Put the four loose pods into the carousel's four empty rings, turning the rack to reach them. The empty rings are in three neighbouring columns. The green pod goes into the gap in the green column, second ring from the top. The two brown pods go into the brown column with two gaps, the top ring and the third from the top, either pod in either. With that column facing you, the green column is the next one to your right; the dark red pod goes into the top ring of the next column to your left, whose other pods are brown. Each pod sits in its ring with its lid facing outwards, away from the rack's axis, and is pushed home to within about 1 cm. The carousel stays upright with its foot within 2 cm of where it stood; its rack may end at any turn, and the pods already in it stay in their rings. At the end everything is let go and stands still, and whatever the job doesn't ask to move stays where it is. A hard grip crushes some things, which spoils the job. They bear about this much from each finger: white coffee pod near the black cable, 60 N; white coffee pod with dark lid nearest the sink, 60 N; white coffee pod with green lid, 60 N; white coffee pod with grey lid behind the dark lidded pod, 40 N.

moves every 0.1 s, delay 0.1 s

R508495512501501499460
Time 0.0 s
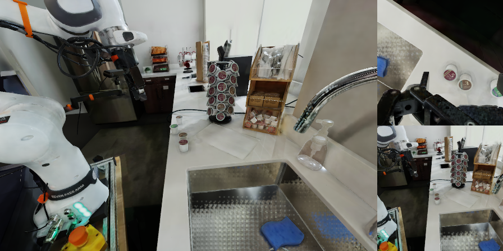C530 R453542369518597488446521582088e346476303

R517491523503502498460
R519490526503502498460
R524487534504503499460
R527485538504504499466
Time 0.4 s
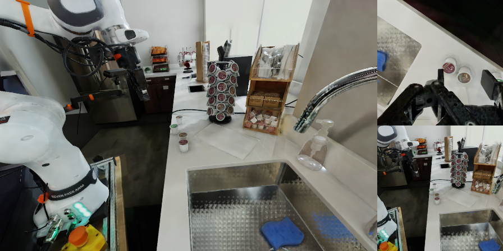C530 R455541373521597490447520582050e348474305

R531483543505505499472
R526486535504504500486
R527485536504504500500
R528485538505505499500
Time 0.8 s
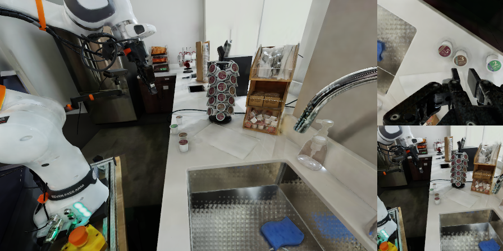C530 R462537382524597493448519584019e354468310

R530482543505505498500
R524485536505504499500
R525485537505504500500
R527485538505505500500
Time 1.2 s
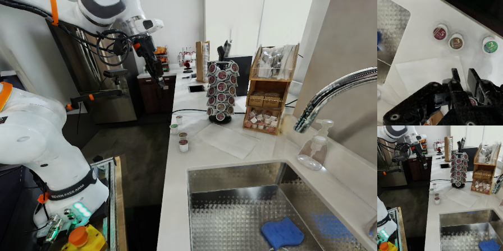C530 R469533392526596496450517585019e361463316

R530483542506505499500
R525486536505504499500
R527486537505504499500
R528485538505504499500
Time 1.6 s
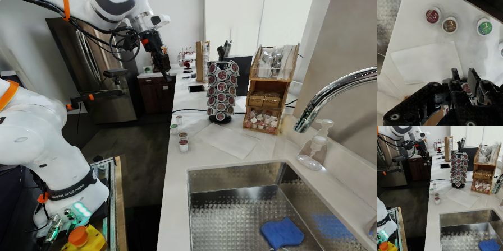C530 R475530401528596500453514587019e368460321

R531482541506505498500
R527485534504504498500
R528485535504504498500
R531484537504504498500
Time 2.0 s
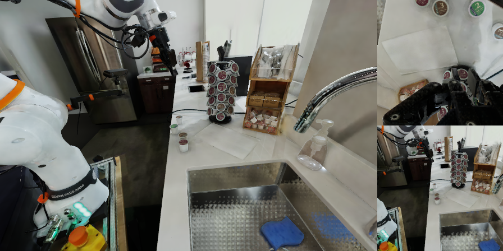C530 R481527411529596504455511589019e375458326

R534482540505505497500
R530484533503504497500
R532484534503504497500
R533483535503504497500
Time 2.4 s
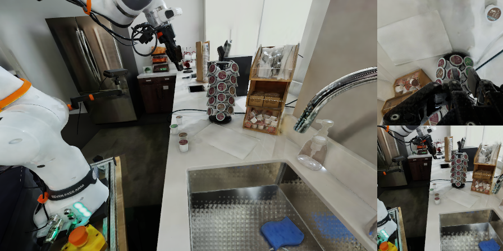C530 R488523420531595507457507590019e382456331

R535481539504504496500
R530484533504504497500
R531484535504504497500
R532484535504504497500
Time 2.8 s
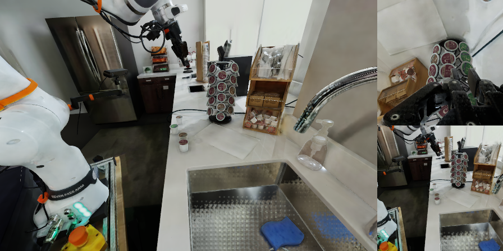C530 R494519429534594510460505591019e391456335

R532483535504504496500
R530484534504503497500
R527486530504503497500
R524487525503503498500
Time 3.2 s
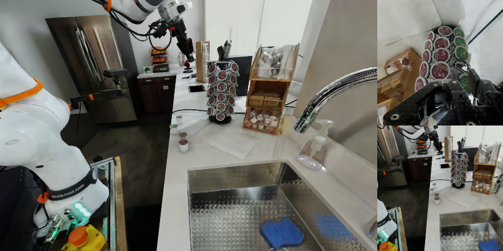C530 R501516438536592512462503592019e398456339

R521488521503503498500
R518489517502503498500
R516490514502503498500
R514491512501502498500
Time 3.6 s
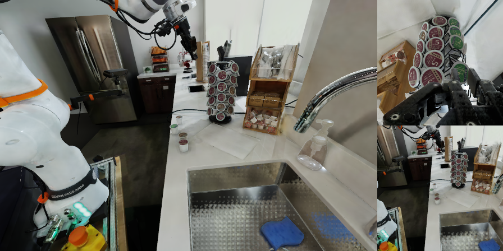C530 R505514443537592514463501593019e404457342

R513491512501502498500
R512491512501502498500
R512492511501502498500
R510493508
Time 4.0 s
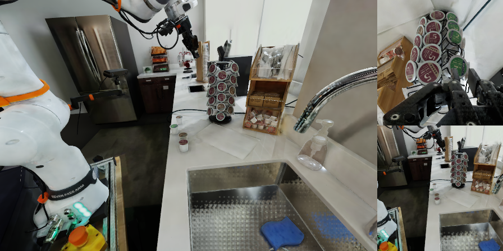C530 R507513446538591515463501593019e406457343

R508494506
R507494504
R506494504
R506495503
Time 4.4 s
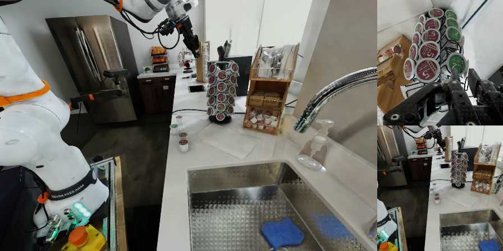C530 R508513447539591515463500593019e408458343

R505496503
R504498501
R502499500
hold
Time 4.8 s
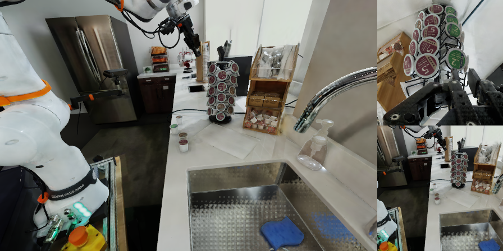C530 R509512448540590515464500593019e409458344

hold
hold
hold
hold
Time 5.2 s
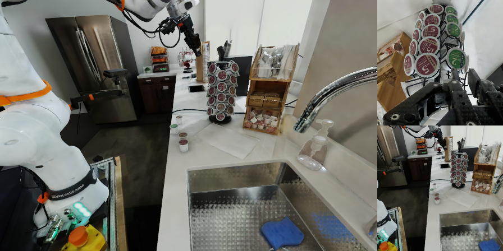C530 R509512448540591515464500593019e410458344

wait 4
R508506504499505504500
R517512509498509508500
R527517517498513512500
R535522526498514514500
R536528528499511513500
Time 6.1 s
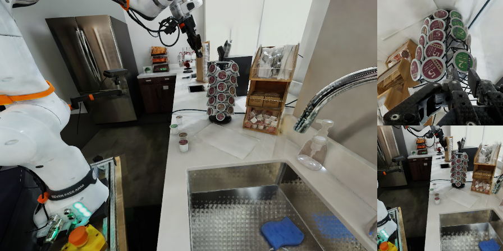C530 R512514447535593508474502597019e416460347

R533533527500508511500
R526534520501504507500
R518531513501501504500
R508519506500497501500
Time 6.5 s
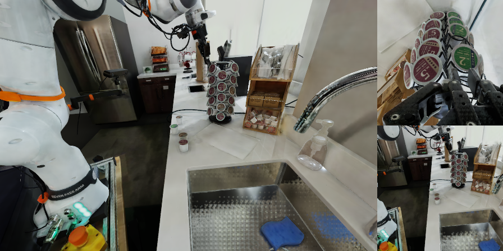C530 R522524451526597504483501598019e431468354

R502507503500495500500
R499500501501492499500
R498499499501490499500
R498499496501489499500
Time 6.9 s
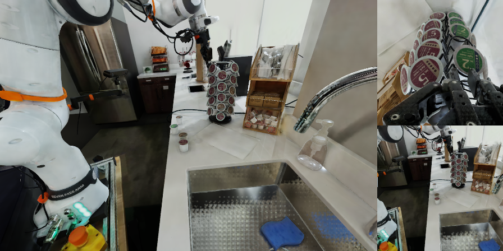C530 R524527451524597504482501598019e433470355

R497500493501488499500
R494500491501488500500
R491501490501487500500
R489501489501487501500
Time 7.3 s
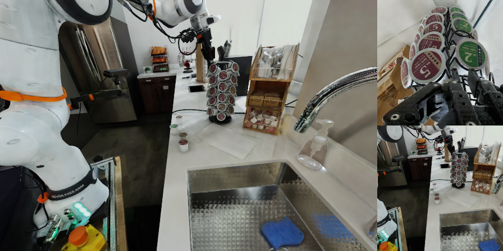C530 R526527450526596505474502597019e433470354

R488501489501487501500
R489501488502487501500
R490501488502486501500
R491501488502486501500
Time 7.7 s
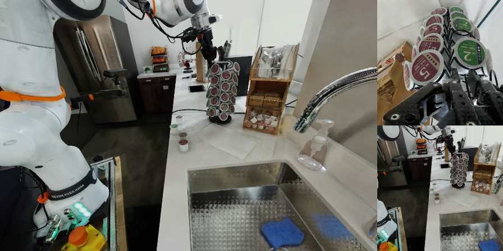C530 R527527448525597507465502594019e432468352

R491501488502486501500
R492501488502486501500
R493502489502485501500
R494502489502485501500
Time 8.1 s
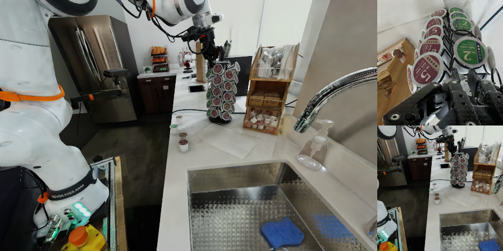C530 R528527444524597510455502589019e431467350

R494502489502485501500
R495501489502485501500
R495501490502485501500
R496500491502485500500
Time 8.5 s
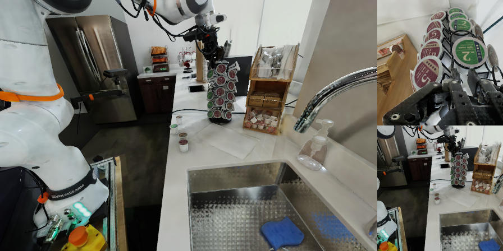C530 R529527441522597512444502583019e430466348

R496500492502485500500
R496500492502485500500
R497500493502486501500
R497500493503486501500
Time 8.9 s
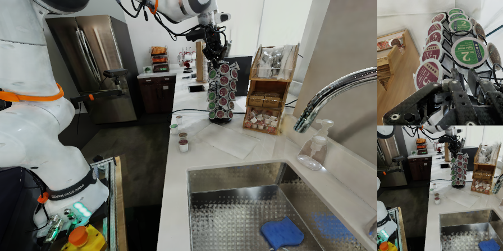C530 R531527439520597514434502576019e431466347

R498500494503486501500
R498500495503487500500
R498500497503487500500
R498500499503488500500
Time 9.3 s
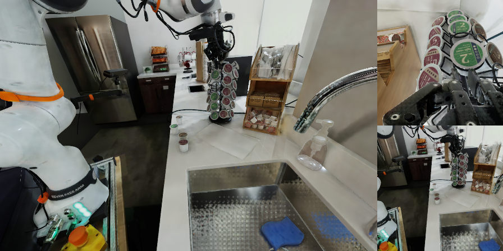C530 R533527436518597516427502568019e431466346

R498500500503488501500
R499500501503489501500
R499500502503489501500
R499500503503490501500
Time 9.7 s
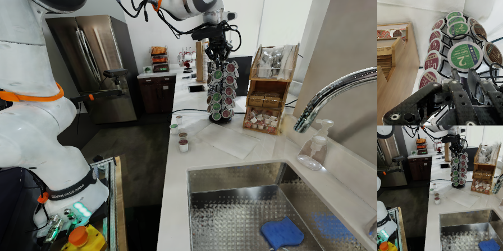C530 R535527435517597517421503562019e432466345

R499500505504491502500
R499500506504492502500
R499500506504492502500
R500501507504492502500
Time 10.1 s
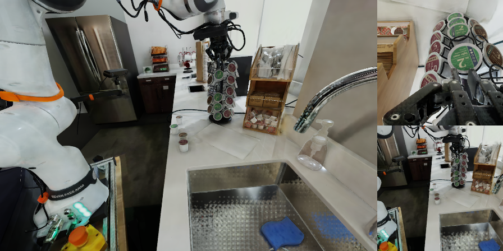C530 R535527433517597518418504557019e432466345

R500501507504491502500
R500501508504493503500
R499500509504494503500
R498500509504495503500
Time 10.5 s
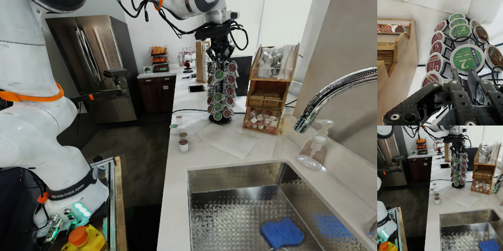C530 R536527433516597518416504554019e432466345

R497500509504495503500
R497500509504496503500
R498500506503497502500
R499500504502498501500
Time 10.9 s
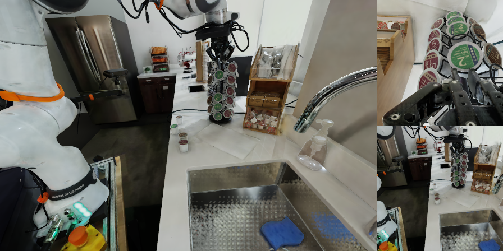C530 R536527434514597521415502552019e433466345

R499501502
hold
hold
hold
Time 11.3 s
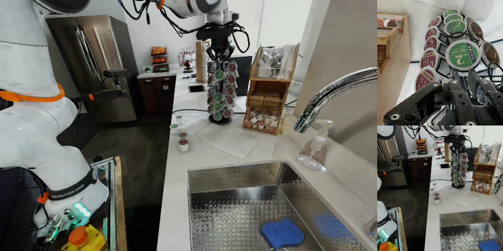C530 R536527435513597522414500551019e433467344

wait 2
R496493488
R491487477
R485482465
R478479455498501500500
R468494452494501501500
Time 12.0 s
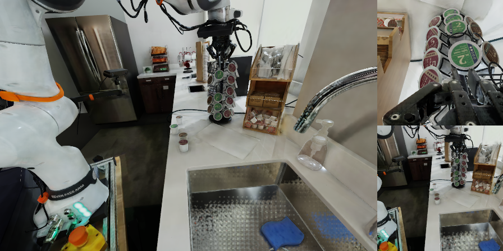C530 R536524432512596525414498550019e432465343

R462510453491501502500
R462521460491502502500
R463531463490502502500
R465535463490502502500
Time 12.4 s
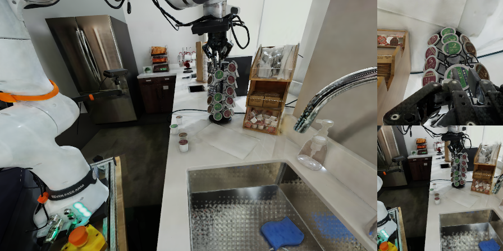C530 R528525423508598520413497550019e424461341

R466536461490502503500
R475525467493502501500
R476524467493503500500
R475524466492503500500
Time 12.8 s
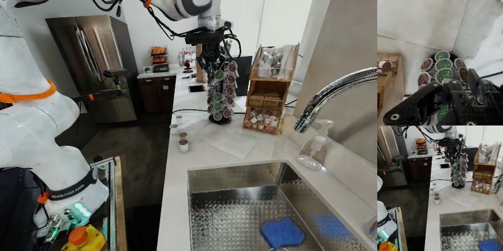C530 R520535416503599512414496550019e419460340

R472529464491503501500
R477522469493502500500
R477523468492502499500
R477524466492503499500
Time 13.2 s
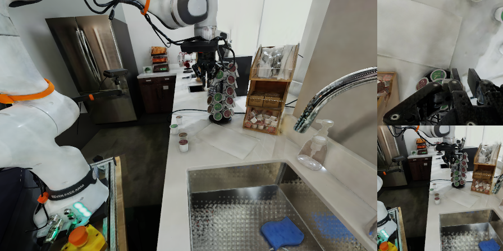C530 R514543411498600507414495551019e417459340

R474529463491503500500
R480521468492503498500
R479523467492503498500
R478524465491503498500
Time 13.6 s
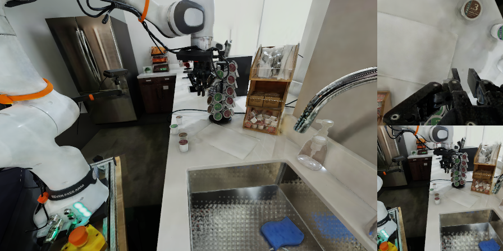C530 R508552406494600501414494551019e414458340

R475528461489503499500
R482521466491503497500
R482522465490503497500
R481523464489503497500
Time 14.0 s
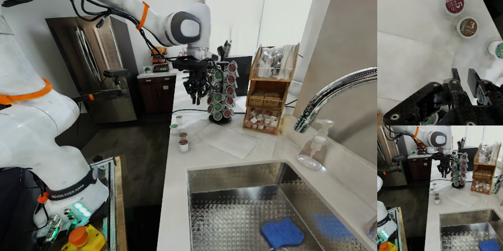C530 R501560401489599496415493552019e413458340

R477528461488503498500
R482521467490503497500
R481522467490503497500
R481521467490503496500
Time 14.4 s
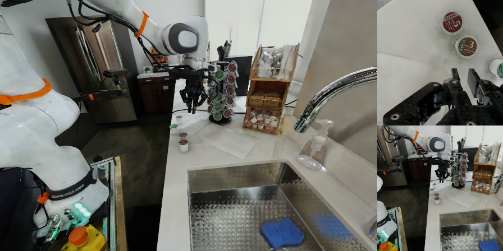C530 R495568395485598490415492552019e412458339

R481522467489503496500
R482520468490503496500
R484517471491502496500
R487513475492502496500
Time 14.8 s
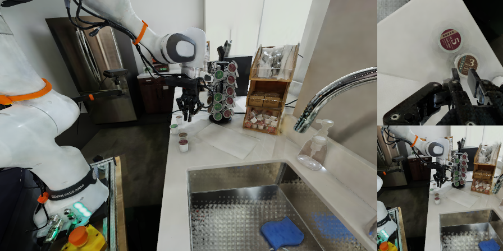C530 R490575389482597484416493553019e412458340

R490509477492502495500
R492507479493502495500
R494506481493502494500
R494506482494501494500
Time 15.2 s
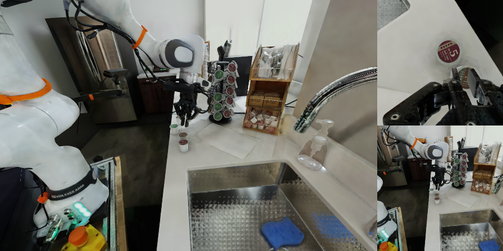C530 R487579386480596481416493554019e412458340

R495506482494501494500
R495506483494501495500
R496504483494501495500
R498502485495501494500
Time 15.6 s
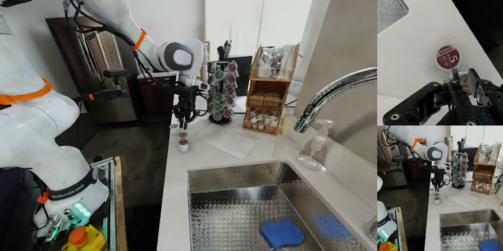C530 R485581385479596480416493554019e412458340

R499501486495501494500
R500500487495501494500
R500499487495502494500
R500499488495502494500
R500499488495501494500
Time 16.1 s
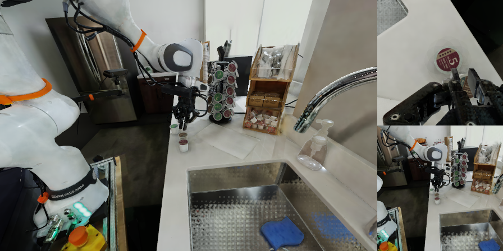C530 R485582384479596479416494554019e412458340

R499499490496501495500
R499497492498501496500
R499496493499500497500
R500496495
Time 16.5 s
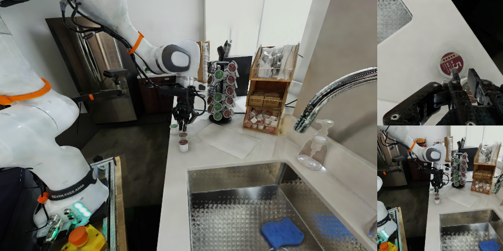C530 R485582382483595476417499555019e411457340

R501498498
hold
R501502502
R501503502
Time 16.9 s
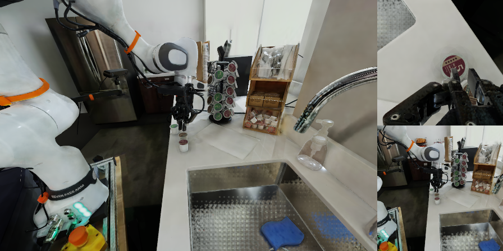C530 R485581381485596475417501555019e408457339

R501503502
R501503502
R501502502
R501502502
R501502502
R501502502
R500509500498500503540
R500515498496500504540
R500519497494500505540
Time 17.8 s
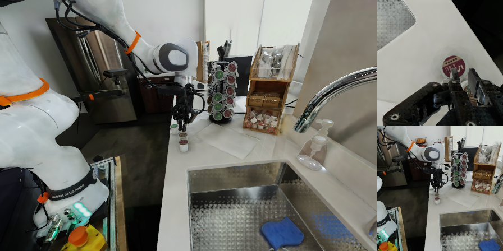C530 R484581380485595474416501555026e409457339

R500521497493501506539
R500521499492502506525
R500519499492503506513
R501518501492503506500
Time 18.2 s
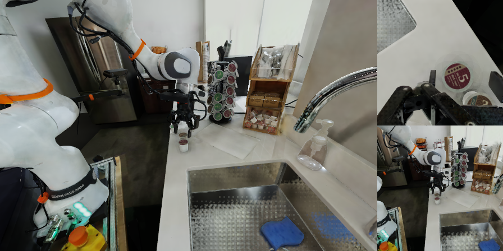C530 R484588378481593469415501553072e416459340

R501516501492503506500
R502513502493503505500
R502510502494503504500
R503507503495503503500
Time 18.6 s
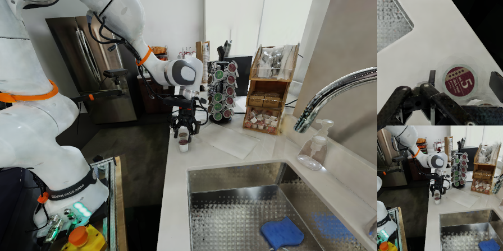C530 R483594377476590463415499553073e424462341

R502506502495503502500
R502505502495503502500
R502505502495503502500
R502503502495503502500
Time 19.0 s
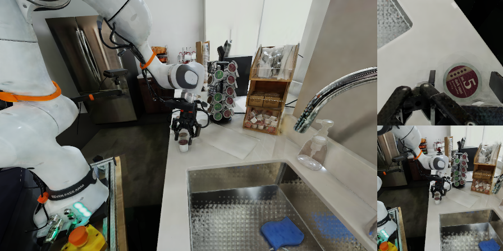C530 R483598377474588461415499553073e429464342

R502500502496503501500
R502498502497503501500
R502496502497502500500
R502495501497502500500
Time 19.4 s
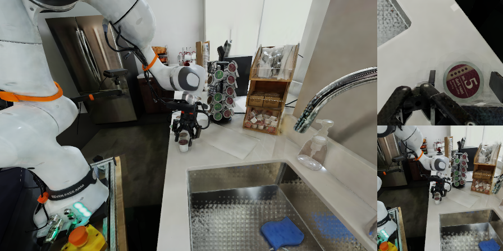C530 R483599378473587460416499554073e431465342

R502495501498502500500
R502496502
R501498502
hold
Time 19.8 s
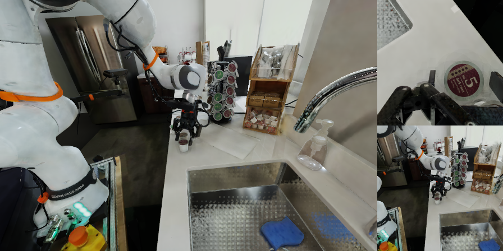C530 R484598378473587458416500555073e432465343

hold
hold
hold
hold
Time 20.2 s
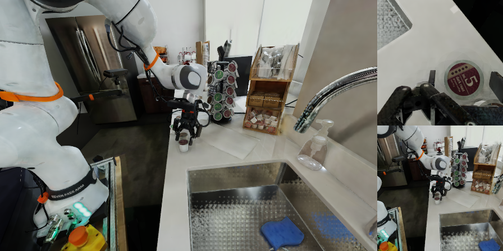C530 R484598378472587458417500555073e432466343

hold
hold
R500499500500500500460
R500499500500500500460
R500499500500500500460
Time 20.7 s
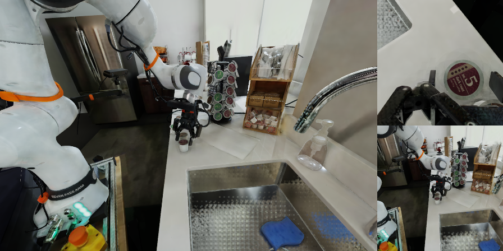C530 R484598378472587458417500555064e432466343

R500499500500500500460
R499500499500500500460
R499500499500500500460
R499500499500500500460
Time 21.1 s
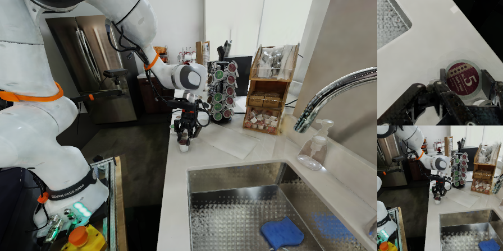C530 R484598378472587458417500555049e432465343

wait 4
R500485499501504496490
R500470500502508492490
R500451501505513487490
R499435503507516483490
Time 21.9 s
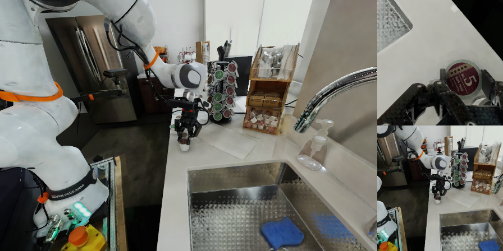C530 R485596379473587459419502558049e430464342

R498431511507517480490
R497435517507518479490
R497449527507517480490
R498463534507515483490
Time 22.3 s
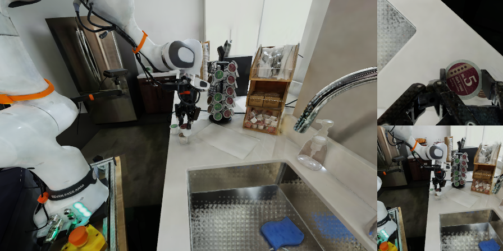C530 R487577383484593468431512571049e415459341

R501475536507513485490
R503480539507513487490
R506479542508513487490
R508477543508513487490
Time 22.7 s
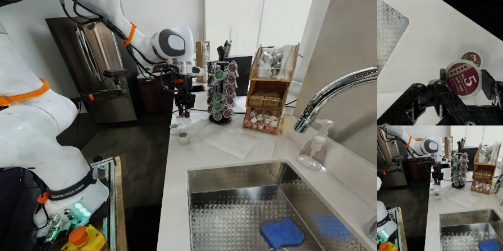C530 R487569393495596473443520580049e407457341

R509473544508513487490
R510472545507513486490
R511473543507511487490
R513473543506511486490
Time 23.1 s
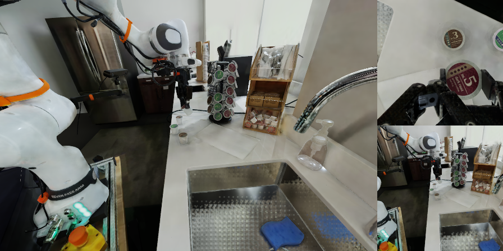C530 R489563406503598479457521588049e406457342

R514473543506511485490
R515475542506511486490
R515477545506511486490
R516478547506511487490
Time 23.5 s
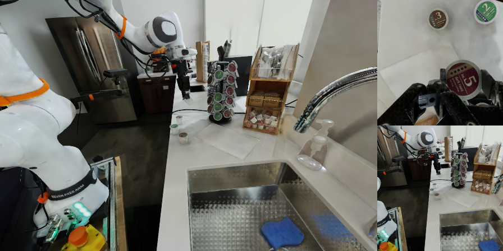C530 R491556417515597482471522593049e406457343

R517480547506511488490
R517480550506511488490
R517480550506511488490
R515481548506511489490
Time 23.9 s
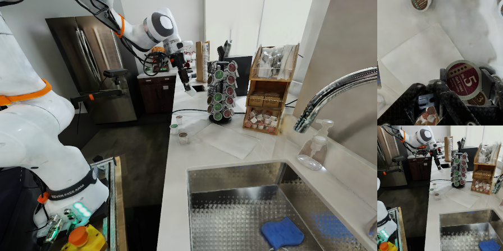C530 R494549429527595484485521597049e409458345

R514480548506512490490
R515478548505512490490
R514479546505511490490
R514479548505511489490
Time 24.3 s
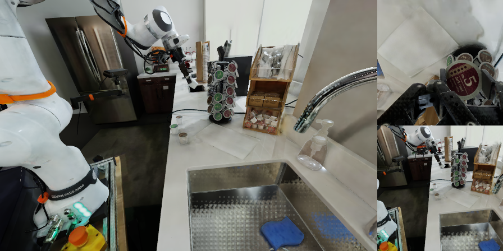C530 R497542441537592485499517599049e415460348

R514480549505512489490
R514481547505512490490
R516482544505511490490
R519485538505511490490
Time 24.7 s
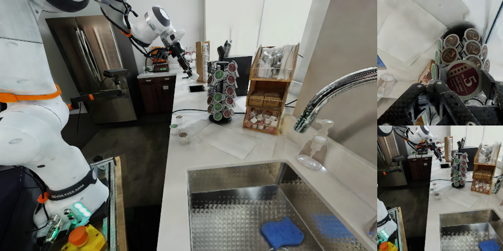C530 R499536453547587484513512598049e421464354

R520488532505510491490
R518491527504508493490
R518494519503506494490
R517495512502505495490
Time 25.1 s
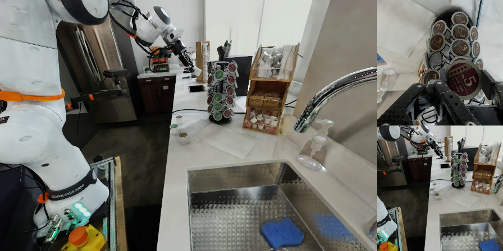C530 R503532460553583483523505597049e425468360

R516497508502504495490
R515497505501504496490
R513498505501503496490
R513498505501503496490
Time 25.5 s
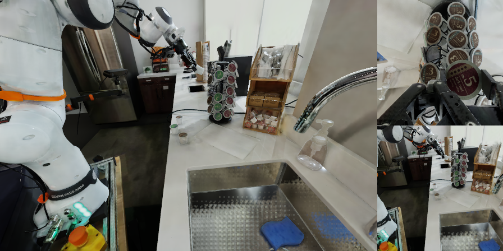C530 R507531461556581481528502596049e427470362

R512498506501503496490
R509499506501502497490
R506500506
R504500506
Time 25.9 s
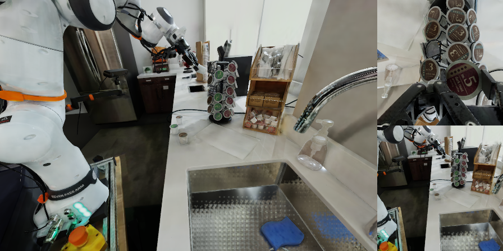C530 R510530461557580481531500595049e427471363

R503500506
R503499507
R503499507
R503500506
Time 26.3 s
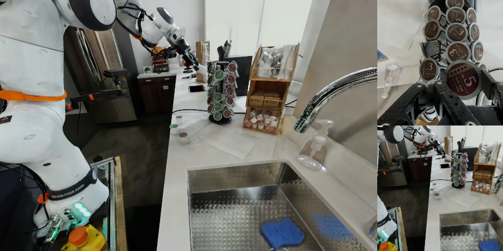C530 R510530461558579481532500595049e428471363

R502501504
R502501502
hold
hold
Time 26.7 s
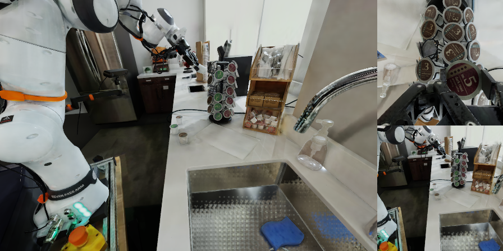C530 R511531463558579481531500595049e428472365

hold
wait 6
R503502497
R507504495
R511505494
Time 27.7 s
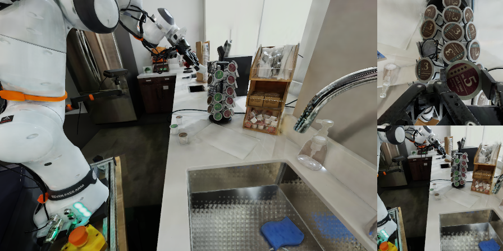C530 R511531463558579481532500595049e428472365

R513506494
R511506496
R510507497
R510507499
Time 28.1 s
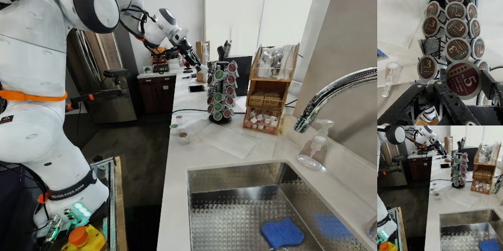C530 R513531461558579479533500594049e429472365

R510507499
R511507499500497500490
R512507499500497500490
R511507500500497500490
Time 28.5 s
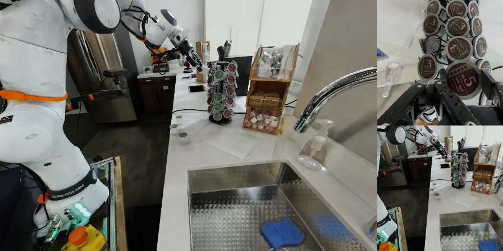C530 R515532460558579479534501594049e429472365

R509506500500497500490
R508505501500497500490
R508504501501497501490
R506504501501497501490
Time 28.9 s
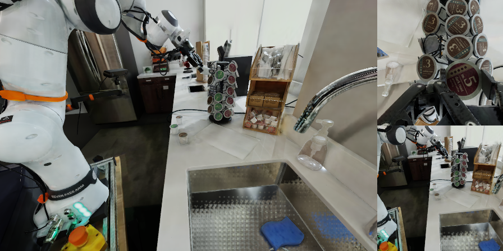C530 R516533459558578478534501594049e430473365

R505504502501497501490
R504504502501497501490
R503504501
R501503500
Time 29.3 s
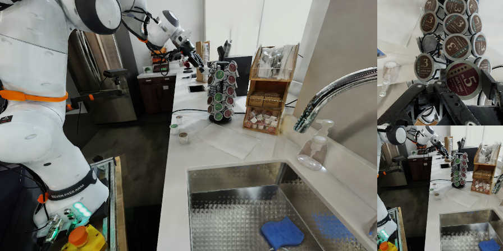C530 R518533460559578480532500595049e430473364

R499502499
R497502499
R497501499
R497500499
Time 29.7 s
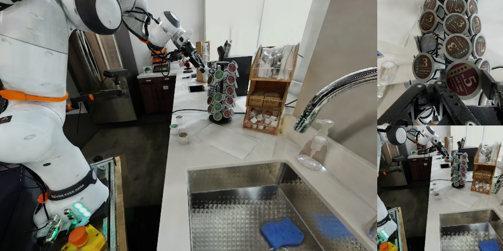C530 R518534460559579481531500595049e431473364

R497499499
R498498499
R499498498
R499499498
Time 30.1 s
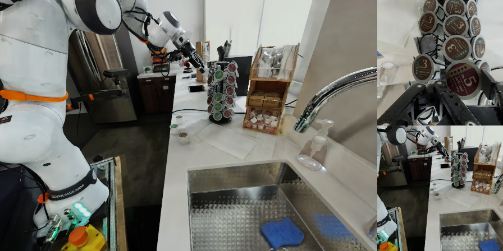C530 R518534460559579481531500595049e431473364

R499499498
R499499498
R498499499
R498499499
R502500498
R506501496
R506502497
R508503497500501500490
R508504498
R508504498
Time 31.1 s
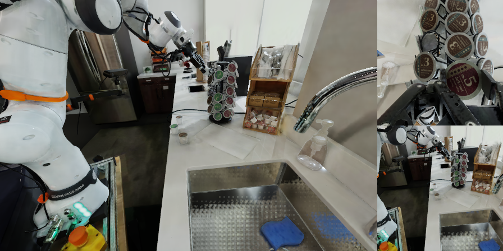C530 R519534459558579480532500595049e431473364

R510505499
R512506499
R512506499
R511505500
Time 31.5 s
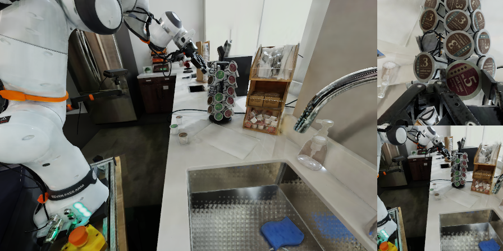C530 R521535458558579480532500595049e431473363

R509504501
R507503503
R506503503
R506502503
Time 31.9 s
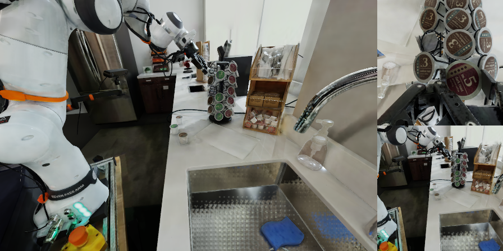C530 R522535457558579480533500595049e432473363

R506502503
R505502503
R503501504
R502501503
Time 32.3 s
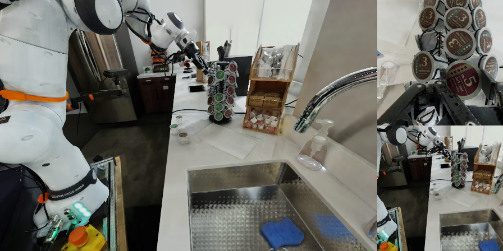C530 R523536457558579481532500595049e432473363

R502500503
R501500503
R501500503
R500500502
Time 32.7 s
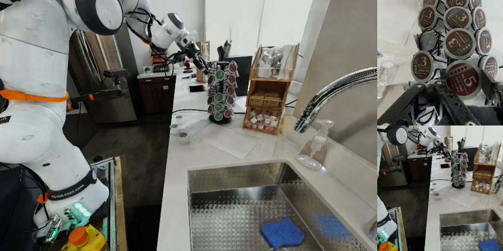C530 R523536458558579481532500595049e432473364

hold
hold
hold
R499498498
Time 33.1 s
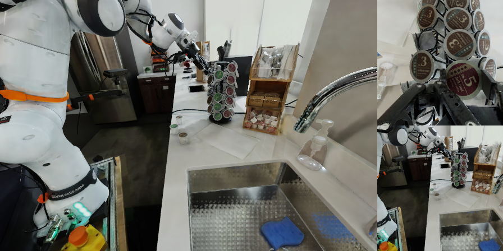C530 R523536458558579481532500595049e433474364

R499499499
R500499499
hold
hold
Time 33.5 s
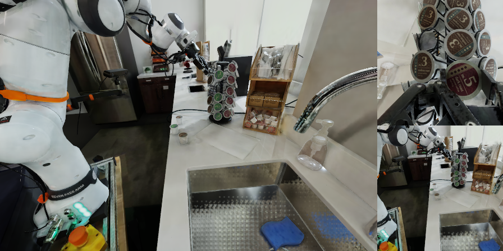C530 R523536458558579480532500595049e432474364

R500499500500500500524
R500499500500500500524
R500499500500500500524
R500499500500500500518
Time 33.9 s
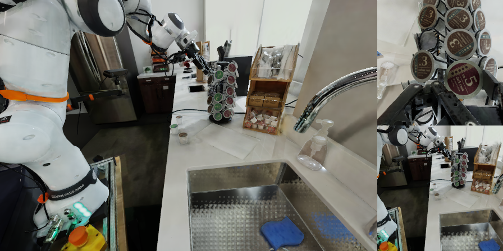C530 R523536458558579480532500595061e432474364

R500500500500500500505
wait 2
R495499501
R491497503
R485494505
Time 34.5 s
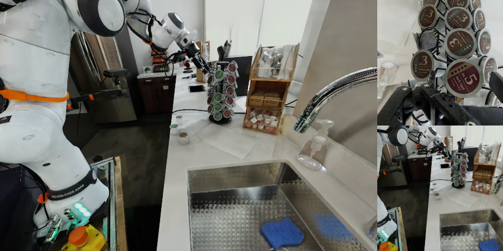C530 R523536458558579480532500595072e432474364

R480492506501500502500
R469491507503501506500
R459492507505503511500
R463494504505503511500
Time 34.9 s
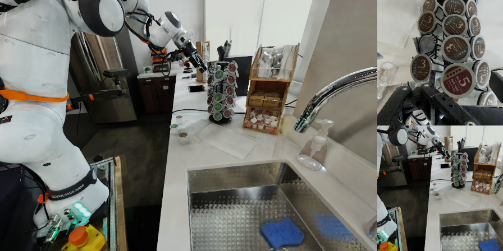C530 R518534461556580481531501595072e431474365

R465507496507505513500
R467520490508506515500
R472525486508507514500
R473531482509508515500
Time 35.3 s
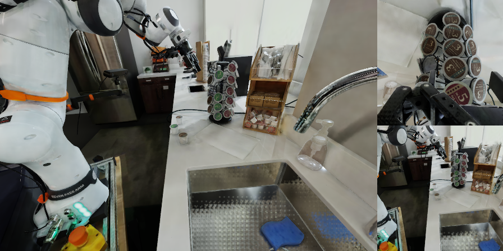C530 R509536463545588483534500594072e431473364

R470535480511509516500
R472531481510509514500
R470532479510510514500
R467534478511510514500
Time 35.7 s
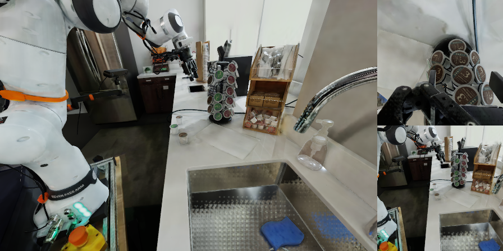C530 R503546461530595488539499592072e432472361

R469530480510510513500
R468532477510511513500
R467533476510512514500
R470529478509511513500
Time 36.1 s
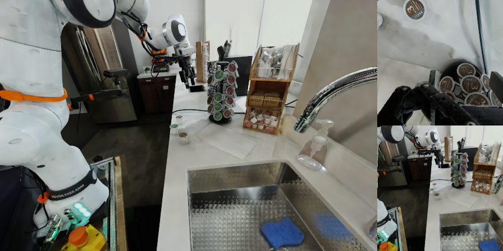C530 R496556458515599495545498589072e432470357

R471531477509511513500
R470532477510510514500
R473528479509509513500
R474527477508509512500
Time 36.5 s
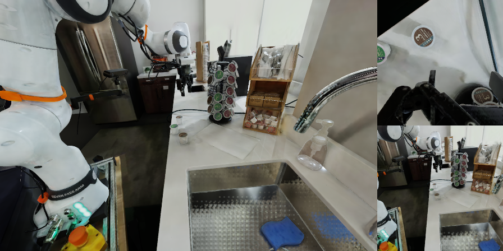C530 R489566455499600503552498585072e432468354

R476525478508509511500
R477522480508509510500
R480519481507508509500
R484515481506508507500
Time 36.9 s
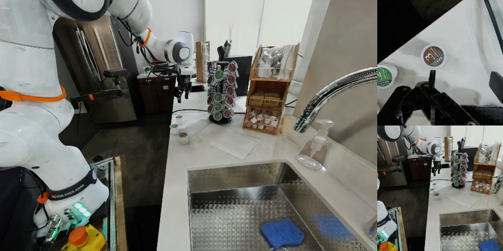C530 R483574453487599510556500583072e432468351

R486511483505507505500
R489508484504507504500
R490506485503507503500
R491505486503507503500
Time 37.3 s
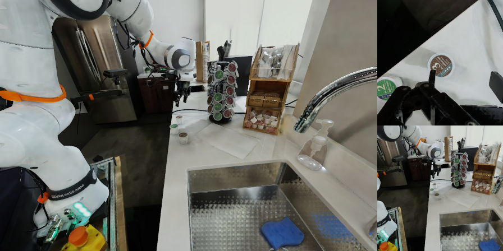C530 R479579451480597513559501581072e433468350

R491505486503506503500
R491506486504506503500
R493505486503506502500
R495503487503506501500
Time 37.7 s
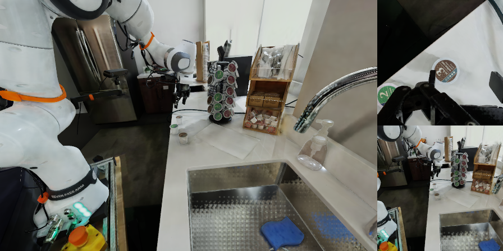C530 R477581450477596516560501580072e433468349

R496500488502505500500
R497499489502505500500
R497498489501505500500
R498498489501505500500
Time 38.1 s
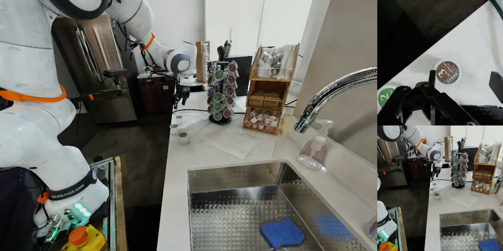C530 R477582450476596517560501580072e433468349

R498498488501504499500
R497499490
R496500492
R496501496
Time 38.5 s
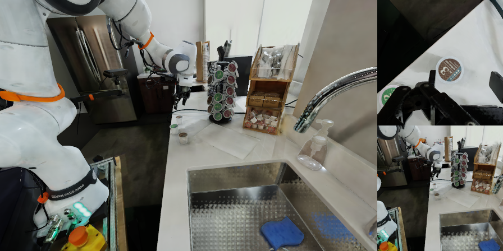C530 R477581448477595519563500577072e431466348

R498501500
R500501503
R501501504
R502500504
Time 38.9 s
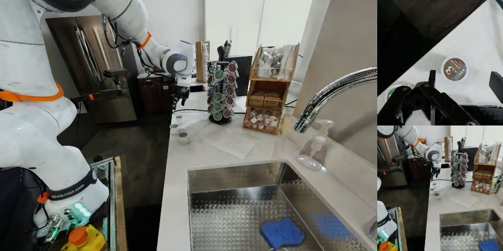C530 R476581446478596518564500577072e429465347

R502501504
R502501504
R502501504
R501501504
R501501504
R501501503
R500511503503500505500
R498522503506500508500
R498530502508500510500
R499534500508500510500
R499532498507500509500
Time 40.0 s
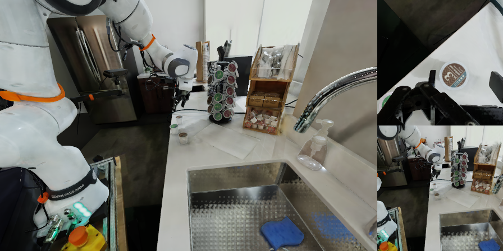C530 R475585448472593524564500577072e433467347

R497524498505500507500
R496518499504500505500
R496513500503500504500
R496510500503500503500
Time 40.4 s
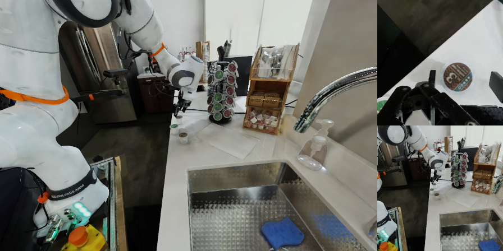C530 R475593447465589528564500577072e440471347

R497510499502500503500
R498510499502500503500
R498511499503500503500
R498510500503500502500
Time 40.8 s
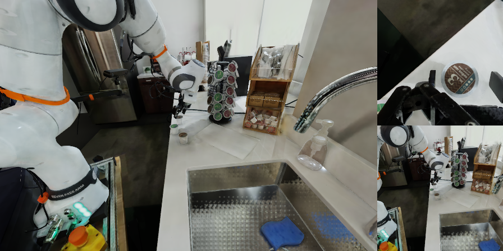C530 R475595447463588530564501577072e442473347

R498507500
R498504499
R497502499
R497500499
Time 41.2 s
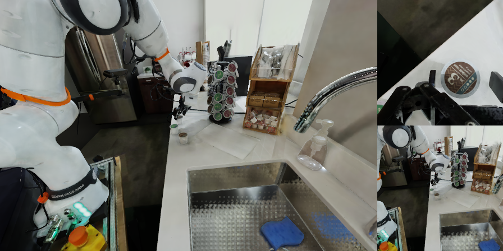C530 R475597447462587532564500577072e444474347

R497500499
R497501499
R498502498
R498502498
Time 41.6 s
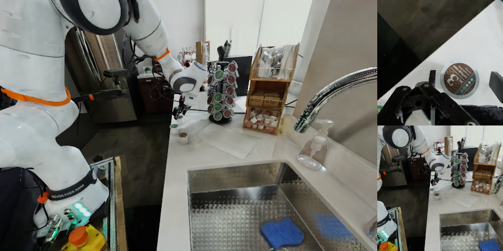C530 R475597448462587532564500577072e444474346

R498502498
hold
hold
hold
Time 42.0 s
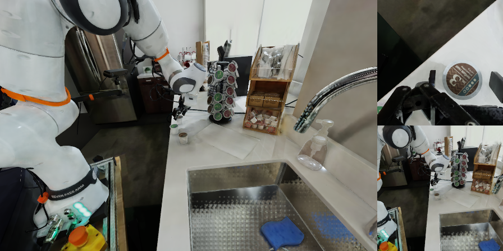C530 R474598447461586532564500577072e444474346

hold
hold
R501499500499500500460
R501499500499500500460
R501499500499500500460
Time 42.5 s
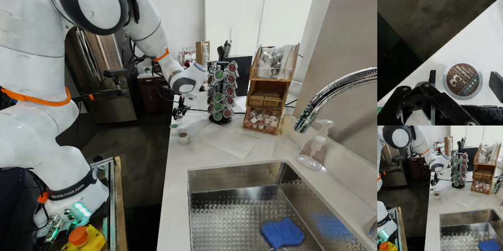C530 R474598447461586532564500577063e444474346

R501499500499500500460
R501499500499500500460
R501499500499500500460
R501499500499500500460
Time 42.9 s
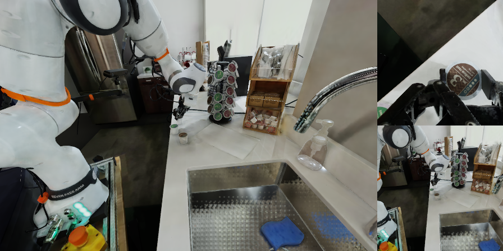C530 R474598447461586532564500577049e444474346

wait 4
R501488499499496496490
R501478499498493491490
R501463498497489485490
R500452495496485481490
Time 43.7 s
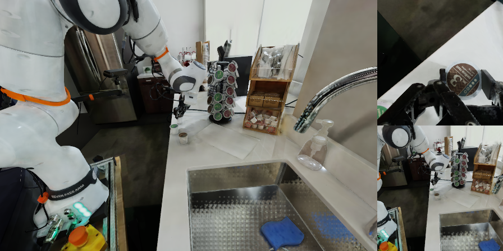C530 R475595448463587531562498579049e442473347

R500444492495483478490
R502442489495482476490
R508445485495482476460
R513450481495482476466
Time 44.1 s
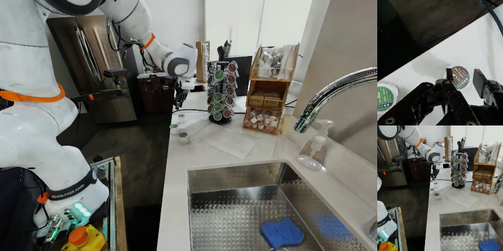C530 R476580450476594524549490587027e430466347

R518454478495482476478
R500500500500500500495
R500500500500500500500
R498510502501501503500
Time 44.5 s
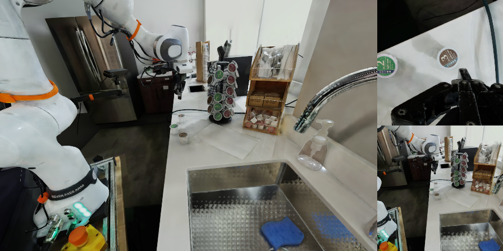C530 R479568448489597520537485592000e419461346

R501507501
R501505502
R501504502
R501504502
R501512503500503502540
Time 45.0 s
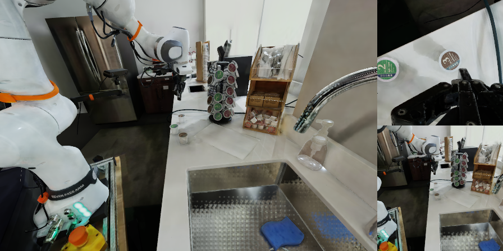C530 R478569448488597520538486591000e421461346

R501520505499506503540
R501527506498509504540
R502531508497510504540
R503532508497510504540
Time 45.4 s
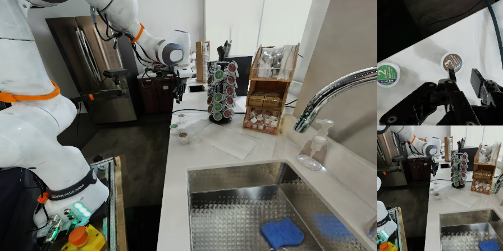C530 R478573448486597520543488589034e423462347

R503531509497511504532
R504529509497511504519
R505528510496511503506
R505528510496511503500
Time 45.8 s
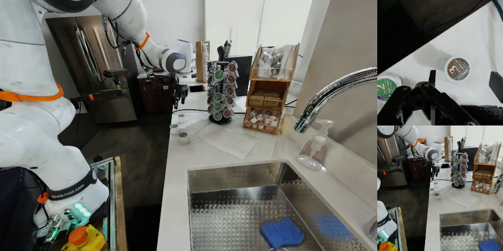C530 R477581449482597518553494585072e429466349

R505529511497511503500
R505529510498508503500
R505527508500506503500
R506524507500504503500
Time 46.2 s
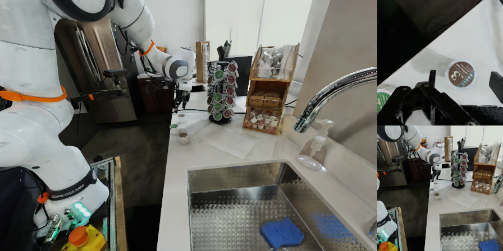C530 R477589450479596517561499579072e434469351

R506517506500503501500
R505513506501502501500
R504511506
R503511506501501500500
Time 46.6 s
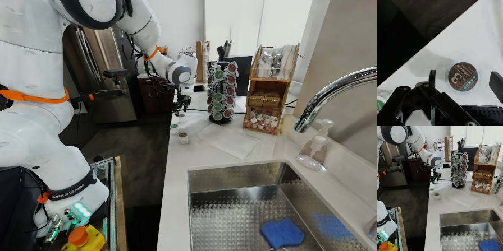C530 R478594451477596518563501578072e438472352

R503512505502501501500
R503512505
R503513505
R503509504
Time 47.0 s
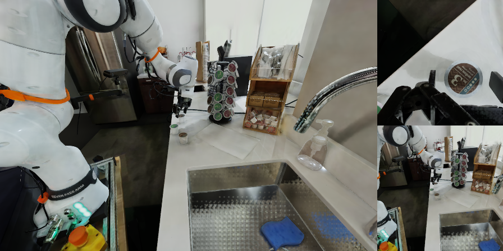C530 R478597451476595519563501577072e440473353

R503506504
R503503504
R503502504
R503502504
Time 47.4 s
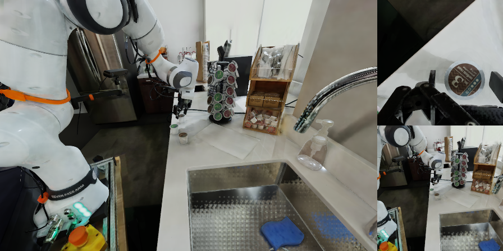C530 R478598451475595519564501577072e441474353

R502502504
R501502503
R500502502
hold
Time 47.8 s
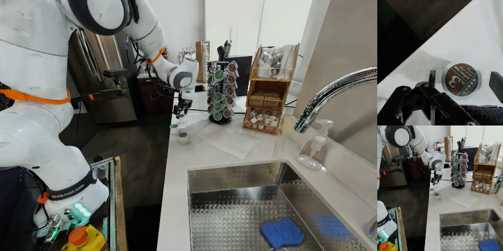C530 R478599452476595520564500577072e441474353

hold
hold
hold
hold
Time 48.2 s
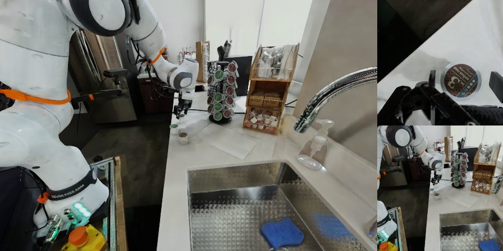C530 R478599452476595520563500577072e441475353

R500497498
R500495497
R500495497
R500495497
R499496496
R499496496
R499496496
R499496496
R499497495
R499497495
R499497495
R499497496
R498497496
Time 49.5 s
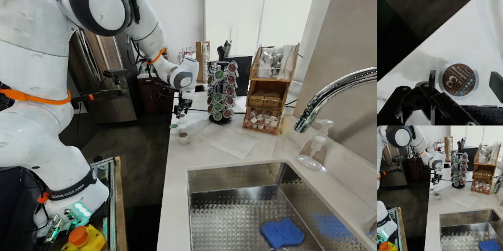C530 R479598452476595520563499577072e442475353

R497498497
R497498497
R498499498
R498500498
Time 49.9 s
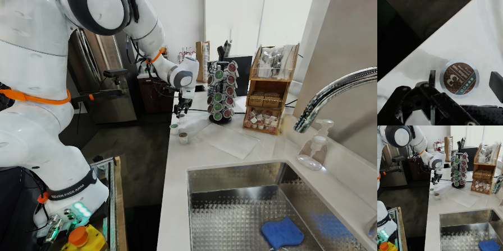C530 R479598452476595520563500578072e441474353

R498501498
R498501499
hold
hold
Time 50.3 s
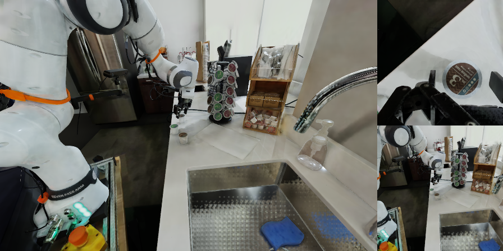C530 R478598451476595519563500578072e441474353

hold
hold
hold
hold
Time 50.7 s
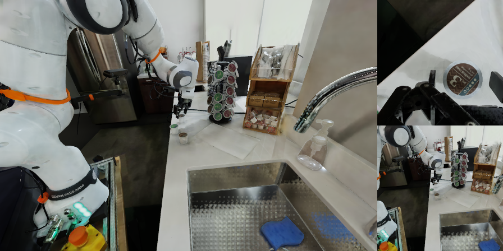C530 R478598451476595519563500577072e441474353

hold
R501501500500500500460
R501501500500500500460
R501501500500500500460
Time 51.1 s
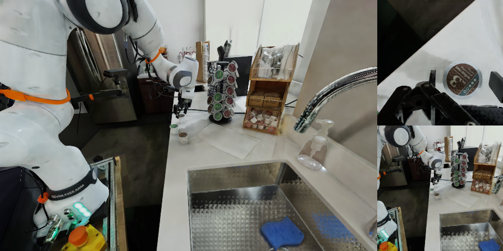C530 R478598451476595519563500577063e441474353

R501501500500500500460
R501501501500500500460
R501501501500500500460
R501501501500500500460
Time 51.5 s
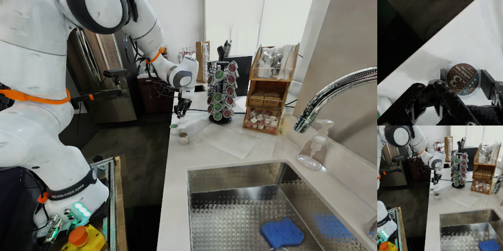C530 R478598451476595520563500577048e441474353

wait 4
R501489501500497496490
R501478500499494492490
R501463500498489486490
R501451498496486481490
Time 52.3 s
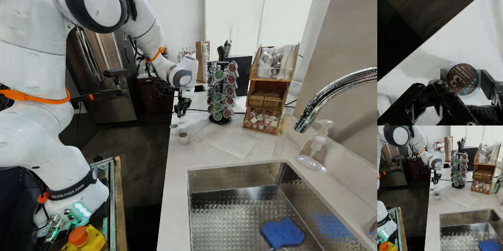C530 R479596452478595520561498579048e439472352

R501445494495484477490
R501443489494484476490
R506446483493484476490
R511449478493484476490
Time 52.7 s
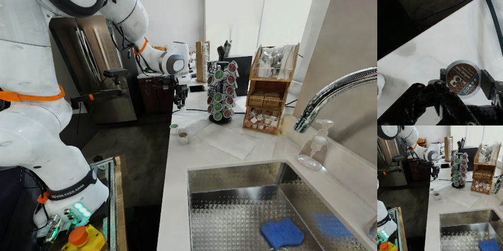C530 R480580454494598517548487587048e428466351

R517452475493484477490
R520454474493484477490
R523454474493484477490
R524454475493484476490
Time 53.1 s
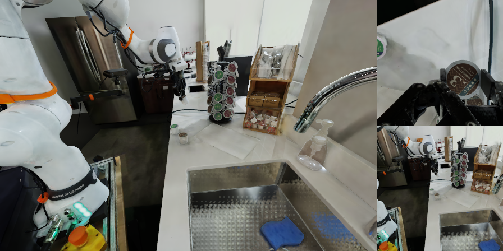C530 R484566450513598514530482594048e416460347

R524453476494484476490
R524452477495484476490
R523452477495484476490
R524452477495484475490
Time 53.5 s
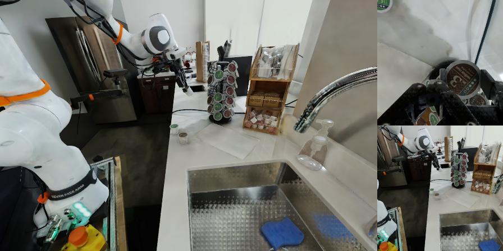C530 R491552445531594515510481598048e405457343

R524452477495484475490
R523452477495484475490
R523452477495484476490
R524452478494484476490
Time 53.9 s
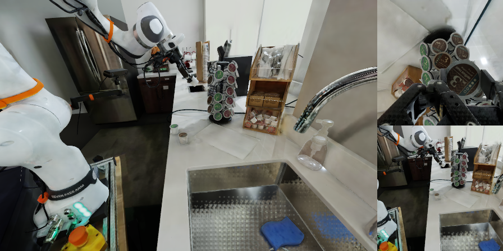C530 R498538441548585519490484598048e395456339

R527458483494485476490
R529464488495485476490
R525477494496488481490
R519488497496491486490
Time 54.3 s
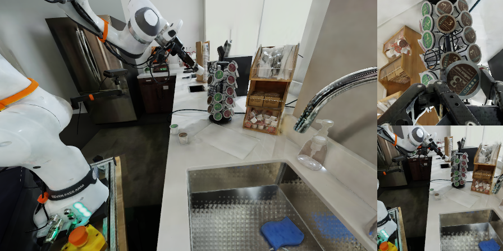C530 R506526437563574525472491596048e389456337

R514494500497494490490
R511496503497495492490
R511497505498495493490
R511498506498496493490
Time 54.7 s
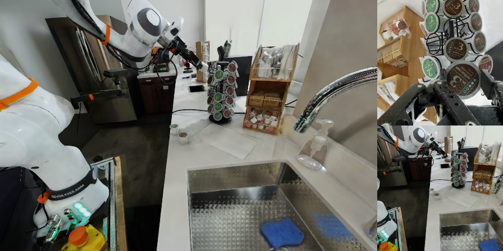C530 R510523436568568528465496594048e389456337

R509499506499497494490
R507501506499498496490
R504502506
R503503507
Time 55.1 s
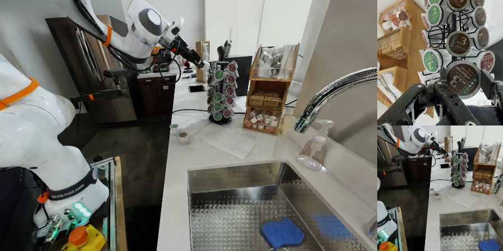C530 R511522436570565529462500592048e389456338

R503503507
R503503506
R504502506
R504502505
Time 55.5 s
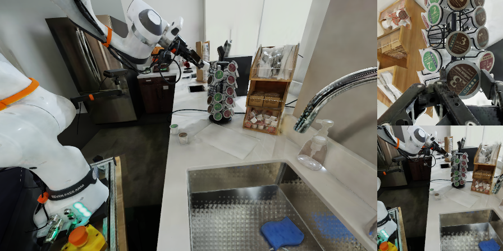C530 R511523436571565529462501592048e389456338

R504501504
R503499504
R503497503
R502497503
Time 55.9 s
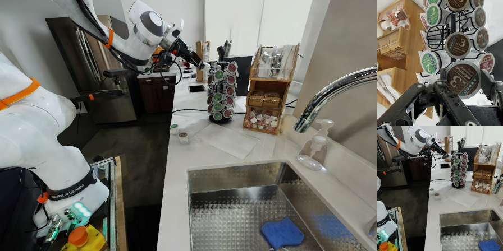C530 R512524437570565529462500592048e390456338

R501497502
hold
hold
R499501499
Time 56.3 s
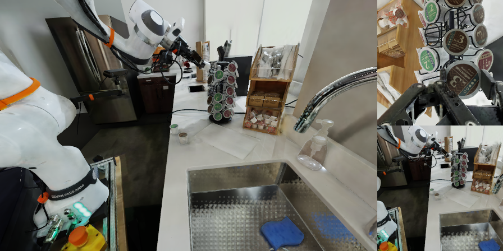C530 R513523438571564530461499592048e391456339

R499501498
R499501498
R499501498
R499501498
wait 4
R502502501
R506504503
R508506504
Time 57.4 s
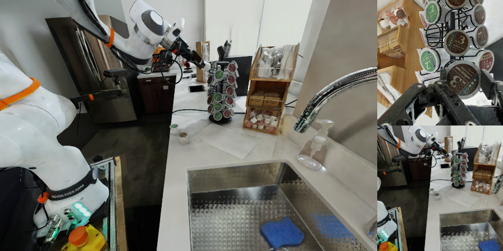C530 R513523438571564529462500592048e391456339

R511506505
R513505506
R514504507
R512502507
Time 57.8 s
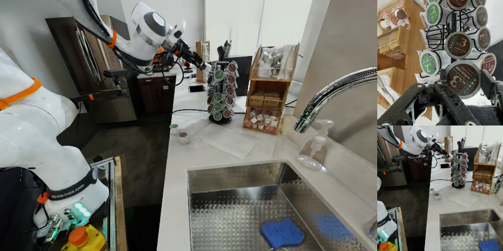C530 R514525438571565529462501592048e393456339

R512502507
R512502507
R510501506
R508501505
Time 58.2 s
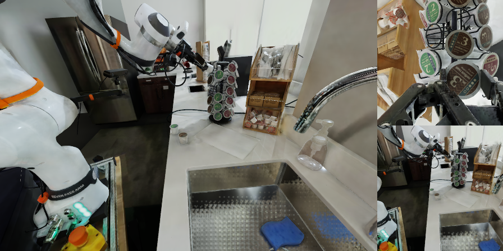C530 R516526439571565529462501592048e396456340

R506500504
R504499503
R503499502
R503499502
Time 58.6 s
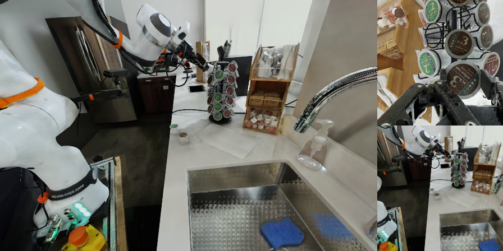C530 R517526440570565529461500592048e398456340

R503499502
R503500502
R502501501
hold
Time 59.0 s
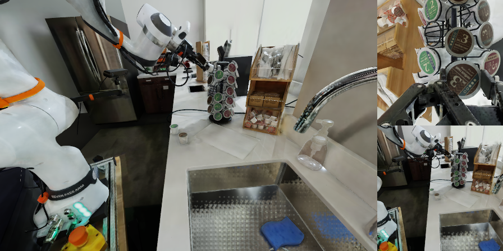C530 R518526440571564529462500592048e398456340

hold
hold
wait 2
R503500502
R507502503
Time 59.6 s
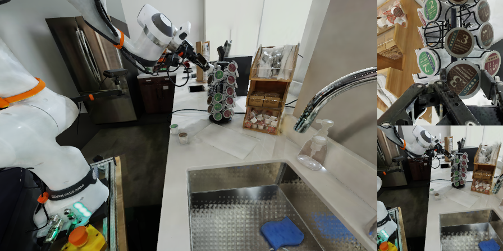C530 R518526440570565529462500592048e399456341

R509503504
R508504504
R508504504
R508504504
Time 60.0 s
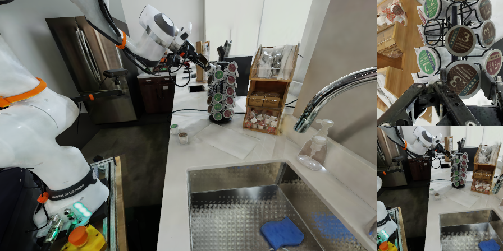C530 R520527441571564530462500592048e401456341

R509504504
R509504505
R507504504
R504503503
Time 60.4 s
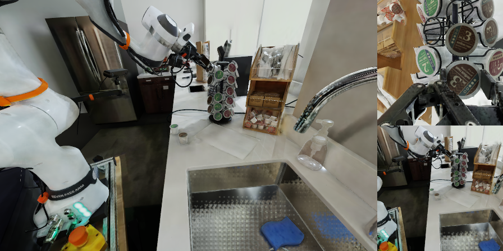C530 R522528442571564530462500592048e404457341

R502502502
hold
hold
hold
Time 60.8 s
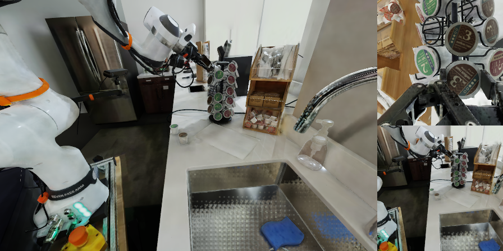C530 R523528442571564530462499592048e406457341

hold
hold
hold
hold
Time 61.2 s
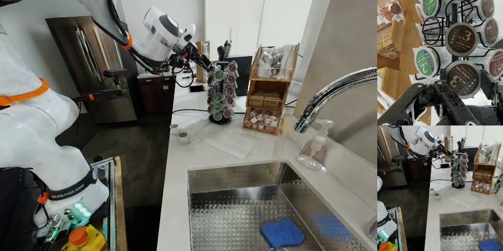C530 R523528442571564529462500592048e406457341

R500500500500500500524
R500500500500500500524
R500500500500500500524
R500500500500500500519
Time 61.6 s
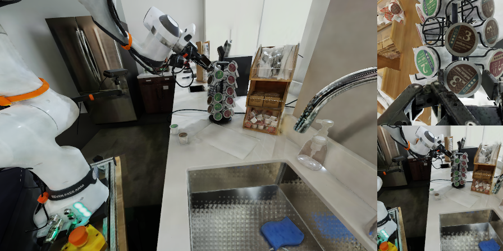C530 R523528442571564529462500592060e406457341

R500500500500500500505
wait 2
R496499498
R492497496
R485494494500500501500
R479491491499500503500
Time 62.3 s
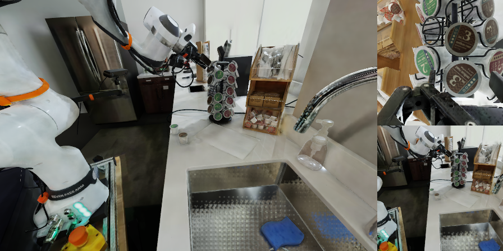C530 R523528443571564529462500592072e406457341

R465491484497499507500
R453491476493498509500
R455491473493498507500
R456504471491496509500
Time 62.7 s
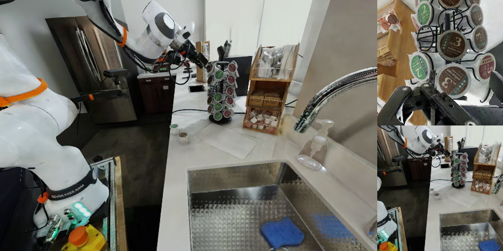C530 R517527443564571529460498592072e402456341

R459518470490495511500
R467524473491494511500
R468530475491493513500
R468533477490492514500
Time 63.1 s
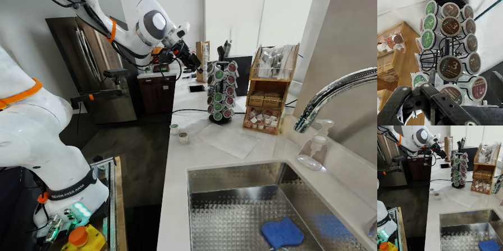C530 R508532438556580524457503590072e396456338

R470529479491493513500
R468530482491492514500
R467533483491491515500
R470531485493491514500
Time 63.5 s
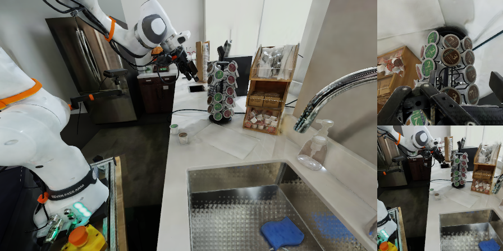C530 R501541433544588518452507587072e396456338

R470534486493491515500
R470537487492491517500
R472534489493492515500
R472535490493491516500
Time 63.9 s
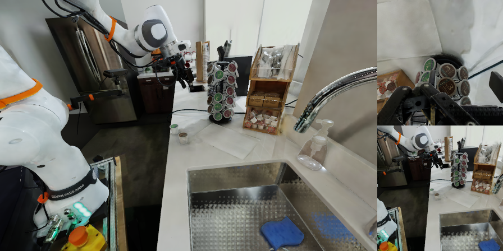C530 R494551429531595510445509583072e397456338

R470536491493491517500
R473531492494491516500
R472533493494491517500
R471534494493491518500
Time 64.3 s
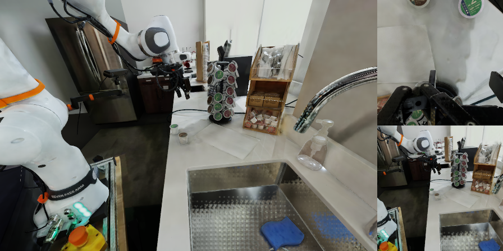C530 R487561425517598502439509578072e401456340

R474529495494492517500
R474529497495492517500
R476527498495492516500
R476525498496493516500
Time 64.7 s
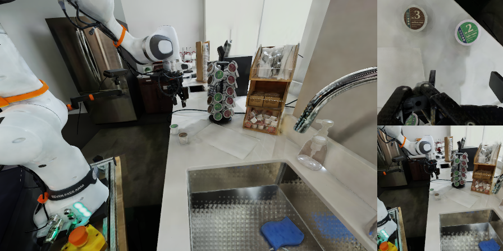C530 R480571422505600493433508574072e407457342

R479521499497494514500
R481517501498495513500
R483513501499495511500
R484510502500496510500
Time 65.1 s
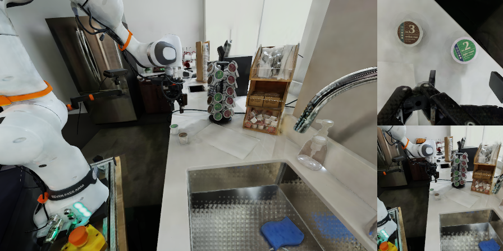C530 R476578420495599486429506570072e412459345

R485508502500496509500
R485507502500496509500
R486507502501496508500
R486507502501497508500
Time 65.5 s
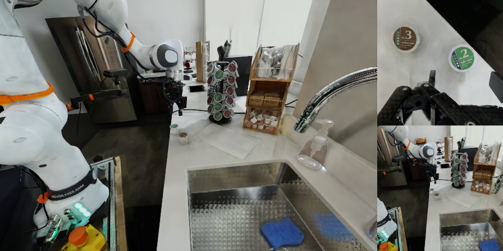C530 R474581419491598483427505568072e414460347

R487506502501497508500
R488503503501498507500
R490501504502498506500
R491500505503498505500
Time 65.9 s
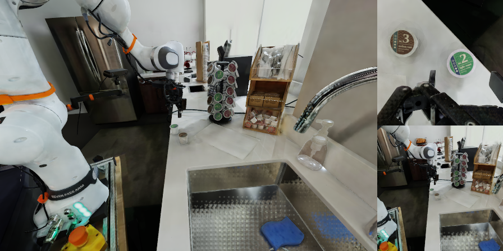C530 R473582418488598481426504568072e416460347

R491499504503498505500
R491499504503498505500
R493499502502499504500
R496499501
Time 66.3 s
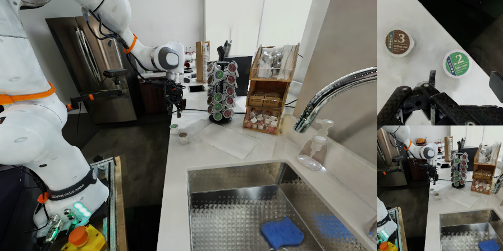C530 R471583419486597482426501567072e416460348

R498499500
hold
hold
hold
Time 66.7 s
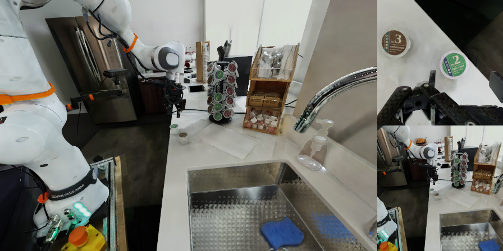C530 R471583420484597483425499566072e416460348

R498508497497500503500
R497518495493500506500
R497526494491500508500
R500530497491500508500
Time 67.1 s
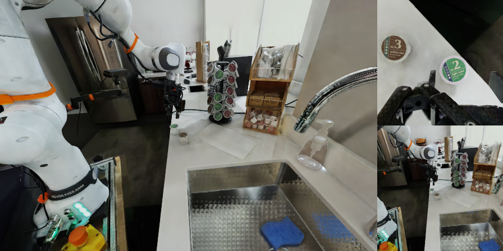C530 R469584418481596480425499566072e418461349

R503530499491500507500
R506524499493500504500
R508519499493499501500
R508515499494499500500
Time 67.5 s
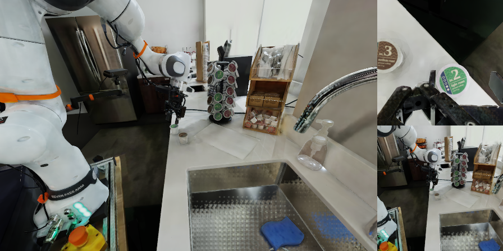C530 R467591417472592475426495567072e425465353

R507512498494499499500
R507512499494499499500
R507513498494500498500
R507514498494500498500
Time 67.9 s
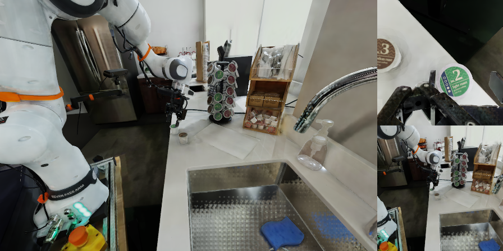C530 R467594417469591472425495566072e429468355

R507512498495500498500
R507509498495500497500
R508506498496500496500
R508504498496500496500
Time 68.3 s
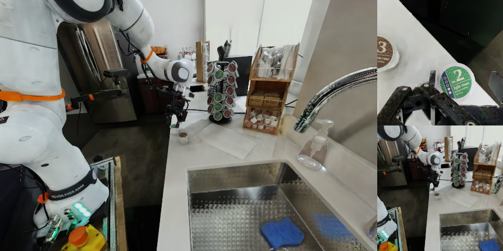C530 R467597418467590470425494566072e431469357

R507503498496501496500
R507503497496501496500
R505504499497501496500
R503503500
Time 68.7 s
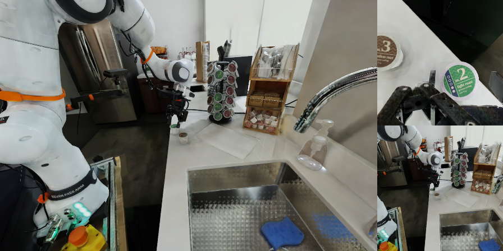C530 R468597417469590468425498566072e431470357

R501502500
hold
hold
hold
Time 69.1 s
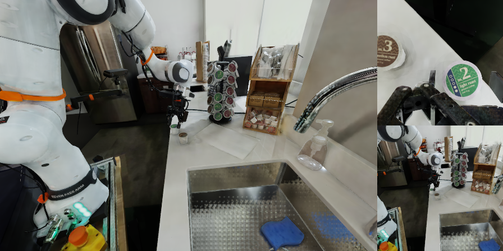C530 R469598417470590467425500567072e432470358

hold
R500500501501500500460
R500500501501500500460
R500500501501500500460
R500500500501500500460
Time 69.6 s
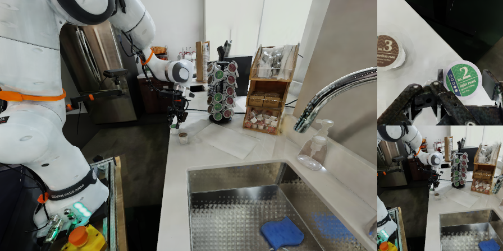C530 R469597417470590467425500567052e432470358

R500501499501500500460
R500501499500500500460
R499501499500500501460
hold
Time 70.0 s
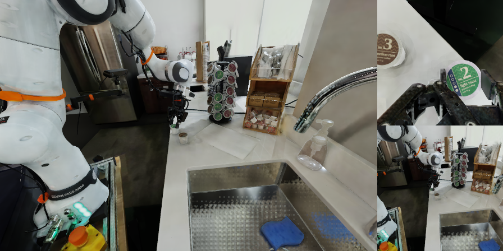C530 R469597417471590467425500567048e432470357

hold
hold
hold
R499486499505498498490
R499472500510496495490
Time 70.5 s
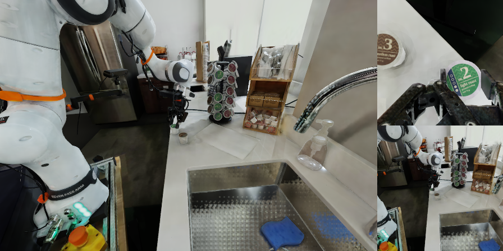C530 R469597417471590467426500567048e431470357

R501453499517494491490
R499436495522493488490
R505431490524493486490
R512432485525493484490
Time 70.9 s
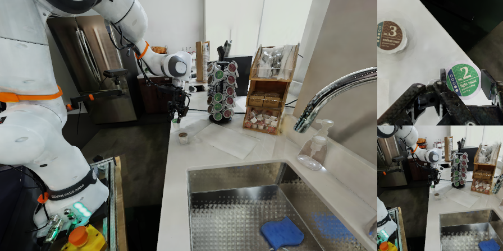C530 R472589421478595480422495563048e424465352

R521446482523493485490
R529459482522494486490
R529472485519495489490
R533476488518495491490
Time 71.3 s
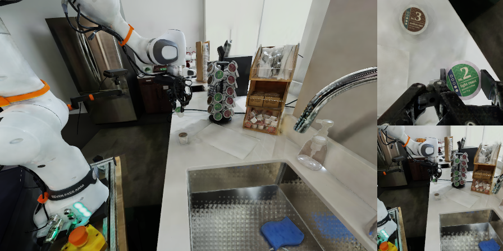C530 R480573418493600501417494556048e408457342

R535476490519495491490
R533476493518495491490
R534473492518495490490
R535471491518495489490
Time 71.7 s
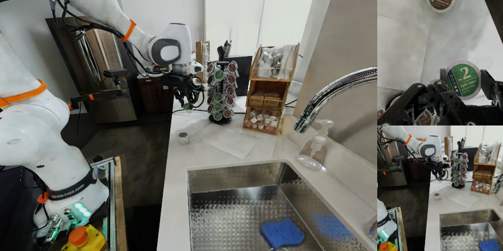C530 R492569416501598517414492551048e405456338

R531471492517495490490
R533470491517495490490
R534469492518494489490
R531470493517495490490
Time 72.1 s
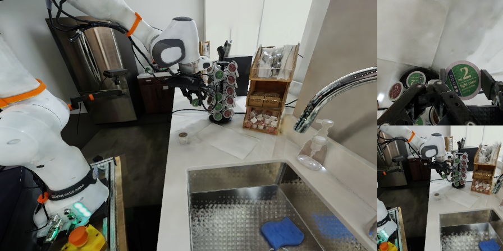C530 R504564415509594533411492545048e405456337

R533469494518495489490
R535468496519495489490
R534468499518495490490
R534468504518495490490
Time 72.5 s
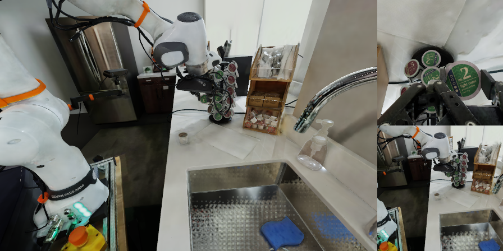C530 R514558412515586548409494540048e406456335

R533471510517495490490
R530475514516495491490
R526481515513495493490
R521485518511496494490
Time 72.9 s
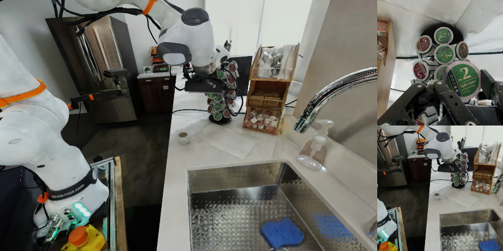C530 R522552411521577561407497536048e407456334

R517487519510496495490
R514487520509496496490
R512487519508497496490
R511487517508497496490
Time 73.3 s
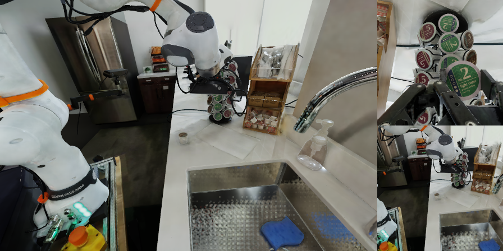C530 R526551415522572566406498533048e410457336

R511487516508497496490
R511487516508497496490
R510488514507498497490
R509489511506498498490
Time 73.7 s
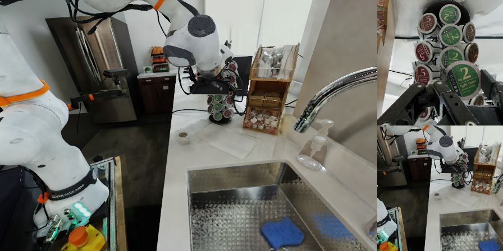C530 R527550417522568570405499531048e412457336

R507490509505499498490
R507490508505499498490
R506490508505499498490
R506490507504499498490
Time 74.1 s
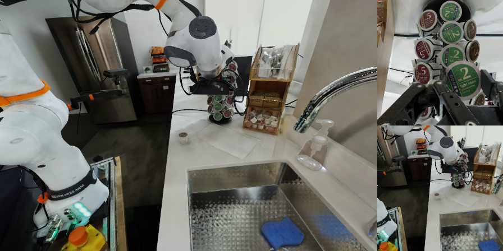C530 R528549418523567571405499531048e413457337

R505492506503499499490
R504495504
R502498502
R501500501
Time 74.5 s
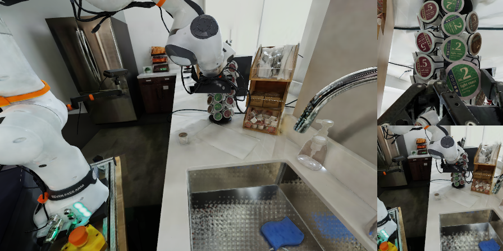C530 R529547420523565573405499530048e413458337

hold
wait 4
R500501504
R502502508
R503503511
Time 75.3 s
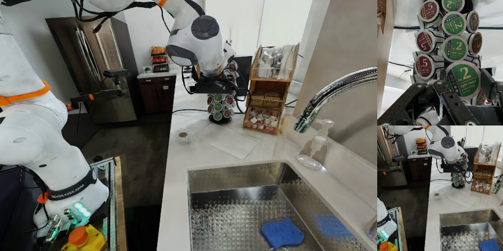C530 R529547420522564573405499530048e414458337

R504504513
R505504509
R505504509
R506503508
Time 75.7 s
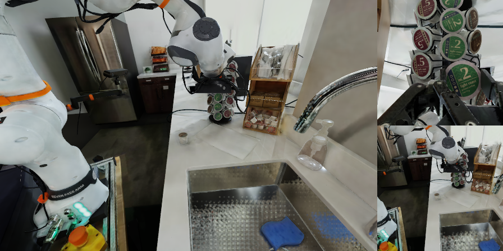C530 R529548423521564574404499529048e415458338

R505502507
R505502508
R506503509
R505503508
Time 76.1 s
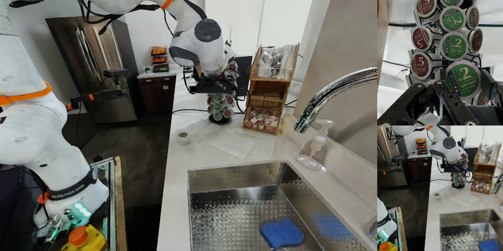C530 R530549425521564574404498528048e417459339

R505502506
R504502504
R504501502
R503501501
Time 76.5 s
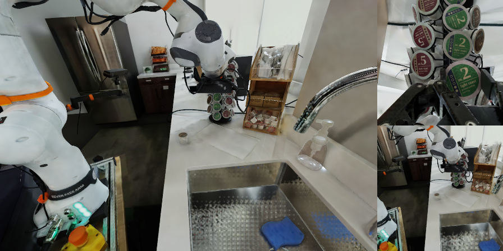C530 R530549427521564574404499528048e418459340

R503500500
R502501501
hold
hold
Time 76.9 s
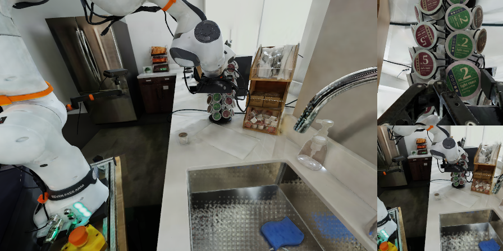C530 R531549427522564573404500529048e418459340

hold
hold
hold
hold
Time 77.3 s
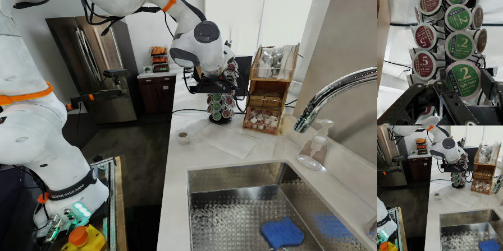C530 R531549427523564573405499530048e418459340

hold
R500500501500501500490
R499500503499503500490
R498500506499504500490
R497501507500505500490
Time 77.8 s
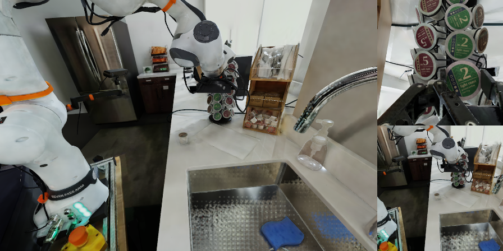C530 R531549427524565572405499532048e418459340

R497502509500504500490
R498504509500503500490
R498504508
R499504509
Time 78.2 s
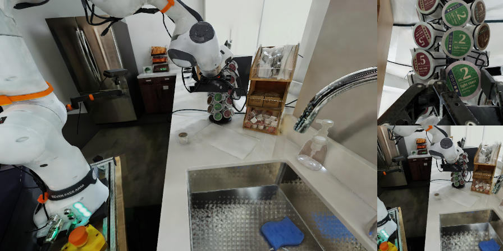C530 R531549430527565571407499536048e418459341

R501503510
R503502511
R503502509
R502501507
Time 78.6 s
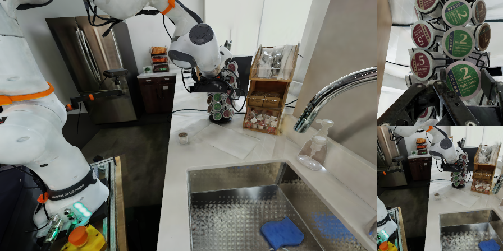C530 R532550432527565571407499536048e419460342

R501501505
R499500503
R499500503
R499500503
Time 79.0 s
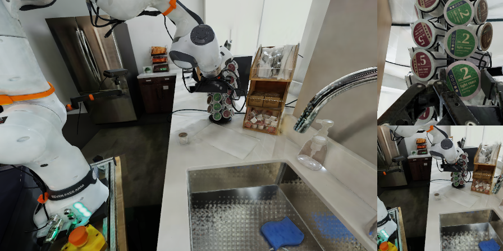C530 R532551432527565571407499536048e420460343

R499500502
R499500501
hold
hold
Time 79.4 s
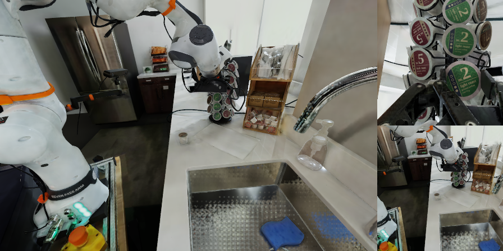C530 R532551433527565571407499536048e419460343

hold
hold
hold
hold
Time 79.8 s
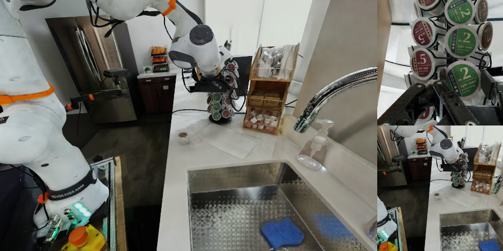C530 R532551433528565571407499537048e419460343

hold
R499500500500500500524
R499500500500500500524
R499500500500500500524
R499500500500500500519
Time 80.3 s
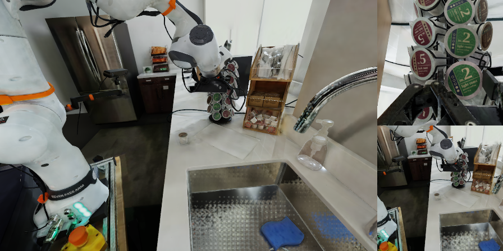C530 R532551433528565571407499537061e419460343

R499500500500500500505
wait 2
R498499495
R496498490
R493496483498500500500
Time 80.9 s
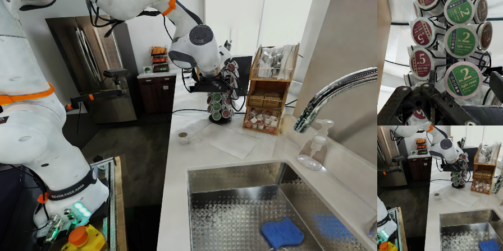C530 R532551433528565571407499537072e419460343

R489494476497500501500
R479494465492501504500
R470493455488502507500
R468492459489502507500
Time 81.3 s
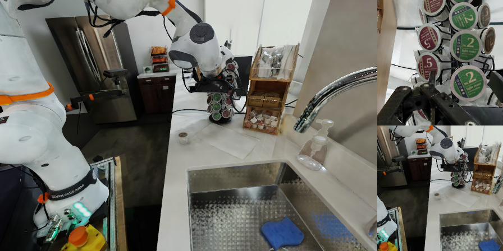C530 R533551428528567568408499539072e418460342

R463499465489505511500
R460509469487508514500
R458518471484512517500
R458522472483513517500
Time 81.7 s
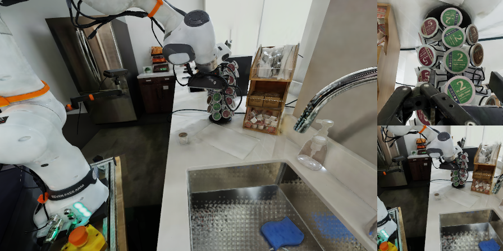C530 R526551421525577559411494545072e412458338

R459522473483514517500
R460521472483514517500
R461520470483514517500
R463519469482514517500
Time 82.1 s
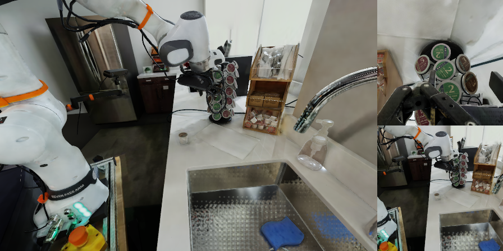C530 R517559416516589543420486559072e410457337

R463519469482515517500
R464519469481515517500
R466518470481515517500
R469517471481515516500
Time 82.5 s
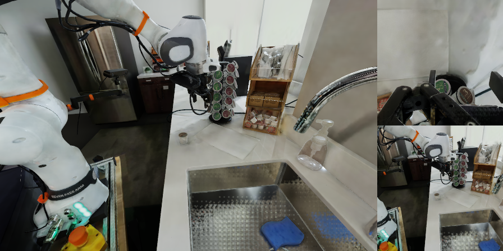C530 R506566411504596527433483572072e410457337

R472517472481515516500
R475519474481514516500
R477521475480514517500
R480523476481514516500
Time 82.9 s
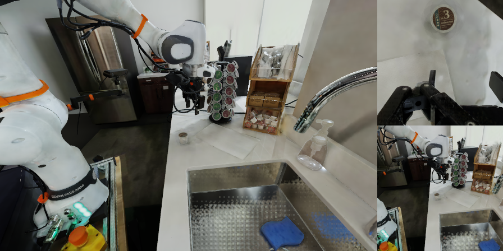C530 R495571405489599512448484584072e410457338

R489518481485510512500
R491516483486509510500
R492513483486508509500
R491510482486507509500
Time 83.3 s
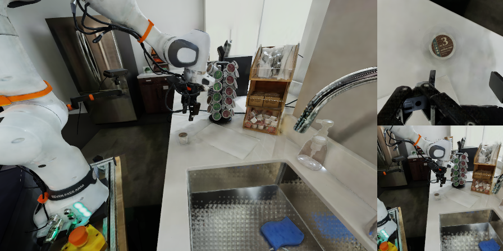C530 R490577401476597502460488591072e416459341

R493508484488506507500
R495507485489505506500
R496506485490504505500
R497505485490504504500
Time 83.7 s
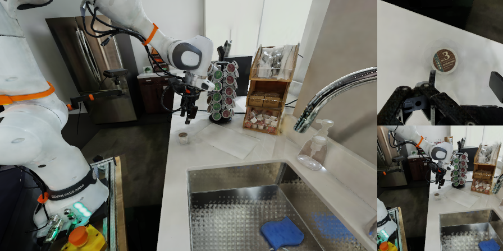C530 R486580399468595497467491594072e419460342

R497505485490503504500
R497505485490503504500
R498504486491503504500
R501502488493502502500
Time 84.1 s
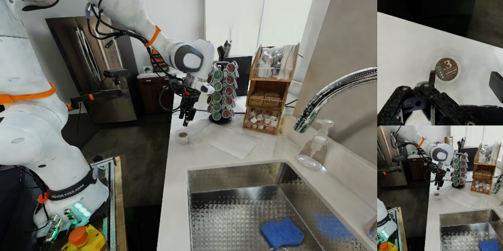C530 R484581398463593494471494595072e421461343

R503501489494501501500
R504499489494500500500
R504498489495500500500
R504498489495499500500
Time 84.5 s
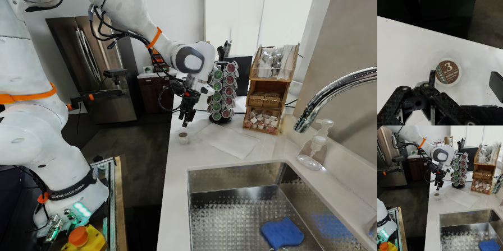C530 R483582397462592493472496596072e422461344

R504499491496499500500
R502500494497500500500
R501501498
hold
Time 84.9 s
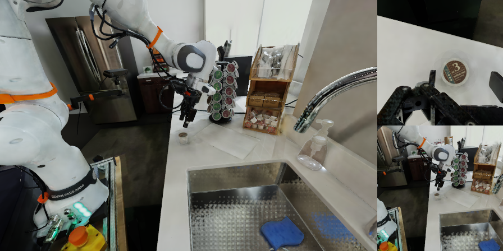C530 R484582395462592490472499596072e423462344

hold
hold
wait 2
R497509499499500504500
R495518498498500509500
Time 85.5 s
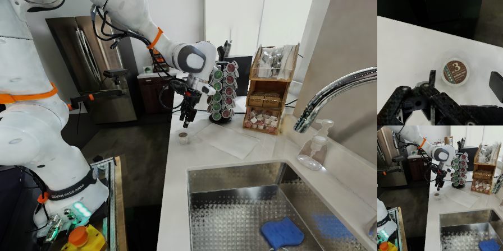C530 R484582395461592489472500596072e424462344

R495526498497500512500
R497530500497500512500
R499529501498500511500
R500521502499500509500
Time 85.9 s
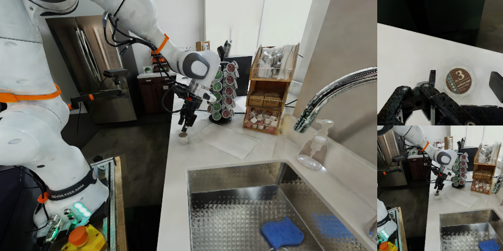C530 R482588394453587486472501596072e429465346

R501516502500499507500
R501511502500499505500
R501508502501499504500
R500508501501499504500
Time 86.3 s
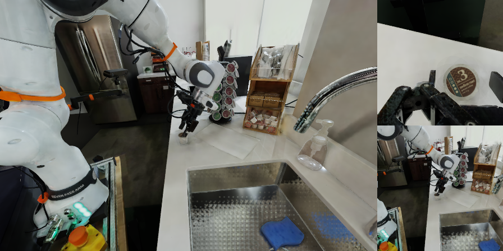C530 R482594394447583484472501596072e436469349

R500509501501499504500
R500510500501499504500
R500508501501499504500
R501506500501499503500
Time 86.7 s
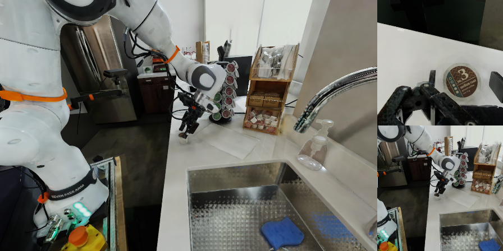C530 R481596394445581483473501596072e439471350

R501503501
hold
hold
hold
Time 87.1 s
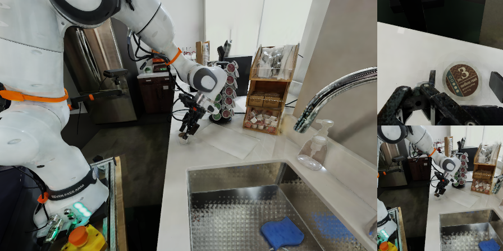C530 R482597394443581483473501596072e440473351

hold
hold
hold
hold
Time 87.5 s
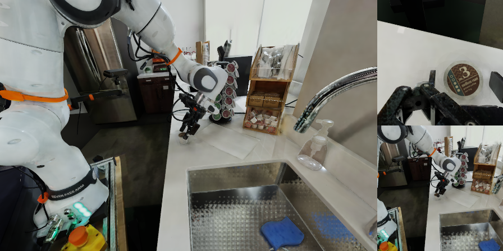C530 R482597394443580483472501596072e440473351

R498500502
R498500502
R498500502
R498500502
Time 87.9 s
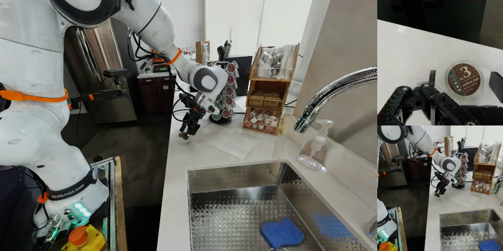C530 R482597394443580483471500596072e440473351

R498500501
hold
hold
hold
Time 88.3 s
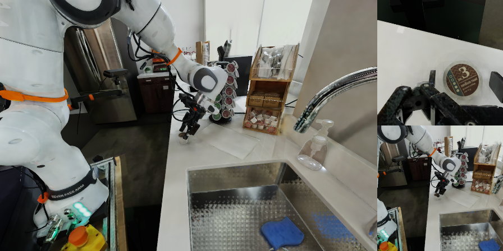C530 R482597394443580483471500596072e440473351

hold
hold
hold
R499500500500500500460
R499500500500500500460
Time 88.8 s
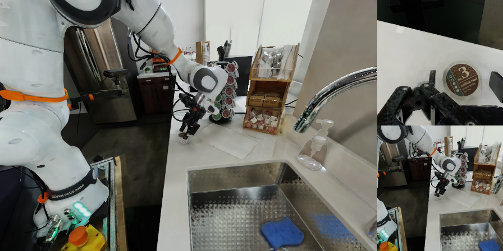C530 R482597394443580483472500596072e440473351

R499500500500500500460
R499500500500500500460
R500500500500500500460
R500500500500500500460
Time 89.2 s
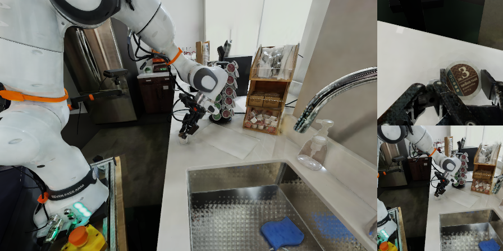C530 R482597394443580483472500596049e440473351

R500500500500500500460
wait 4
R500490500502500494490
R500479500503500489490
R501464500505500482490
R499450498507500477490
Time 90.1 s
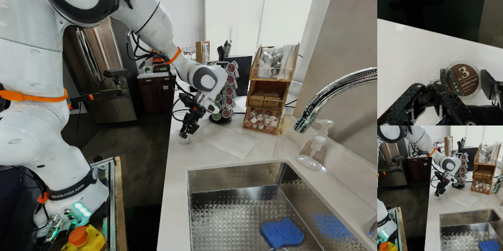C530 R483596395446582485472499596049e438471350

R497443499507500473490
R496442499507500471490
R498450507507501471490
R502459515506502471490
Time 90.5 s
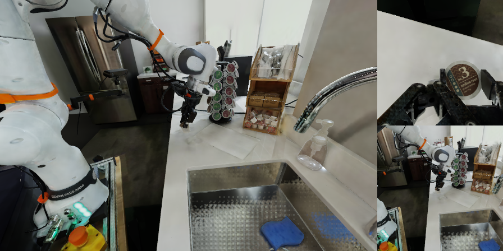C530 R485582397465593492470497595049e422462344

R507469525506502471490
R512476531505502472490
R511485521503501479490
R513485523503501479490
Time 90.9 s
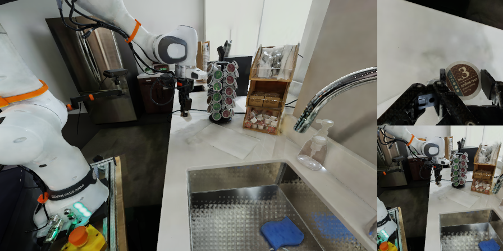C530 R486573406490599500470496595049e408457339

R517482526503502477490
R515484519502502480490
R513481524503502479490
R514478528504501477490
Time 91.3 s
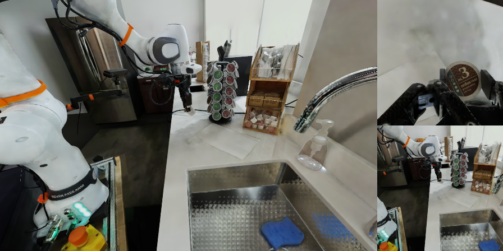C530 R491570415507600505470498595049e406456339

R511480521504501481490
R510478525505501480490
R513476528505501478490
R511479522504502481490
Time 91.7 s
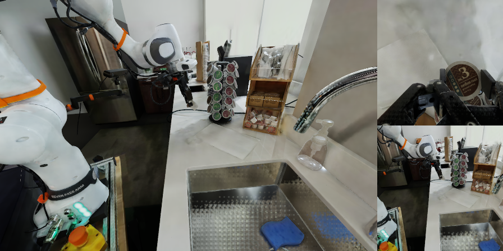C530 R495566423524597509470499595049e404456339

R511479526505502480490
R514478528506501479490
R514481523506501482490
R516484522506500483490
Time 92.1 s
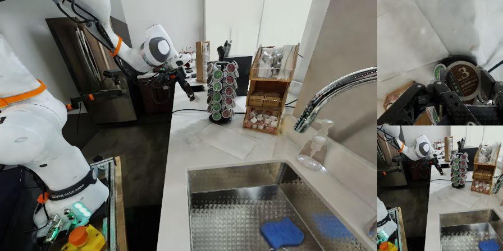C530 R498561431542590512471500596049e404456340

R518487520506500484490
R520488520506500485490
R518491520505500488490
R517492519505500490490
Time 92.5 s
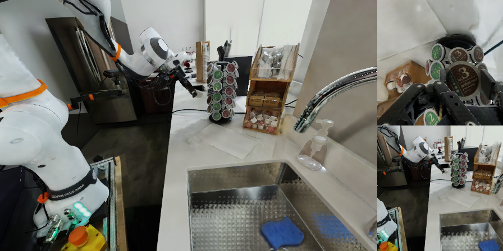C530 R502558434555582515471502596049e404457340

R518491519505500492490
R517491518505499493490
R517492517505499493490
R516492516505499493490
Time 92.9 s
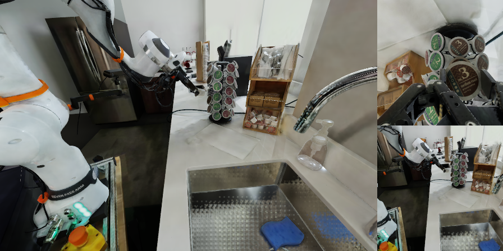C530 R505557436561578516472502596049e406457341

R515493516505499493490
R513494516504499494490
R510494515504499496490
R508495514503499497490
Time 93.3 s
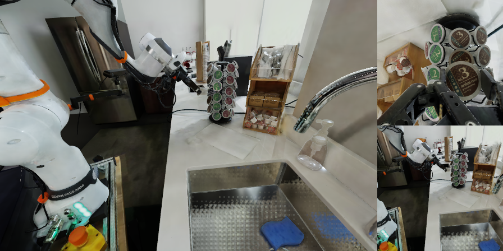C530 R508556437565574517472502596049e408457342

R507495513503499498490
R506495512503499498490
R506495511503499498490
R506496511503499498490
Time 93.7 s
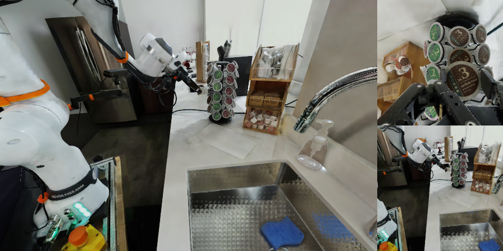C530 R508556438565574518472502596049e408457342

R505497510503499498490
R503499507
R502500504
hold
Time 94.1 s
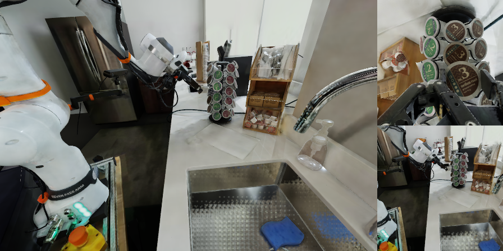C530 R510555440566572520471500596049e410458343

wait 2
R498499499
R499499499
R499499499
R499499498
R499499498
R499499498
R499499498
R503500500
R507501501499501500490
R510502502
R513503502
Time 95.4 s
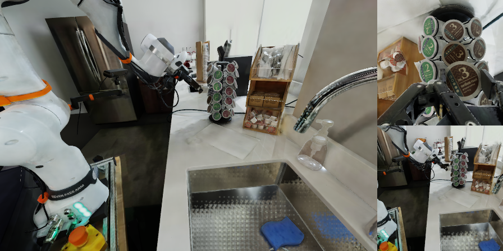C530 R510555441566572521471499596049e411458343

R515505503
R516506504
R514506504
R514506504
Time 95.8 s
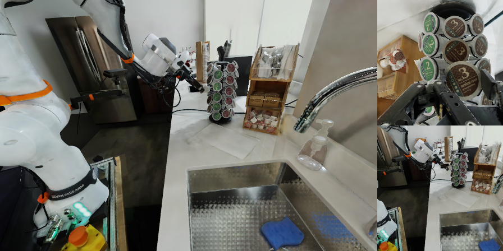C530 R512555441566572521471499596049e412458343

R514506504
R513505503
R511505503
R508504502
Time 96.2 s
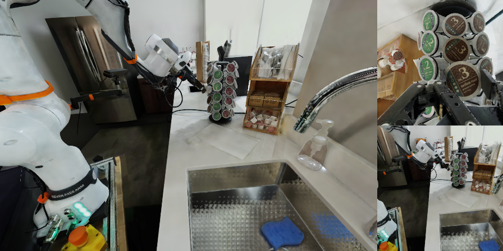C530 R514555442566572521471499596049e414459344

R507504501
R506504501
R506503500
R505503501
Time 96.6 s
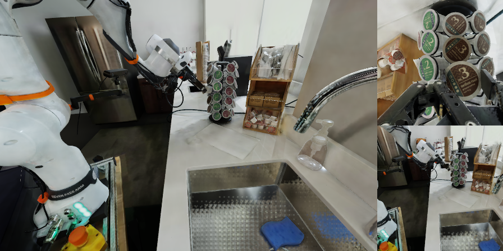C530 R515556442566572520472499596049e415459345

R503503502
R501502502
hold
hold
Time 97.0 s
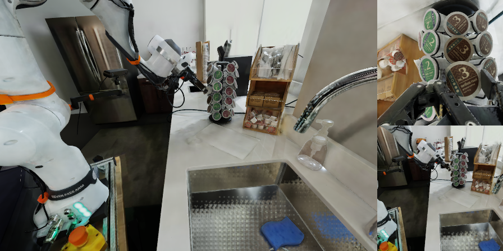C530 R517557443566572520472499596049e417460345

R498499500
R499498499
R499499499
R500499498
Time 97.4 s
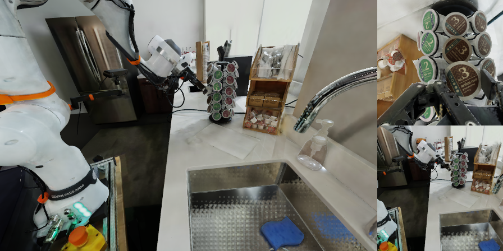C530 R516557443566572520472500596049e417460345

R500499498
R499499499
R499499499
R499499499
R503499500
R507500502
R507500502
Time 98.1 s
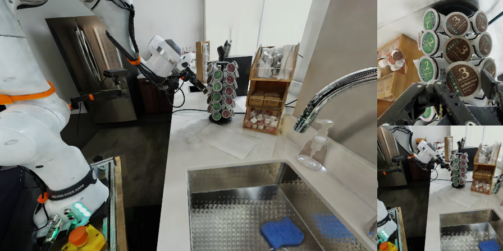C530 R517557443566572519472500596049e417460345

R508501503
R509503504
R510504505
R512504506
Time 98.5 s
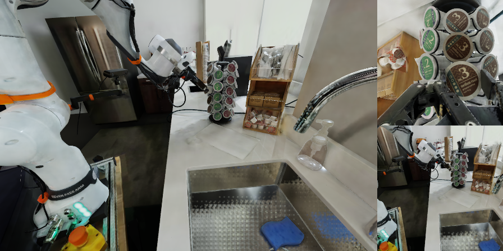C530 R518556443567572519472500596049e417460345

R513505507
R513504507
R510504507
R508503506
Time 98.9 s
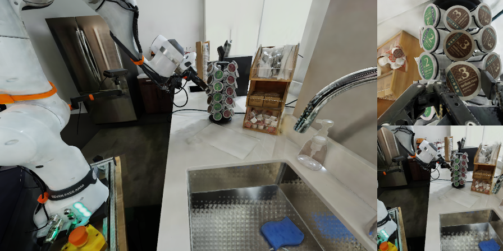C530 R521557443566572519472500596049e419461346

R505503505
R504502504
R503502504
R503502503
R503502503
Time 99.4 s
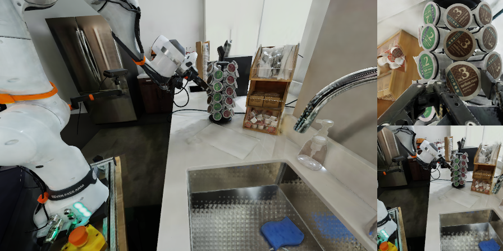C530 R521557444566572519472500596049e420461346

R502502503
R501501502
hold
hold
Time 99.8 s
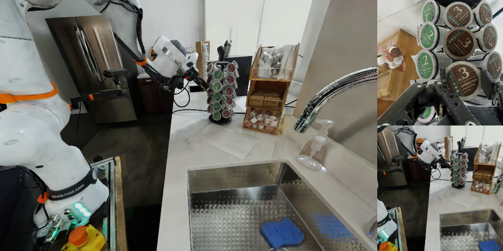C530 R522557445566572519472500596049e421462347

hold
hold
R499500499500500500515
R498500499500500500515
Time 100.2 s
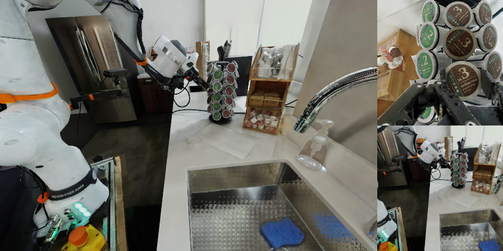C530 R522557445566572519472500596049e422462347

R498500499500500500515
R498500499500500500512
hold
hold
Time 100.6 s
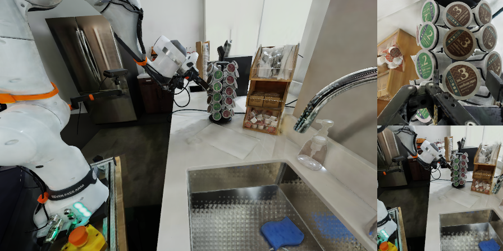C530 R522557445566572520472500596064e422462347

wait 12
R496498498
R492497496
R486495494
R481492492
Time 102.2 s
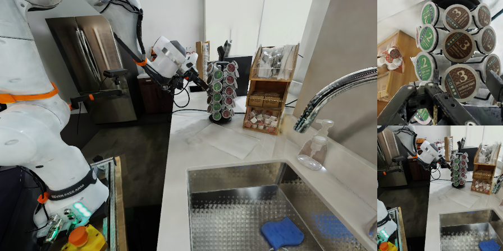C530 R521558445566573519471500596065e421462347

R472487489
R467484487
R465483486
R470485488502502502500
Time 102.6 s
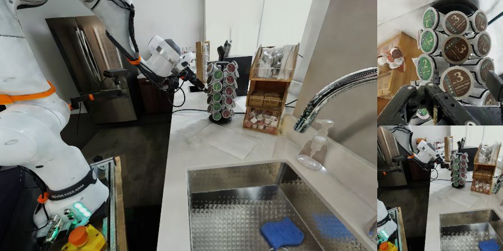C530 R515556443567572519470502595065e416460345

R474487489502502502500
R478490491
R480492493
R482492495
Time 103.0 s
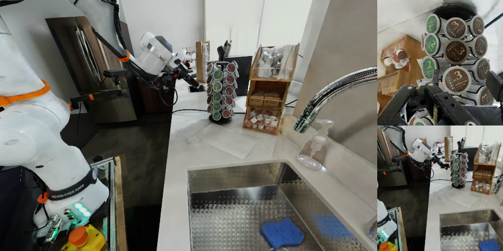C530 R509553440567572519472501596065e408457342

R484492497
R485492497
R486492498
R486492498
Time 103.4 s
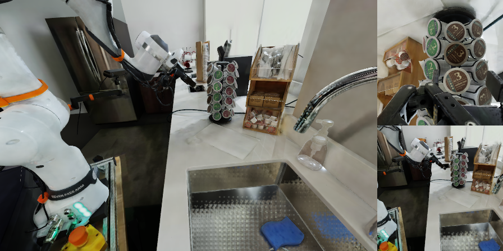C530 R505552439567572518473501596065e404457341

R488492498
R491493499
R493494500
R495495501
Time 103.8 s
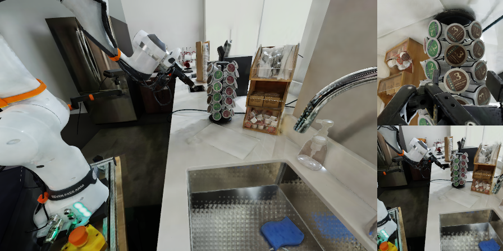C530 R503551438567572518473501596065e402456340

R495495502
R495495502
R496495501
R497496500
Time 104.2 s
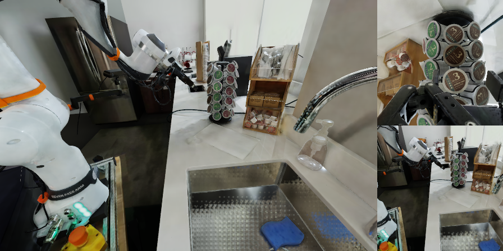C530 R503550438566572519472501596065e401456340

R499498499
hold
hold
R501502500
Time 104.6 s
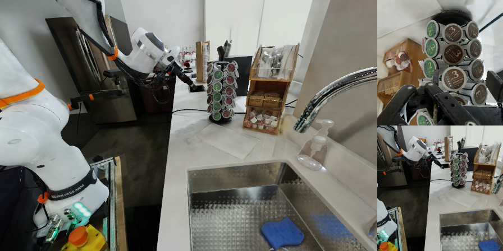C530 R502549438566573519472500596065e400456339

hold
hold
hold
hold
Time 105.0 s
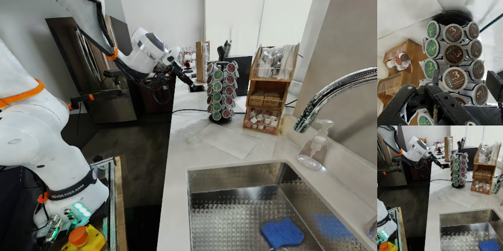C530 R502550438566573519472500596065e400456339

hold
hold
hold
hold
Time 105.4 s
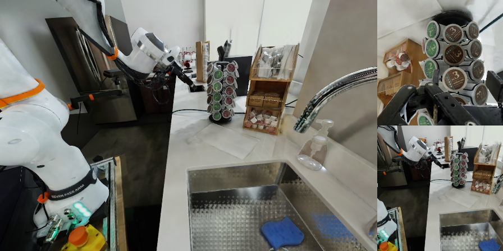C530 R502550438566573519472500596065e400456339

hold
hold
hold
hold
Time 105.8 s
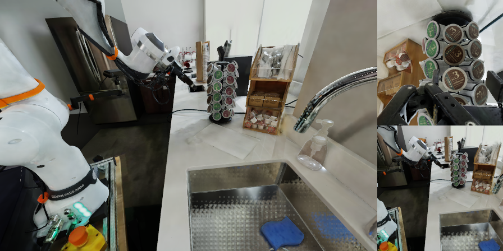C530 R502550438566573519472500596065e400456339

done
